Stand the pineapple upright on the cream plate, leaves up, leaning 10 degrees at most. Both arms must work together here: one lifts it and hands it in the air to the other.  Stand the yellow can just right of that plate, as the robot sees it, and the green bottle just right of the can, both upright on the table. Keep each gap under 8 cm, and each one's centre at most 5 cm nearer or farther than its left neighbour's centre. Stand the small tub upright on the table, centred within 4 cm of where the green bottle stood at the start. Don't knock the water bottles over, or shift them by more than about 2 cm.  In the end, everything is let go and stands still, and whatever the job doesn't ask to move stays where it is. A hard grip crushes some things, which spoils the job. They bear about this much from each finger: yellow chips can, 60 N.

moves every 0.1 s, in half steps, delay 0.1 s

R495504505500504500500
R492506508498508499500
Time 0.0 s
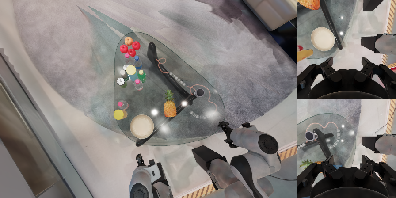C583 R611716220501600499535499406085e649632109 L492717176501600498533498406085e532632066

R478514519496518501500
R466524532494528500500
R450536546492538500500
R436546557487546501500
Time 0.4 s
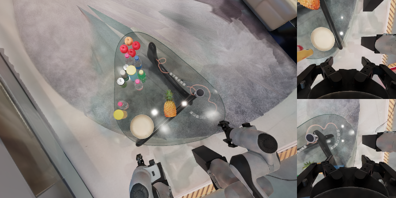C583 R609717222501600499525499403085e648631113 L492717176501600498533498406085e532632066

R430552565485552500500
R428554571485554502500
R431556574485554502500
R432554572484554504500
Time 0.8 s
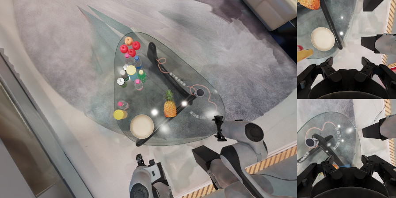C583 R600723230499600495500495400085e642626125 L492717176501600498533498406085e532632066

R432552570486556504500
R430550570486556506500
R431550568488556507500
R431550568488554507500
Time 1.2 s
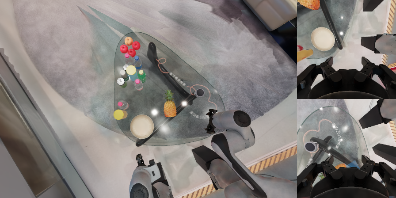C583 R591729239495599490473489404085e636624140 L492717176501600498533498406085e532632066

R431552568488554507500
R429552567488554507500
R429552567489556509500
R429552567489556509500
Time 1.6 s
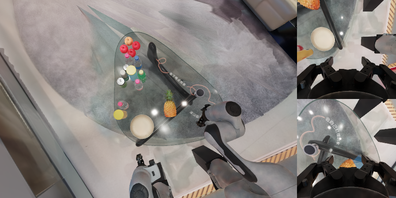C583 R582736247489599489449485415085e631625153 L492717176501600498533498406085e532632066

R429552567491556510500
R429552567491554510500
R427552567490554512500
R427552567490554512500
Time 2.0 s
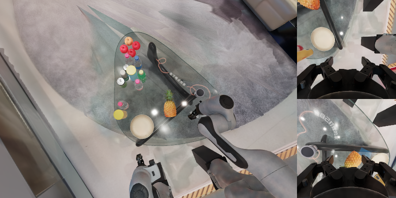C583 R573742256482598490429480432085e628628164 L492717176501600498533498406085e532632066

R425552566492554512500
R425552566492554512500
R423554566494554513500
R422554563494554513500
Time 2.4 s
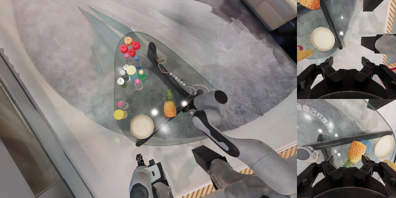C583 R565748265475597493415475454085e624631173 L492717176501600498533498406085e532632066

R439542545495540509500
R444538543495536509500
R449534540497534510500
R451530540497534510500
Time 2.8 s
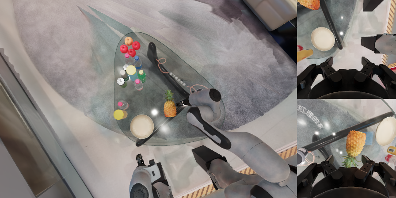C583 R558753271471596498409471471085e621635180 L492717176501600498533498406085e532632066

R460526530498526508500
R463526527498522506500
R466524524498520506500
R469522522498518506500
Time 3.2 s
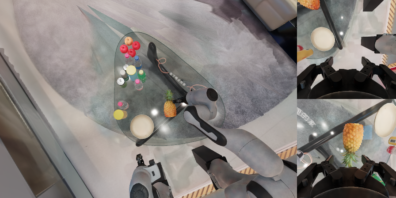C583 R554755275469595501407469481085e619637183 L492717176501600498533498406085e532632066

R471522521498518506500
R473522522498516506500
R477520516499514504500
R477520516499512504500
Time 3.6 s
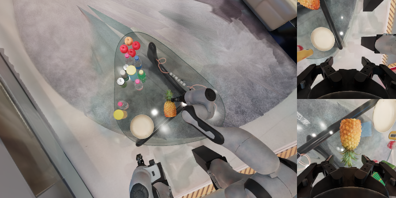C583 R552756277467594503406468487085e618638184 L492717176501600498533498406085e532632066

R477520516499514504500
R479518517499512504500
R482516514497510503500
R487516511497506503500
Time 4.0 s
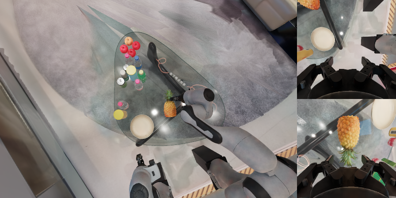C583 R550757278467594505406467491085e617639185 L492717176501600498533498406085e532632066

R489514509499506504500
R490512507
R490512507
R492512506
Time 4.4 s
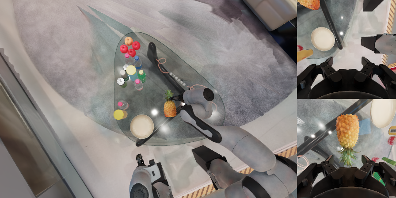C583 R550758278466594505406466493085e617640186 L492717176501600498533498406085e532632066

R493510504
R495506503
hold
hold
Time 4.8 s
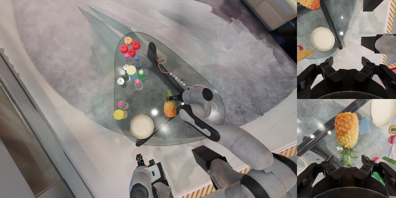C583 R549760279466594505406466494085e616641187 L492717176501600498533498406085e532632066

R502496501
R502496499
R502496499
R503498497
R503498497
R503498497
R503498497
R503498497
R503498497
R503498497
R503498497
R503498497
R503498497
R503498497
R501498496
R500504500498498499500
R498510501498496499500
R492530506498494499500
R485550508498492499500
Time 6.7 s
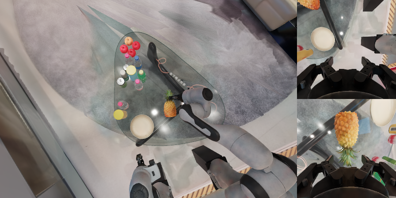C583 R549759279465594505406466493085e616642188 L492717176501600498533498406085e532632066

R476572510498492499500
R467588514
R459590520
R455588520
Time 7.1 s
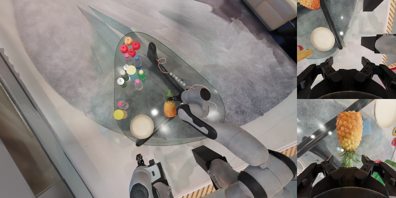C583 R548768278467594503406467491085e614644191 L492717176501600498533498406085e532632066

R457572521
R461556520
R467542520
R471530521
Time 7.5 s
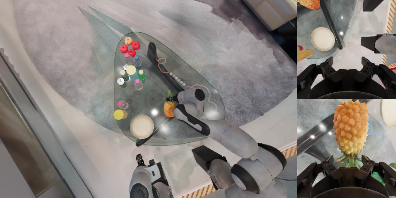C583 R545776279467594503406467491085e611649195 L492717176501600498533498406085e532632066

R476524518
R477520516
R479518515
R479518515
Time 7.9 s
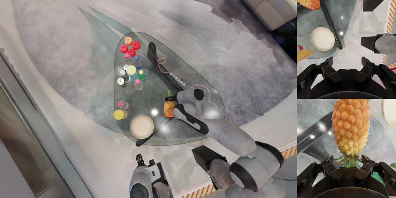C583 R544777279467594503406467491085e610650196 L492717176501600498533498406085e532632066

R479516515503500503460
R479516515503500503460
R480516513501498502460
R482516512501498502460
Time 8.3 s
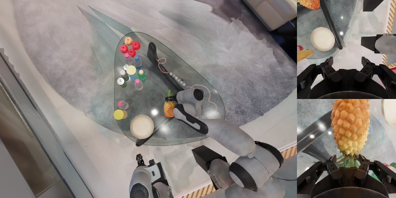C583 R543778280466594503406467491053e610651197 L492717176501600498533498406085e532632066

R487514511499500502460
R493508509500500500460
R499502504500500500468
R502500499500500500468
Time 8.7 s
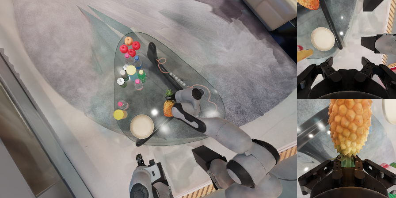C583 R541780282465594504407466490032e609653198 L492717176501600498533498406085e532632066

R503498497500500500468
R504498495
R504498495
R504498495
R504498495
R504494495502496499490 L502500507501502498500
R504488495502494499490 L504498514
R504478495507488498490 L508496531503506490500
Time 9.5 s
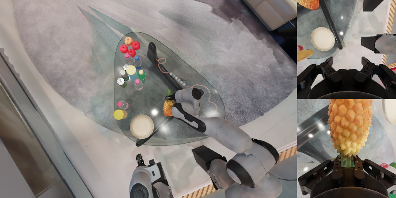C583 R541779282465594504407466489032e609653198 L492717176500600498533498406085e532632067

R505466495509484496490 L514494547504508487500
R507450496514478496490 L521494572506512479500
R507436496516472494490 L525496590506516473500
R508424492519468493490 L526500601504518470500
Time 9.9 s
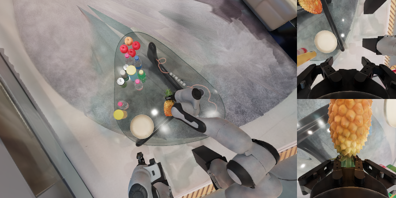C583 R540777283464593505408466479032e610652197 L494715182506600502529500404085e529631070

R511418489521464491490 L524502607502518469500
R514416481522462489490 L523502608502518469500
R515418477522460489490 L523502610502520469500
R515420469523460492490 L521500610502520469500
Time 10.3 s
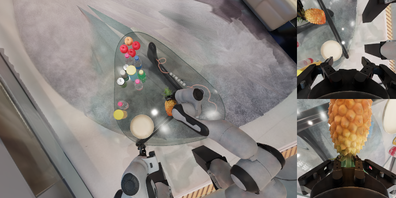C583 R539767283464593509413471460032e611648193 L498713195520598504522500402085e523627081

R517422463523460492490 L522498608502520469500
R516426459523462494490 L523498604500518469500
R516428457524462494490 L525496603499520468500
R515428454524462496490 L525496603499520468500
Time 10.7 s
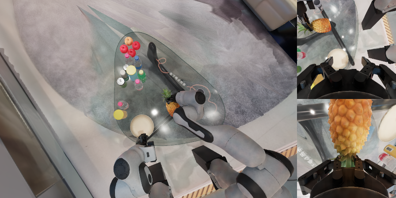C583 R537758279462592512423476441032e614642188 L501712209533594505514500401085e518625095

R515428452523462498490 L523494602500520469500
R514428450523464500490 L523496604500520471500
R514426450522464502490 L523496604498520470500
R512426449522464504490 L523496604498520470500
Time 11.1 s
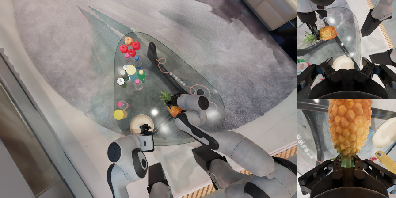C583 R536749274459590515437483424032e617637182 L505710222546589503506500400085e515625110

R510426449521464506490 L522496606498520470500
R510426451521466508490 L520498605498520470500
R510426451523466508490 L520498605498520470500
R510428449520466510490 L520498605498520470500
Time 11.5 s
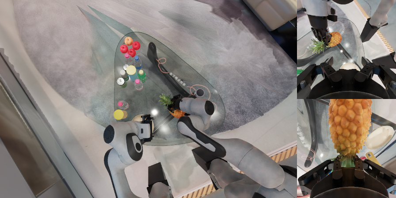C583 R534740268451585516453489412032e621633175 L509708235557582498498499400085e512629125

R508428448520466510490 L518496605498518470500
R512446458513476506490 L509500579500514477500
R511450460509478505490 L504500574500514479500
R511456461507480504490 L504498566500514479500
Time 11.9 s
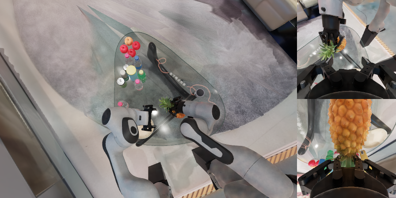C583 R533733264444581516466495406032e623630169 L512707246566575494492499400085e509636139

R510458463505480505490 L507494562500512479500
R511466470503484503490 L504496551500510484500
R512468472503488503490 L505500547500510485500
R510470474503488503490 L505500541500508485500
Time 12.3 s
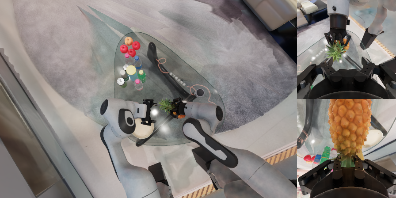C583 R533729262440579514474498403032e623629165 L513706253570571491488499401085e507641147

R510470472503490503490 L506500537500508485500
R510472474501490502490 L505500535499508487500
R511472474501492502490 L503500532499506487500
R513474477499494502490 L503500526501506490500
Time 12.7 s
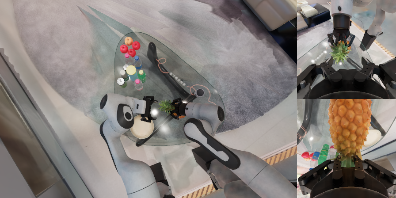C583 R533727260438578513478499402032e624628164 L514706256572568489485499401085e505645152

R513474477499492502490 L503500526501504490500
R511474476501492502490 L503500526499504489500
R510474478501492502490 L504500524499504489500
R512478479 L503500519498504491500
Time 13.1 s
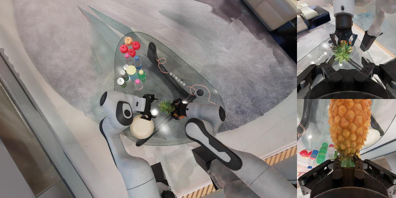C583 R532726259437577512481500402032e624628163 L515705258574567488484500401085e504648154

R512480480 L501502517498502493500
R514484481 L501502513498500493500
R513484483 L501500511498500493500
R513484483 L502500509498500493500
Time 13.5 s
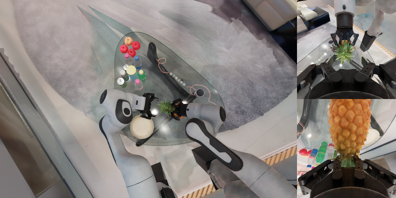C583 R532726259436576512482500402032e624628161 L515706259574566487483500402085e503650156

R513484485 L502502509
R510488488 L500502506
R504494493 L501502504
hold
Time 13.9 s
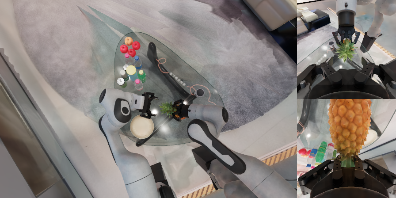C583 R534723257436576511483500401032e625627159 L514706260576564487483500402085e502651157

R498504501
R497504503 L502496499
R496504505
R496502505
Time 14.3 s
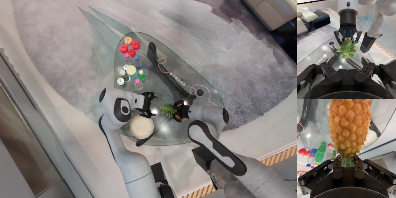C583 R534723256437577511483500401032e625627158 L515706261576564487483500402085e502652158

R496502505
R496502505
R495502505
R495502505
R495502505
R495502505
R495502505
R495500505
R495498505
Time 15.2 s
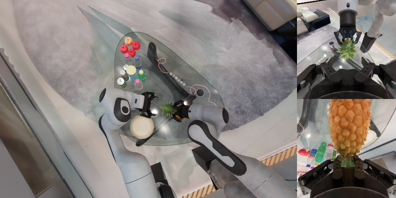C583 R534724256437577511483500401032e625627158 L515706261576564487483500402085e502652158

R496498505
R497498503
hold
hold
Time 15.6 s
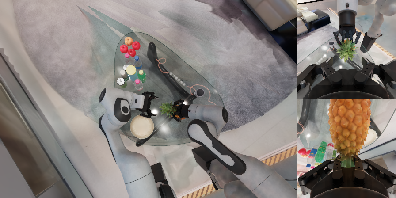C583 R534723257436576511483500401032e625627159 L515706261576564487483500402085e502651158

hold
hold
hold
hold
hold
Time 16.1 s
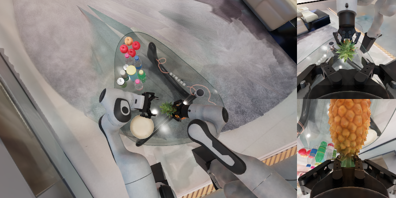C583 R534723257436576511483500401032e625627159 L515705260576564486483500402085e502651157

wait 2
L506506502501502504500
L514508502498502506500
L531522500498504508500
L542534499497504512500
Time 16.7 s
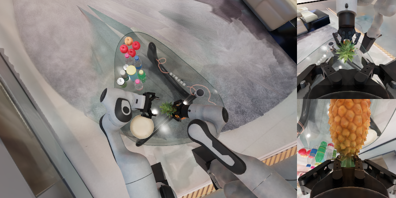C583 R534723257436576511483500401032e625627159 L517706260576564486482499402085e503651157

L534532497499504512500
L531534494499504510500
L524532490500502508500
L518530488500500506500
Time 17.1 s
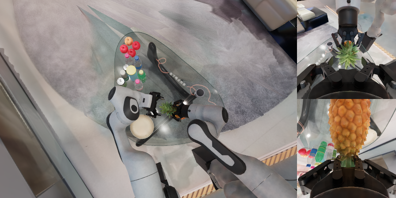C583 R533723257436576511483500401032e625627159 L524710260574565484480498402085e506650157

L511526489
L509524490
L508520492
L508520494
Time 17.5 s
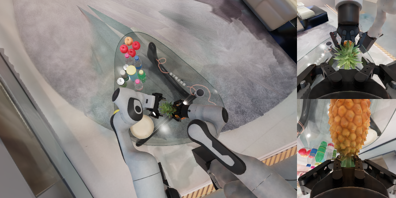C583 R533723257436576511483500401032e625627159 L527713259574566484482497402085e507649157

L505516495503504505500
L505516495503504505500
L505516495503504503500
L505516497503504503500
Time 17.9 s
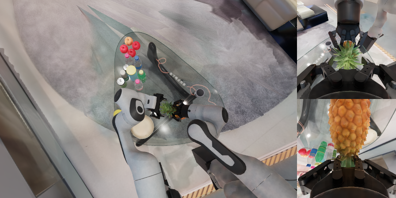C583 R533723257436576511483500401032e625627159 L528715259574566484482496402085e508648156

L503514497503504503500
L501510498505504504500
L498508499505504504500
L496506499505504504460
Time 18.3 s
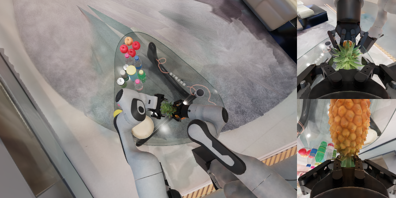C583 R534723257436576511483500401032e625627159 L529716258574566484482496402085e509648156

L494504498505504504460
L494504500505504504460
L494506498505504504460
L496504499503504503460
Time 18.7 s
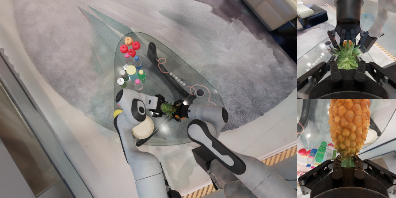C583 R534724257436576511483500401032e625627159 L529716258573567484481497402041e509648156

L498502499502502501460
L498502499500502500469
L498502499500502500469
L498502499500502500469
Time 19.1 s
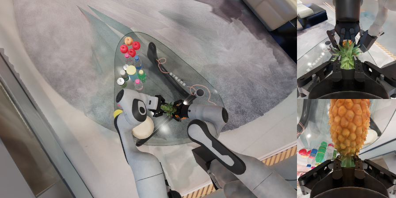C583 R534724257437577511483500402032e625627159 L529717258572567484480497402032e509647155

hold
hold
hold
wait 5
R500498500500500500540
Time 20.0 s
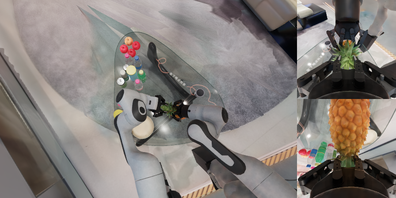C583 R534724257437577511483500402032e625627159 L529717258572567484480498402032e509647155

R500498500500500500540
R500498500500500500540
R502498501500500500540
R507492498500500500531 L503496503
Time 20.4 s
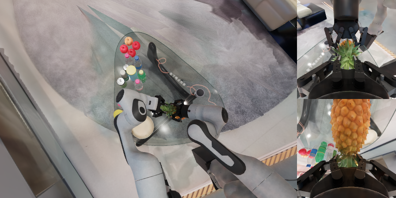C583 R534723257437577511483500401065e625627159 L528717258571568483479498402032e509647155

R511488497498500499519 L503496503
R524474494498500499507 L503494503
R536460489 L503494505
R550444485 L499496502500496500490
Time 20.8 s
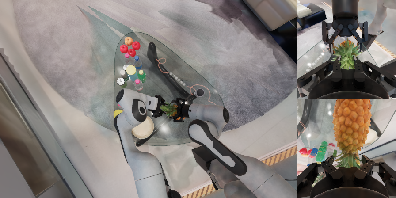C583 R535721258437576511483501401084e626626157 L528717258571568483479498402032e509647155

R561434482 L494498498499496502490
R563436482 L484502489502496509490
R562442486 L476506483503496513490
R542464499498504499475 L464510471505496520490
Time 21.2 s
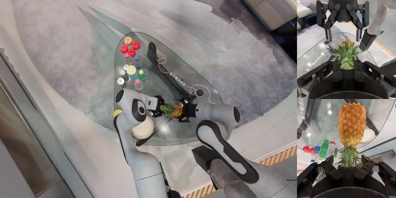C583 R542710257436576511484501401084e628625150 L527718258571569483479498402032e509647155

R519484514498504499475 L457512461506496524490
R490510535498504501477 L450514449508496529490
R469524551497502503492 L448514440510498532490
R450532573496504505500 L448514433511498534490
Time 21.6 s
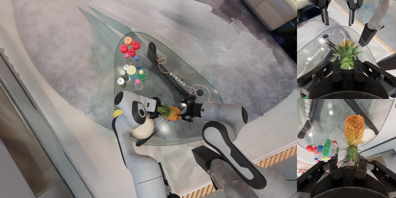C583 R544707259436576513482502402059e628625149 L520721255562577485481497402032e509644151

R437538590498504506500 L449514432511500534490
R427544596498504508500 L449516430511500534490
R423544597498504508500 L449516430511500534490
R421544596497504510500 L447518431512500532490
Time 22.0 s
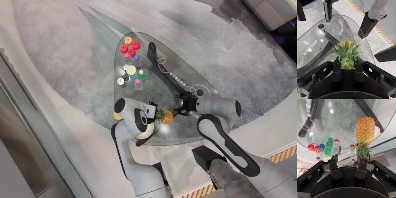C583 R537710269435574514481502402059e626627161 L512723248549586488482497402032e511638144

R422540594497504510500 L447518431512502532490
R423538595497504510500 L447518431512502532490
R424536593498506508500 L447518431512502532490
R425534595500506508500 L449516432512500532490
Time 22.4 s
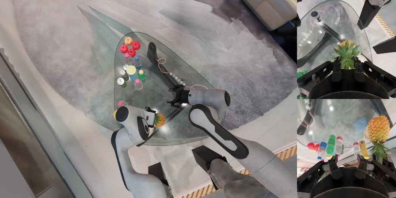C583 R529714281433573514480501402059e623632175 L503727241535593491482497402032e513633136

R425536595499506510500 L451516432511500534490
R426536593499506510500 L451514430511498534490
R427538596499506510500 L453514431509498534490
R429540596500506508500 L456516434510498530490
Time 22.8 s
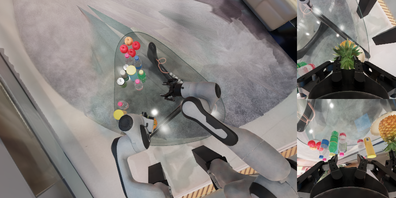C583 R520718291431571515479501402059e620640186 L494730234519598494481498402032e513630129

R429538598500506508500 L461520439511498528490
R429538598499506510500 L469530448510498524490
R429538598499508510500 L476538454509498519490
R445532578500506508500 L487528465507498512490
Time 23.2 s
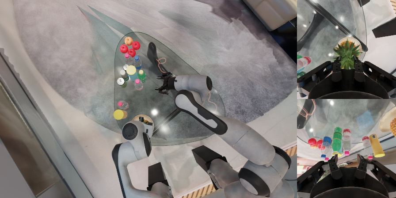C583 R511721302429569517478501402059e615648196 L488734228508600497481498402032e514628123

R448532573500506508500 L493528473506498510490
R454528566500506508500 L496524478506498508490
R457524563500506508500 L497522482506498508490
R467520551498504506500 L499516483505498505490
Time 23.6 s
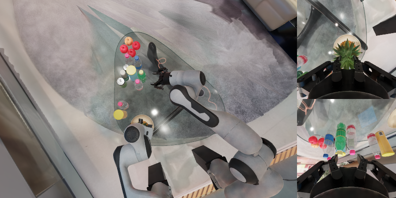C583 R505724310428567518476501403059e610657202 L487739226505600498482499402032e514628122

R469520545498504506500 L498516485505498505490
R472520540496502505500 L499516487505498505490
R475520537496502505500 L499516489505498505490
R478520533 L498516491503498505490
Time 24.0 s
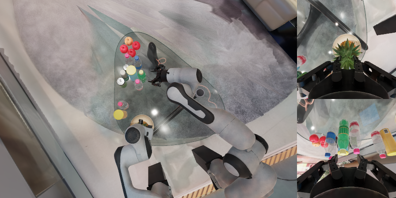C583 R502725314427566520475502403059e608662205 L487741225505600498482499402032e514628122

R479520531 L498516491
R482520526 L498514493
R482518526 L497516495503498505490
R482518526 L497518497503498505490
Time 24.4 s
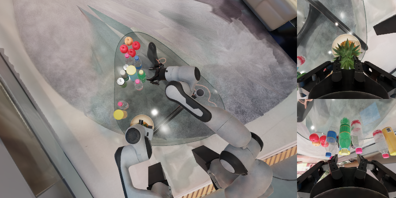C583 R500726317427566520475502403059e606666206 L487742225505600498482499402032e514628123

R485518525 L497520497503498505490
R488518521 L497516497503498505490
R491518516 L499514498
R494516513 L499510498
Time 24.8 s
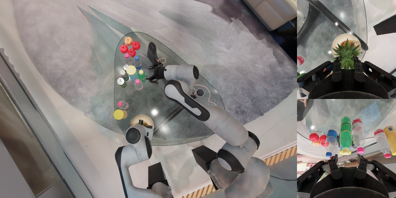C583 R499726319427565520475502403059e605669207 L487744225505600498482499402032e514628123

R495516511 L499508498
R495514509 L499506498
R497514510 L499506498
R498510508 L499506496
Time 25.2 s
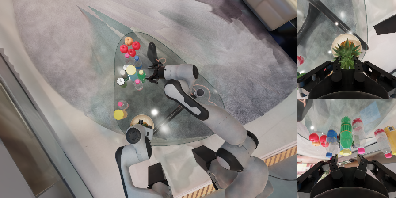C583 R499728319427565519475500403059e604670208 L487744225504600499482499402032e514628123

R496506505 L499504496
L499500496
R499496498 L499498496
R499494496 L499498496
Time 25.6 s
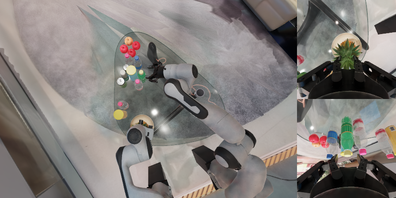C583 R498729320426565519474500403059e604672209 L487745225503600499483500402032e514628123

R501496496 L499498496
R501496496 L501498496
R503498497 L501498496
R503498497 L501498496
R503498497 L501498496
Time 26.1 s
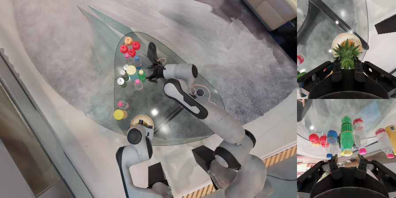C583 R498729320426565519474500403059e604673209 L487745225503600499483500402032e514628123

R503498497 L501498496
R503498497
R503498497
R503498497
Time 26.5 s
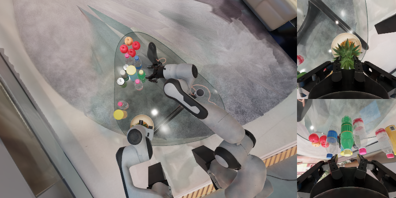C583 R498728320426565519474500403059e604672209 L487745224503600499483500402032e514628123

R503498497
R503500497
R503500497
R503502497
R503502497
R496506499 L500502500
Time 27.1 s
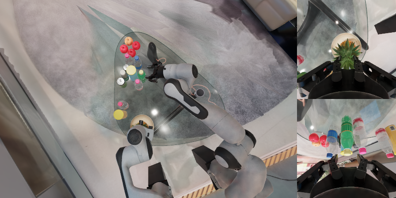C583 R498728320426565519475500403059e604672209 L487745224503600499483500402032e514628123

R491508504 L500506500
R474518511 L500506500500500500540
R460530518 L500506500500500500540
R445540524 L500506500500500500540
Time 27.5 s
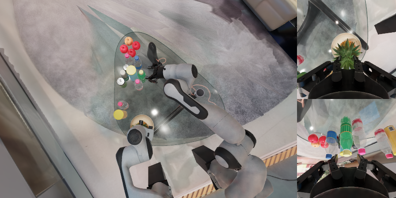C583 R497729319427566518475499403059e603674209 L487745224503600499483500402042e514628123

R435548532 L499504502500500500540
R438548535505502504500 L499494502500500500530
R447542535505504504500 L499482502500500500517
R458530530507502504500 L499452502
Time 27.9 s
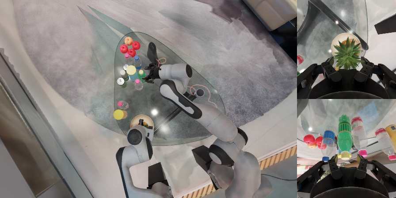C583 R491735321427566517475497403059e599682210 L487745224503600499483500402085e514627122

R466520526507502504500 L498424501
R476510520506502502500 L498430501
R479506517 L497418503
R482504514 L495414503
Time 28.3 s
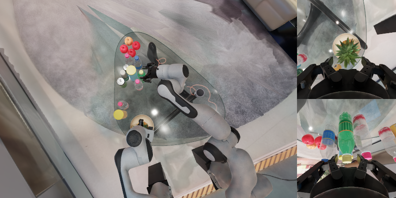C583 R489737323427565518474498403059e596690211 L487736224503600500483501402085e515626118

R482504512 L495436503
R483506510506500502500 L495448505
R483508508 L495460505
R483508508506500502460 L495476503
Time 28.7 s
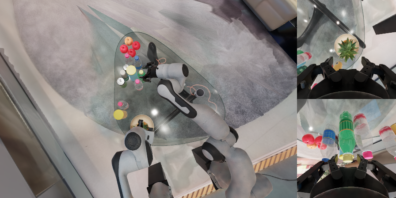C583 R488737323426565518474498403059e595692211 L487727224503600501483501402085e515626114

R484508506506500502460 L496486505
R485502508506500502460 L496492505
R490490512506502502460 L497496503
R497486512506502502466 L497496503
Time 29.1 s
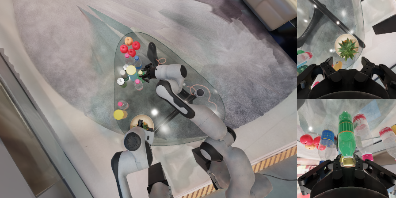C583 R486739323427565518475499403033e594695211 L487725224503600501483501402085e515625113

R501488511504502501467 L497496503
R504488507502500501467 L496496505
R505488505 L496498505
R503490503 L496500505
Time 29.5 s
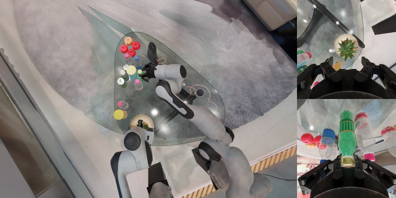C583 R486739324426565519474500403032e593697210 L487724224503600500483500402085e515625113

R501492502 L498504506
R502494501500500500470 L498506506
R502498501500500500471e502492501 L500508506
R502500501500500500472 L501506504
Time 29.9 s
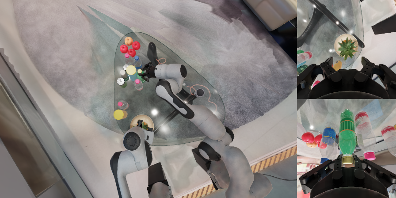C583 R486738324426565520474500403027e593697210 L486724224503600499483500401085e515626114

R502500501500500500473 L499504504
R502500501499500502473
hold
hold
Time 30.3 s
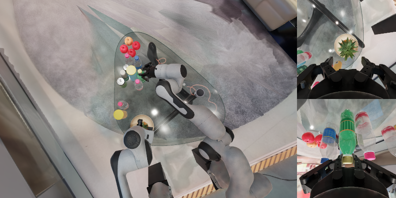C583 R486738324426565520474500403027e593697211 L486725225503600499483499402085e515626115

hold
hold
R505490495
R512482493500496500490
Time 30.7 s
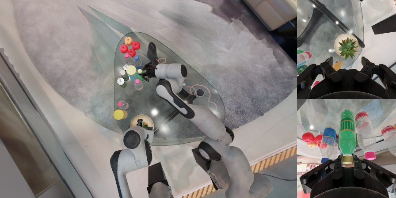C583 R486738324426564520474499403026e594696211 L486725225502600499483499401085e515626115

R527456487501492498490
R541432480501486498490
R539432480501488498476
R545414471500484500476
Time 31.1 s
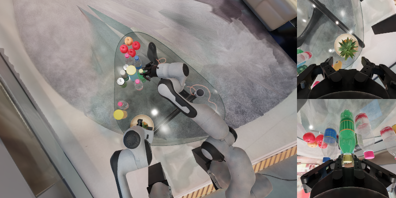C583 R490736324426565518476500403024e597691211 L486725225502600499483499401085e515626115

R548398462501482502476
R545396459501482502490
R551402444501482504490
R556412433499482504490
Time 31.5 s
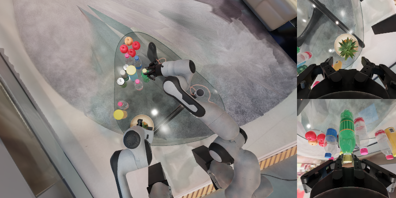C583 R497727322426566513483501401023e603679211 L486725225502600499483499401085e515626115

R559436417498482506490
R562454405496482505490
R564468399498484506490
R566474398499486504490
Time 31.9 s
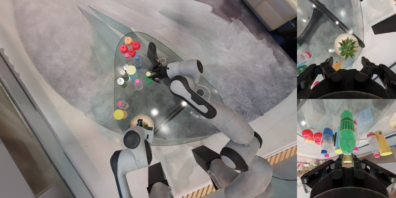C583 R503723312425566506492500400023e610665208 L486725225502600499483499401085e515626115

R567474401501486504490
R568474405501488504490
R570472407501490504490
R569472409501492504490
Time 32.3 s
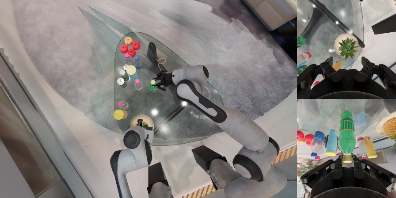C583 R511725299425566498502499400023e618654202 L486725225502600499483499401085e515626115

R569472409500492506490 L495500503502496499500
R567472411502490507490 L490500506502492501500
R567472411502490507490 L475500516502482501500
R567474411500490506490 L459500526502470501500
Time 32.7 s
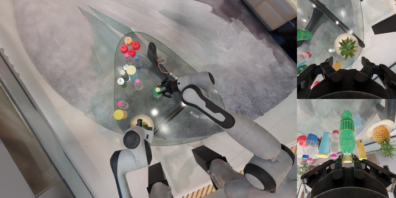C583 R518726286425566493509499400023e623646195 L485725225502600499485500401085e515626115

R566474413500492506490 L441500540500458500500
R566474413500492506490 L427502552500450500500
R564476414502492507490 L419512565498446499500
R563476416502492507490 L418520570498444499500
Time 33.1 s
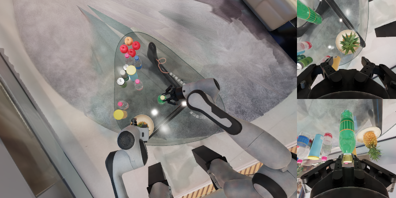C583 R526728273427567487516498401023e626639188 L477723228501600502505502400085e513627118

R563476418502492507490 L421526573496442499500
R563474418502492507490 L423530574497442497500
R560476421502494509490 L423530574497442497500
R557476423502496509490 L424530572497442497500
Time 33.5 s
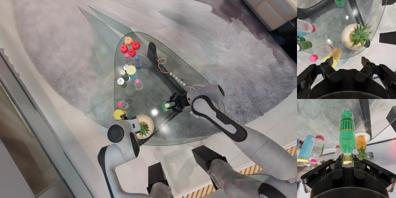C583 R534731261428567481524498403023e628634180 L465725235500600502532502405085e511630127

R542472447502500509490 L444522557497456497500
R537478456504502509490 L449522554497460497500
R530480467504504509490 L457522550497462497500
R527484470503504511490 L457520548497462497500
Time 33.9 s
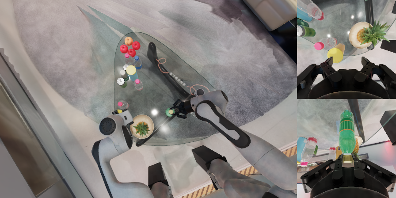C583 R539734252429567478528498404023e629631174 L457727241499600501551502414085e508633135

R522478481503504511490 L468518539497472495500
R518478486503506511490 L471520536497476495500
R515474492503506511490 L474520532499478496500
R514474496503508511490 L475518530499480498500
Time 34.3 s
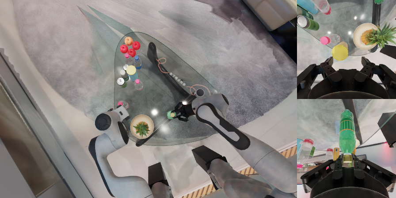C583 R541737248429567477529498404023e629630172 L453729244499600501560501420085e506636140

R514478494502508509490 L477518529499480498500
R515482492502508509490 L480516528499482498500
R514484494502508509490 L485514525499486498500
R515488492502508509490 L485516523499486498500
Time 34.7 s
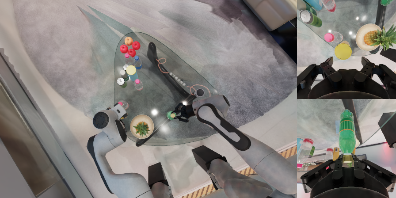C583 R542737247429567478529499404023e629630171 L450730246499600501565502424085e506638142

R517492490500508508490 L485516523497484497500
R517494490500508506490 L487516523497486495500
R515494492500508506490 L490514522499488496500
R515494492498506506490 L492514521499492498500
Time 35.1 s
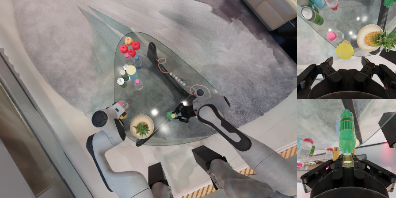C583 R543737247428566478529500404023e629630171 L449730247499600501568501427085e505639144

R514494494498506506490 L493512517499492498500
R514494494498506506490 L496510515499494498500
R512494493498506506490 L496510515499494498500
R512494495498506506490 L496510515
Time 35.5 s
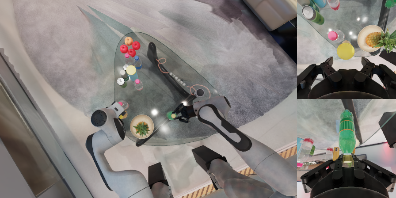C583 R543737247427565479528500404023e629629170 L448731248500600501570501428085e505640145

R510494494 L497508512
R505494497 L500506508
R502494501
R499494504 L504496499
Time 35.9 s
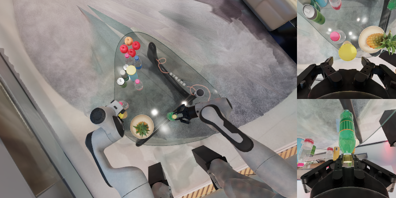C583 R545737245426564479526499403023e629629168 L447732250500600500571500429085e504641147

R496494507 L503494497
R496494507 L504494495
R496494507 L504496495
R496494507 L504498495
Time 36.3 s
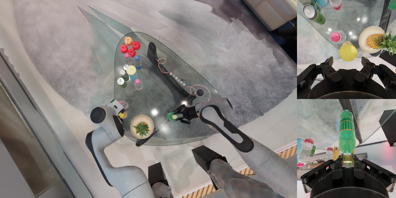C583 R545737245426564479526499403023e629629168 L447732250500600500571500429085e504642147

R494494507 L504498495
R494494507 L504498495
R494494507 L504498495
R494494507 L504498495
R494494507 L504498495
R494494507 L504498495
R494494507 L504498495
R496496505 L504500495
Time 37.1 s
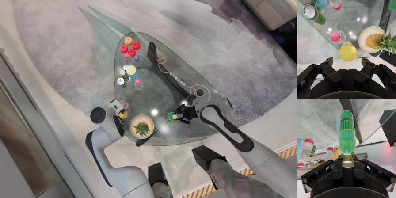C583 R545736245426564480526500403023e629629168 L448732250500600500571500429085e504641147

R497498503
hold
hold
hold
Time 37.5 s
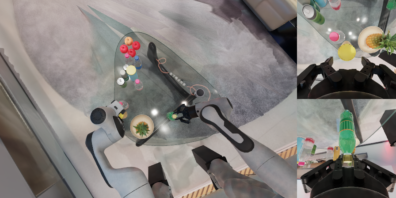C583 R544736246426564480526500403023e629629168 L448732249500600500571500429085e505641147

L497500503
L497500503
R500504500 L500508506
R500508500 L502516509
R500508500500500500536 L505536512
R500508500500500500536 L506556516
R500508500500500500536 L504572516
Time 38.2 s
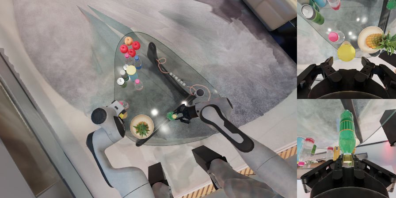C583 R544736246426564480526500403033e629629168 L449734249500600500570500429085e505641147

R502508499501500498527 L501582517
R507508496499500498515 L498576516
R512506495 L496564515
R519494497 L494548515
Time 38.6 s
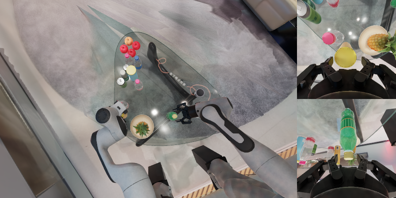C583 R544735247425564481526501403060e629629168 L450743249500600499571500429085e505643149

R527482499 L494536513
R539466503 L496526513
R549452503 L496520513
R551448502 L496516513
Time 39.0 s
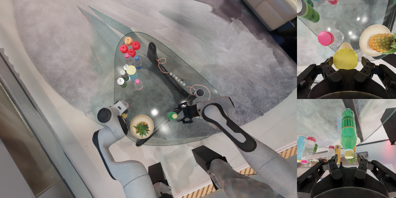C583 R546732248424562480525500403060e629628167 L450746249500600499571500429085e504644150

R554452499500498494500 L496516513
R547468495500498492500 L496516513
R542482491501496490500 L494514513
R532498488501496490500 L495512511501500498460
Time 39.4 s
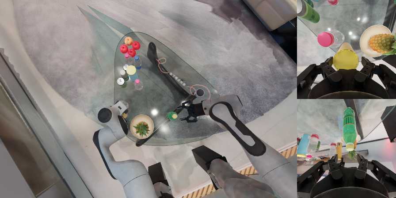C583 R550724250423561482524501403060e630627163 L450748250500600500571500429085e504644151

R529506487499496489500 L493506509501500498460
R527510487499496489500 L492498506500500500460
R525512486499496489500 L495494505500502500460
R525512486499496489500 L498494501500502500460
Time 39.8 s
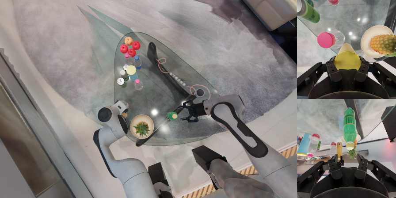C583 R550723250423561482524502403060e630627162 L449749251500600500571500430064e504645152

R525512486499496489500 L500494500500502500460
R522508488498496491500 L500494500500502500460
R515506490500498494500 L501496498
R508504492 L501496498
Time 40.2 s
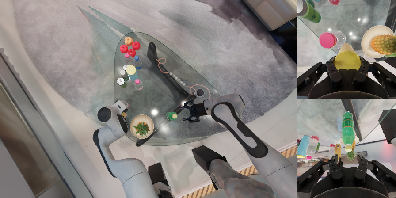C583 R553724249425564480526500403060e630627161 L449749251500600501571501430064e503645152

R502502492 L501498496
R500502494 L501498496
L504486495
L506476493
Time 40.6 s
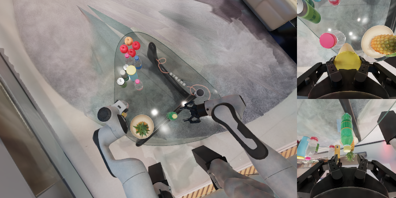C583 R554725248426565480526500403060e630626160 L449749251500600500571500429064e503645152

R499502504 L511446489
R498502506 L515420483
R499502504 L516426482
R504504507 L525416478
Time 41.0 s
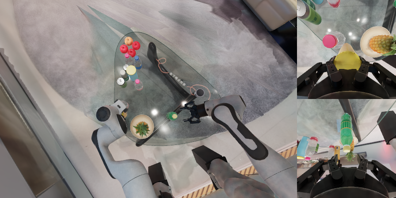C583 R554724248426565480526500403060e630626160 L450742251501600501571499429064e504644150

R507506510499500502500 L534414476
R509508513 L533432478
R521516521499500504525 L549442483
R533524530498498508525 L560454486496496505490
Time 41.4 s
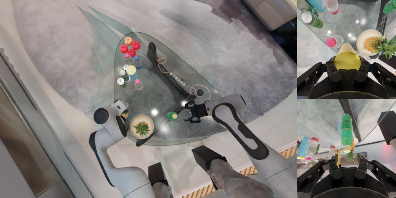C583 R555725249426565481525500403061e630627161 L454731250503600502569499428064e506640146

R549536541497498510524 L578472489496496505490
R561544550496496513511 L590484492496494505490
R565550558496494515500 L596492492496494507490
R565550564497494518500 L596496490496494507490
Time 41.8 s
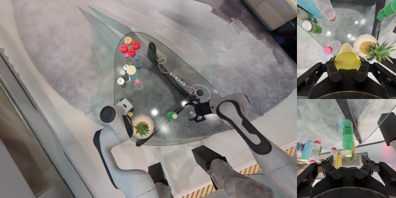C583 R564729253425564482523499403085e633628165 L466728253503600501569499428064e509638144

R562548569497494520500 L594494489498494508490
R559548571497494520500 L593494489498494506490
R559548571497494518500 L588492490500494506490
R559548571497494518500 L588492490500496506490
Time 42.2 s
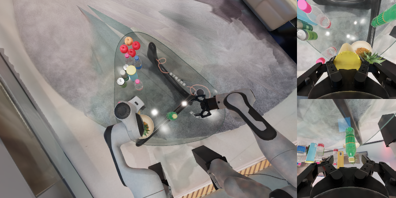C583 R575735260421559481523499403085e638631174 L480727255503600500569498428064e512637143

R559548571499494518500 L586494489500496506490
R562548569499494518500 L588494491500494508490
R562550569499494518500 L588496491500494508490
R564552568498494516500 L588498491502494509490
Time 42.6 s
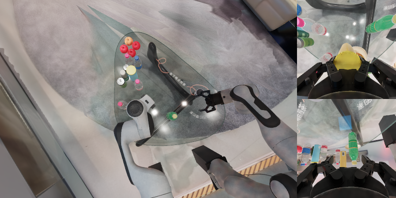C583 R585740268418554480523499403085e643636184 L494727256503600500569497428064e515636142

R564554568498494516500 L588500490502494507490
R564556568500494516500 L586502489502494507490
R562560567499494518500 L579506485502494507490
R560566567499494518500 L574512481502494509490
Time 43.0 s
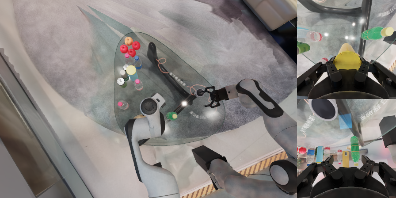C583 R596746276416549479523498403085e649643193 L508727257504600499569497428064e519636142

R557574564500494516500 L561524469502494509490
R553580563500494516500 L551532458504494507490
R550584560500494516500 L535546441504494507490
R548588557500492516500 L524554430504496507490
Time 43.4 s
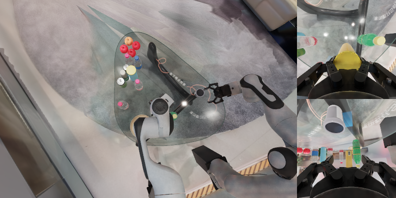C583 R605753283413544479523498403085e655652201 L517732256503600499569497428064e521636141

R533570545501492513500 L512538437502496507490
R532568542501494513500 L510536436502496507490
R529562537501494511500 L509530440504494507490
R528558535503494511500 L509530444504494507490
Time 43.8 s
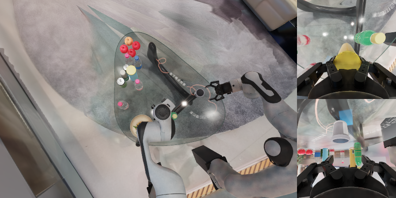C583 R610761288411540478523497403085e660662208 L519739249503600498569496428064e521634138

R522550527504494509500 L509522453504494507490
R518548524504494509500 L508518457504496507490
R515546519502494507500 L507514460505496505490
R514544516502494507500 L506512464505496505490
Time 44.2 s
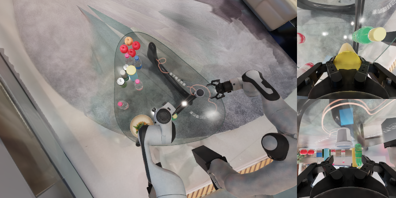C583 R614765291410537478523498403085e662668211 L520743245503600498569497428064e521633137

R514542516503494505500 L506512464505496505490
R513540514503494505500 L505510466505496505490
R509538511503494505500 L506506471505496505490
R509538511503494505500 L506506471505496505490
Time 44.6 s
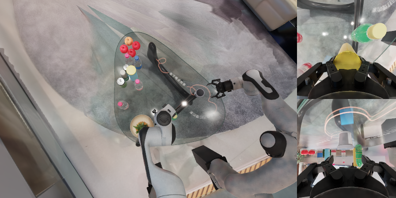C583 R616767293410536478523498403085e663672212 L521746243503600498569497428064e521633136

R510538509502494507500 L506506471505496505490
R508538508503494505500 L506506471505496505490
R507536506503494505500 L506502473504494507490
R503532505503494505500 L505500476504494507490
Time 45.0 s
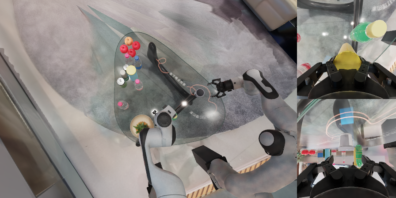C583 R617769294409535477524498403085e664674213 L521747242503600498569497428064e521632135

R499528502501494504500 L504496478505496505490
R499526502501494502500 L503494482505496505490
R498526501 L501494482505496505490
R498526501 L501496482505496505490
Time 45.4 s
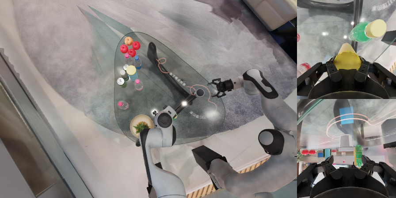C583 R618769294409535477524498403085e664676213 L522747241502600499570498428064e521632134

R498526501 L501496482503496505490
R498522501 L502498484
R495514503 L499498489
R495504503 L497500497
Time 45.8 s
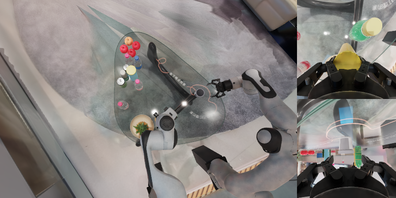C583 R618773294409534475526499403085e664679215 L523746239500600500571500429064e522631132

R498496501 L495502503
R500492500 L494502507
R502492499 L496504507
R503494497 L500504506
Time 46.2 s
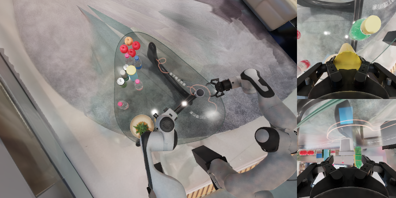C583 R617773295409534475527500404085e664680215 L522746238500600500571500430064e521631131

R504496495 L502504507
R502496494 L502504507
R499494496 L500504506
R499494496 L498504506
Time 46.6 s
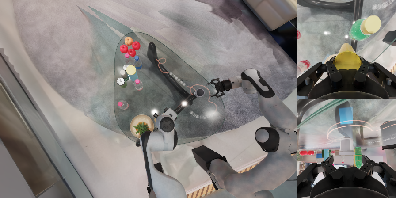C583 R617773295409534475526500404085e664680215 L522746238500600500571500429064e522631131

R499496496 L498504506
R500498494 L498504506
R500500494 L500502506
R500500494 L500502506
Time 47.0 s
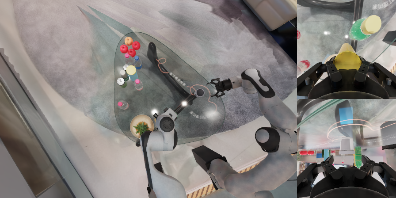C583 R617772295410534475527500404085e664680215 L522747238500600500571500429064e522631132

L501500504
hold
hold
hold
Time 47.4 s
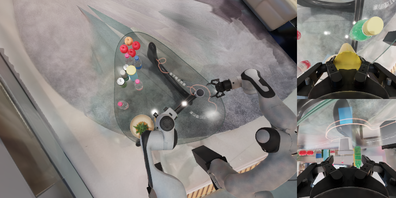C583 R617772294410534474527499404085e664679215 L522747239500600500571500429064e522631132

R501502504
R499502504
R499502504
R499502504
R499502504
R491504504 L501506498
R482506503 L501512498
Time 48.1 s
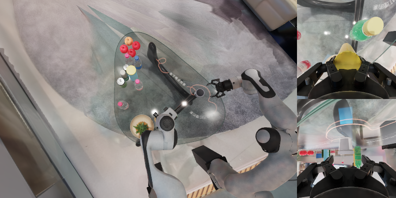C583 R618772294410534475526499404085e664679215 L522747239500600500571500429064e522631132

R463512500 L501512498500500500521
R443518496 L501512498500500500521
R431524493 L501510498500500500521
R424526489 L501506498500500500513
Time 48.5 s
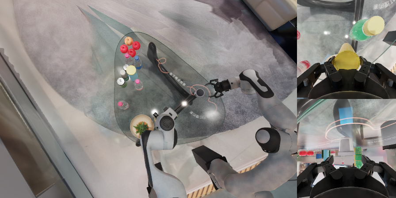C583 R613774293410535475527499404085e663679215 L522747239500600500571500429084e522631133

R434520490 L501498498
R448514494 L501488498
R463506500503504505500 L501464498
R472500503503506505500 L501438498
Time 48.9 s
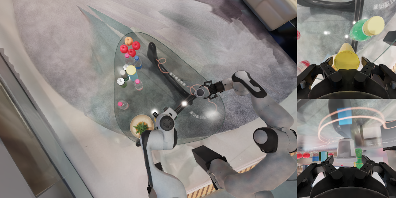C583 R605778291411536473529498404085e660679216 L522747240500600500571500429085e522631132

R479496507503506505500 L499412496
R483496508503506505500 L500392492
R485494508501506504500 L499400487
R485492508501506504500 L498404485
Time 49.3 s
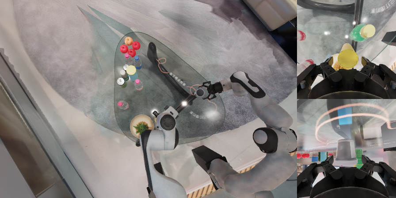C583 R604779290411536473528499404085e660678216 L522735241500600500571500429085e521630129

R485492508501506504500 L498412485
R487492509501506504500 L498430485
R487492511501506504500 L499444487
R490494507501504502460 L499466487
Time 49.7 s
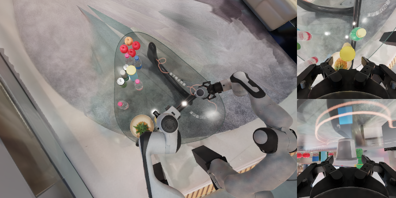C583 R603778291410534475527499404085e659678216 L522724241500600501570500429085e521628125

R493498504502502501460 L499480487
R498500501502500501460 L499490487
R500502500500500500460 L499492487
R502502499500500500460 L499492487
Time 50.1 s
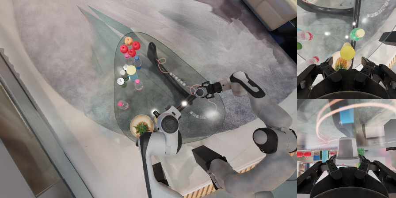C583 R601778291409534476526500403066e659678216 L522723241500600501570500429085e521628124

R504502499500500500460 L499492487
R504502499500500500460 L499492489
L500492492
L500494494
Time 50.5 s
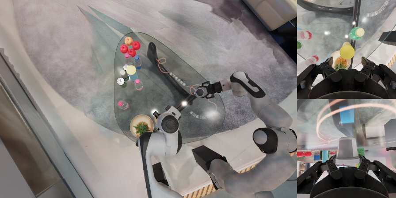C583 R602778292409534476525500403066e659678216 L522722239500600500571500429085e521628124

L501498496
hold
R494492500 L499504498
R485482500500502500490 L499504498
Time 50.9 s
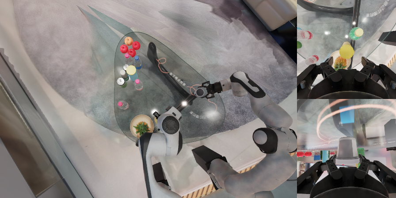C583 R602777292409534476525500403066e659677216 L522721239500600500571500429085e521628123

R468458503500506500490 L496504499
R452436507500510500490 L498504499
R457438506501508498490
R448430506499510498490
R444424507496512499490
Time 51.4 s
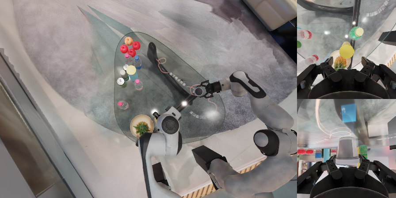C583 R596771293408534480522502403066e656672214 L522722239500600500571500430085e520628123

R442426508496514499490
R430432512494514498490
R422438518494516498490
R438456514494512498490
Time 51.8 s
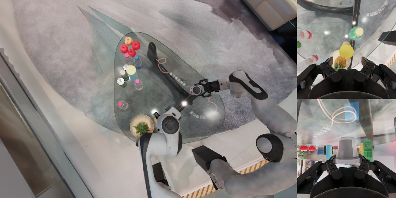C583 R587761295407534485516502401066e653665211 L522722239500600499571500430085e521628123

R432472518494512498490
R428484526494512500490
R420492534496514501490
R410496539495514503490
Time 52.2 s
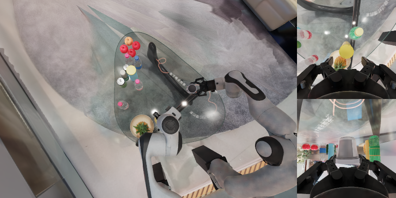C583 R578759297407535490512502401066e649662210 L522722239500600500571500430085e521628123

R405498542495514503490
R404500546495514503490
R405502550495514505490
R405502556495514505490
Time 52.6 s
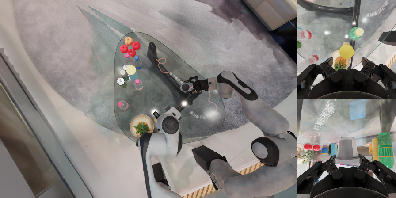C583 R565759300407537495506502400066e644663211 L522722239500600500571500430085e521628123

R406500561494516507490
R405500565494516507490
R404500567495516509490
R402500566495516509490
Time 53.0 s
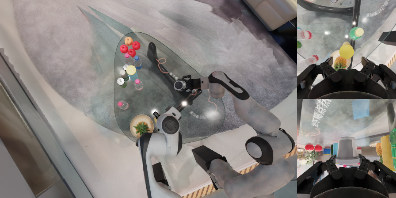C583 R553760305407538500500502400066e638666213 L522722239500600500571500430085e521628123

R402500568495516509490
R402500568496516507490
R402498568495516509490
R402498568495516509490
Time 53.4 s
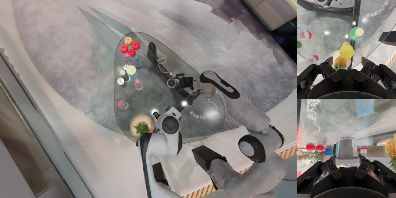C583 R540762310408538505495502400066e632671216 L522722239500600500571500430085e521628123

R404498568495518509490
R403498570495518509490
R403498570495518509490
R403498570495518509490
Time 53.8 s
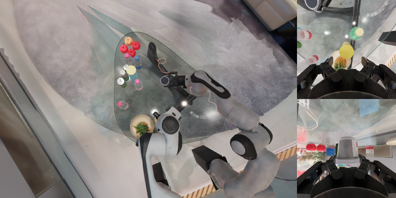C583 R527763315408538510490502401066e624677217 L522722239500600500571500430085e521628123

R405498573497518512490
R407500573497520512490
R413508573497520512490
R421516573495520511490
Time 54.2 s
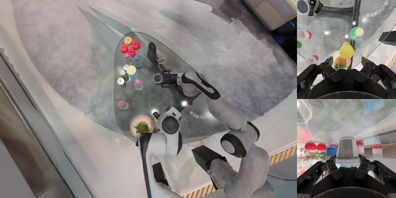C583 R513763320409538515484502401066e616685218 L522722239500600500571500430085e521628123

R447514564495516511490
R458524559497514510490
R470528556498514508490
R475530551498512506490
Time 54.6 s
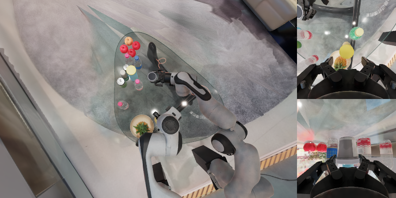C583 R505767324409536520480502402066e609695218 L522722239500600500571500430085e521628123

R483522545496510505490
R483518539497510503490
R486516534497508503490
R489514532497508503490
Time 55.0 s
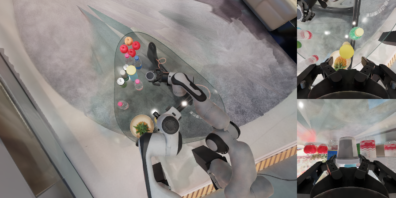C583 R501770326409535522477501403066e605703217 L522722239500600500571500430085e521628123

R490514528497506503490
R494514529498506501490
R493514525498506501490
R493512523498506501490
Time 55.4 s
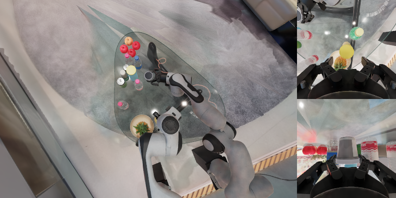C583 R499772327409535522477501403066e602707216 L522722239500600500571500430085e521628123

R496508522498506501490
R500506521498506501490
R506504523498506501490
R510502524498506501490
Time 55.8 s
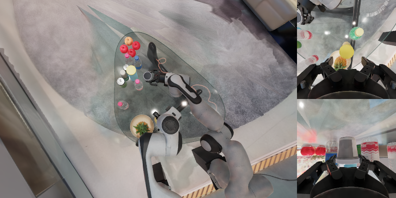C583 R497773326409535522476501403066e601710215 L522722239500600500571500430085e521628123

R512502524498506501490
R512502524498506501490
R511498522499506504490
R507490521501504504490
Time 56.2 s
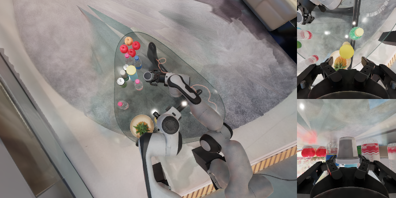C583 R498775327410536523476500403066e601712215 L522722239500600500571500430085e521628123

R503482518
R502478515
R500480508
R499488502
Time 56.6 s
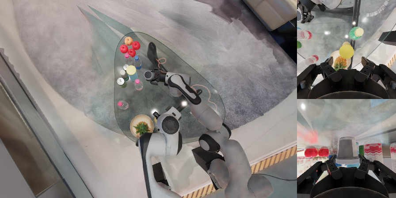C583 R498774330409534525474500404066e600715215 L522722239500600500571500429085e521628123

R499496498
R500502494
R500504494
R500504494
R500504494
R500504494
R499502496
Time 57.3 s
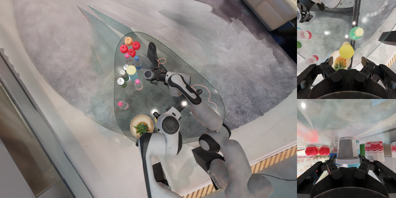C583 R498773330409534525474500404066e600715215 L522722239500600500571500429085e521628123

hold
hold
hold
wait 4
R501498498
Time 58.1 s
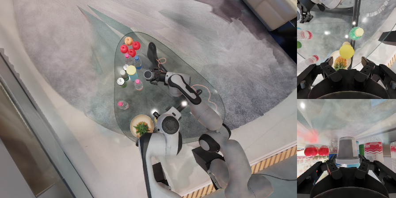C583 R498774329409534524474500403066e600715214 L522722239500600500571500429085e521628123

R499498498
R491498493
R486500490
R479500486
R474500482
R474500482
R475502485
R482508491
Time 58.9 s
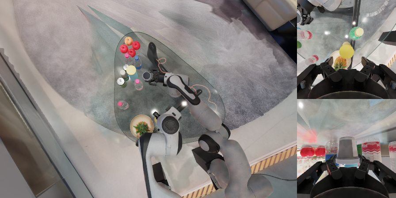C583 R494774326409534522476499403066e599715214 L522722239500600500571500429085e521628123

R489514495
R494518500
R497522503502506499490
R496522505502506499490
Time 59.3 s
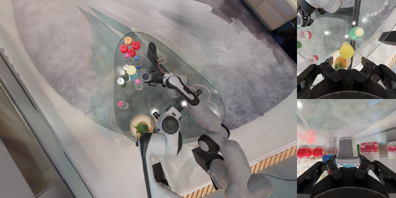C583 R493775325408534522477499403066e599715214 L522722239500600500571500429085e521628123

R496520505502506499490
R496516507502506499490
R496512507504506499490
R495508509504506499514
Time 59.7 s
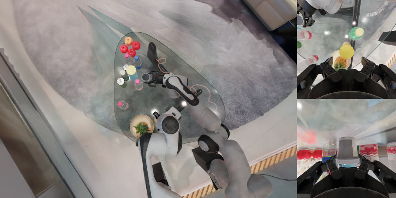C583 R494776325409534521477498403066e599716214 L522722239500600500571500429085e521628123

R495508509504506499514
R497508510504506499514
R497506510504506499508
R502500507
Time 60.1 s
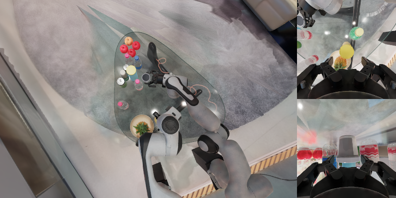C583 R493777325409535523475499403080e598716213 L522722239500600500571500429085e521628123

R507492504
R516476500
R526462497
R540444492
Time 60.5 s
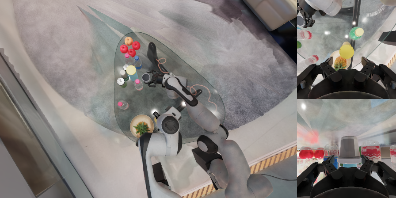C583 R494777326410535526473502404080e599715214 L522722239500600500571500429085e521628123

R551428487
R554424484
R555428480494498500500
R546446476494498500500
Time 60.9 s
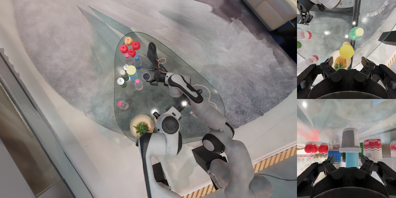C583 R499767328409533526473502404080e603706216 L522722239500600500571500429085e521628123

R537464473494498498500
R527482470
R518492472
R515496475
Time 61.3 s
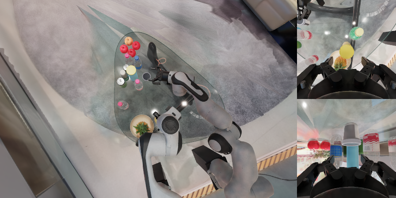C583 R502764328410535525474502403080e607698218 L522722239500600500571500429085e521628123

R516496480
R517492484
R517490484
R515494483
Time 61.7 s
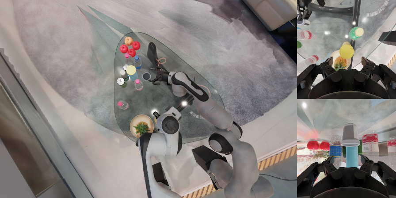C583 R503762328410534526473502404080e608696218 L522722239500600500571500429085e521628123

R509504476
R500520469494496498500
R493532467494496498500
R489532474494496498500
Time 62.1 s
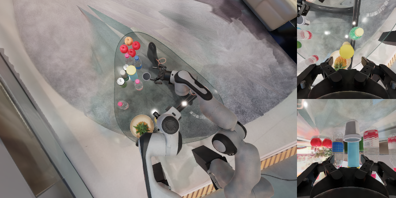C583 R505760327409534526473501404080e610693218 L522722239500600500571500429085e521628123

R491524487e488506497
R496508501
R498500508
R497494510
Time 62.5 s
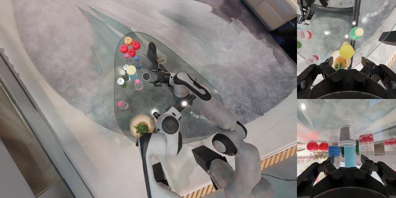C583 R504764324410535525473499404080e610692218 L522722239500600500571500429085e521628123

R495492509
R494492507
R495496505
R497500503
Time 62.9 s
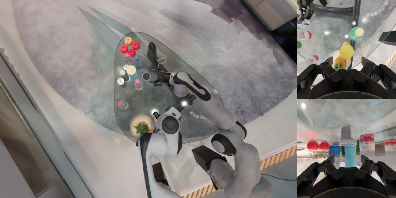C583 R504763325409535524474501403080e609692218 L522722239500600500571500429085e521628123

hold
R501504502
R502504501
hold
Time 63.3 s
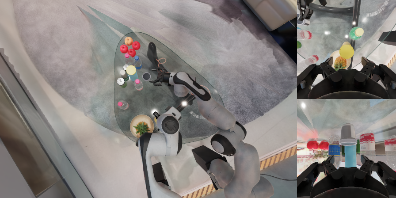C583 R504763325409535524474500403080e608693218 L522722239500600500571500429085e521628123

hold
hold
R496510501500500500505
R493518502500500500505
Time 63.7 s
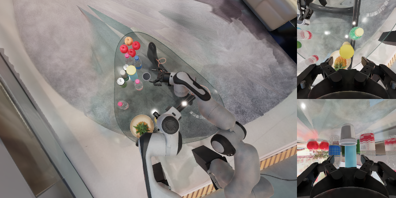C583 R504763325409535524474500403081e608693218 L522722239500600500571500429085e521628123

R484538504
R475556508
R468568510
R464570511
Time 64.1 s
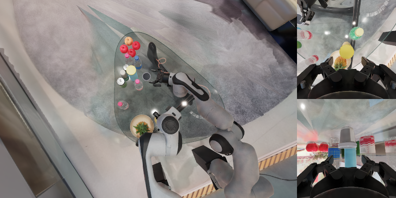C583 R502768325409535524474499403085e606698217 L522722239500600500571500429085e521628123

R471554513
R475538514
R479526515
R481518515
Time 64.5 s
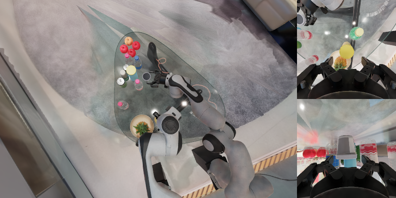C583 R498776325409534524473498404085e602708216 L522722239500600500571500429085e521628123

R484516514
R487514511
R489514509
R496510507
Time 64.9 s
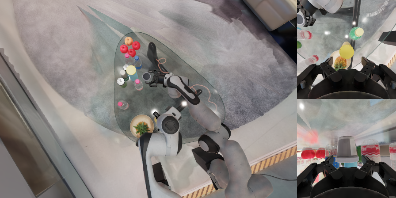C583 R495777326409533525473498404085e599715214 L522722239500600500571500429085e521628123

R500508506
R503506505503498497460
R503504505503498497460
R503504503502498494460
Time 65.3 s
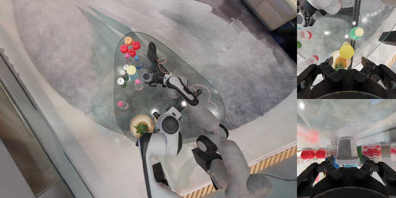C583 R495777327409533525473499404068e598718213 L522722239500600500571500429085e521628123

R501504502501498496460
R500506500501498496460
R500506500501500498460
R500506500500500500460
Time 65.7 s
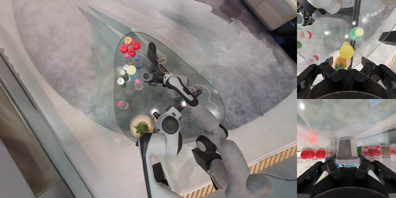C583 R495777327409534524474499403066e598720212 L522722239500600500571500429085e521628123

R501506498
R501506498
R501506498
R501504498
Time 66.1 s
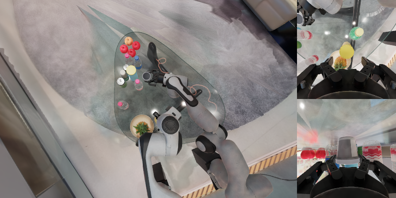C583 R495777327409534524474499403066e597720212 L522722239500600500571500429085e521628123

hold
R501502498
R501498496
R499494496
R496494493
R492492492
R489494489
R483494485
R483494485
R485496485
R490496491
R493496494
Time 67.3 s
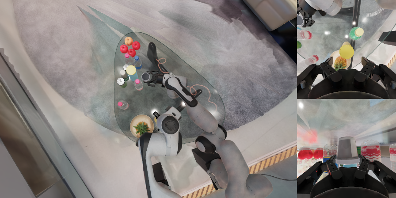C583 R493777326409534523475499403066e597720212 L522722239500600500571500429085e521628123

R497496495
R497496495
R497496495
R497496495
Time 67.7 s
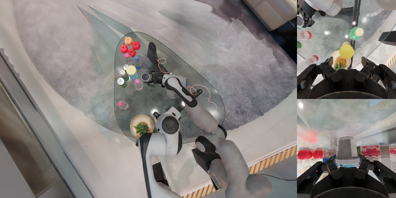C583 R493777326409534524474499403066e597720212 L522722239500600500571500429085e521628123

R499496496
R499496496
R501496496
R502496499
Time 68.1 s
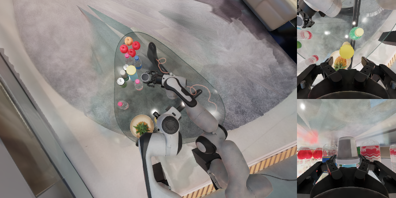C583 R492777325410535524474500403066e597718212 L522722239500600500571500429085e521628123

R504496501
R503496503
R501496502
R498496501
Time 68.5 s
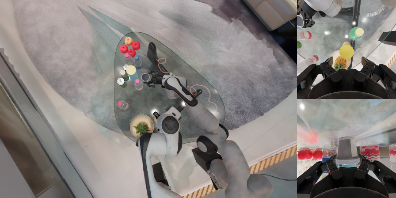C583 R493777325409535524474499403066e597716213 L522722239500600500571500429085e521628123

R496496501
R496498501
hold
hold
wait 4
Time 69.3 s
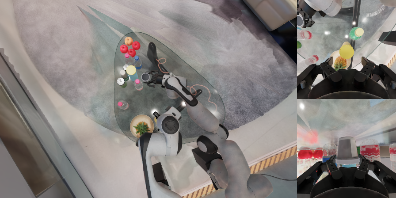C583 R493776325409534524474499403066e597716213 L522722239500600500571500429085e521628123

hold
R500506500
R502506501
R502506501
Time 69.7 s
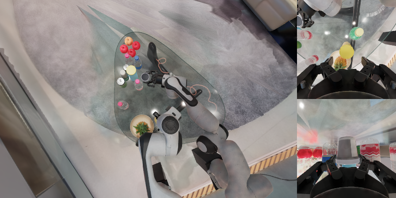C583 R492776325409534524474500403066e597717213 L522722239500600500571500429085e521628123

R502504501
hold
hold
hold
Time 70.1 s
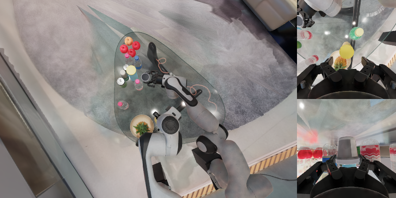C583 R492777325409534524474499403066e597717213 L522722239500600500571500429085e521628123

hold
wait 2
R500502500
R498506499
R498508499
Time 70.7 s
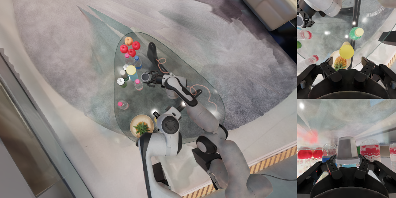C583 R492777325409534524474499403066e597718212 L522722239500600500571500429085e521628123

R496510501
R498510501
R498508501
R499506502502500499514
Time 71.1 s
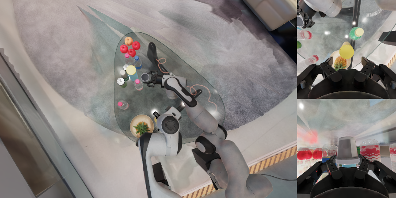C583 R492777325409534524474499403066e596719212 L522722239500600500571500429085e521628123

R502506501502500499514
R502506501502500499514
R504506501501500498508
R504506501
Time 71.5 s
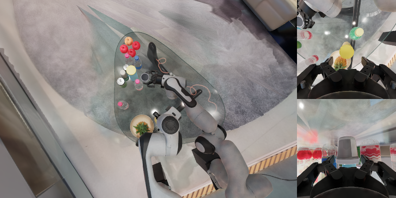C583 R491777325409534524474499403080e596720211 L522722239500600500571500429085e521628123

R504506501
R502506501
R502504501
hold
hold
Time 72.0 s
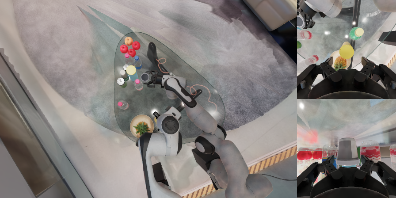C583 R492778325409534524474499403080e596721211 L522722239500600500571500429085e521628123

hold
R502496501
R502494499
R507490498
R511484497
R521472493
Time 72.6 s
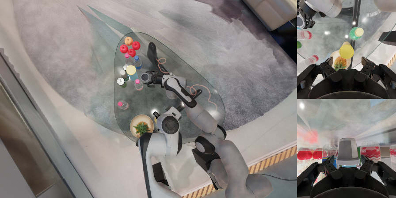C583 R492778325409534525474499404080e597719212 L522722239500600500571500429085e521628123

R528460489
R538446484
R544434477
R547432472
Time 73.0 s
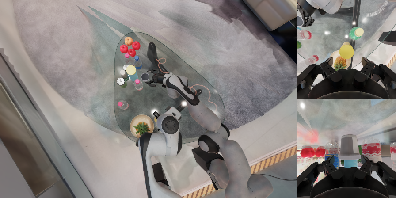C583 R495773327409533525473500404080e600711215 L522722239500600500571500429085e521628123

R549436466
R543452464
R537468463
R526484466
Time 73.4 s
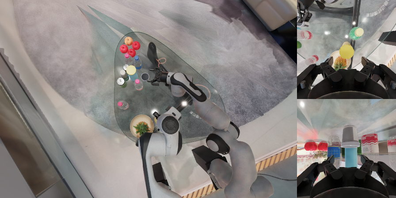C583 R500764326409533524474500403080e606699217 L522722239500600500571500429085e521628123

R519496470
R515500475
R512500479
R513498483
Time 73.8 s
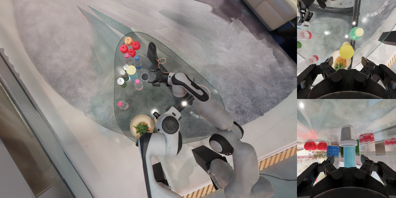C583 R501764324409534523475499403080e607695218 L522722239500600500571500429085e521628123

R515494485
R513496483
R508506477
R501520473
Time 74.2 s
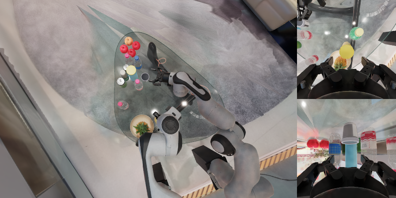C583 R503760326409533526473501404080e609692218 L522722239500600500571500429085e521628123

R497528474497496497500
R493528481
R494518492
R498506501
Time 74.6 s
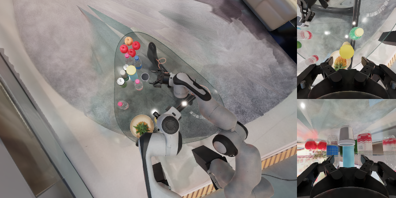C583 R503764321409535524475500403080e609690218 L522722239500600500571500429085e521628123

R498500508
R497498510
R497498510
R497498510
R498498508
R498502508
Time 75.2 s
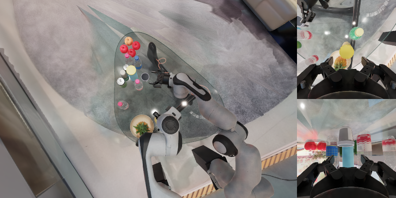C583 R503763322409535524475500403080e609690218 L522722239500600500571500429085e521628123

R496504505
R497506503
R496506501
R496504499
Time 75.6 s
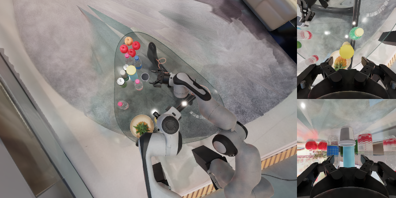C583 R503763323409534524474500403080e609691218 L522722239500600500571500429085e521628123

R494500498
R496498499
hold
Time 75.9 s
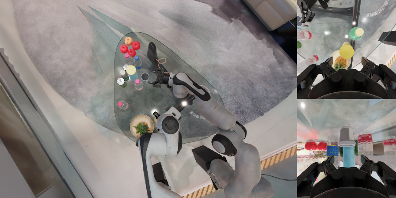C583 R503764322409534524474500403080e609692218 L522722239500600500571500429085e521628123

done
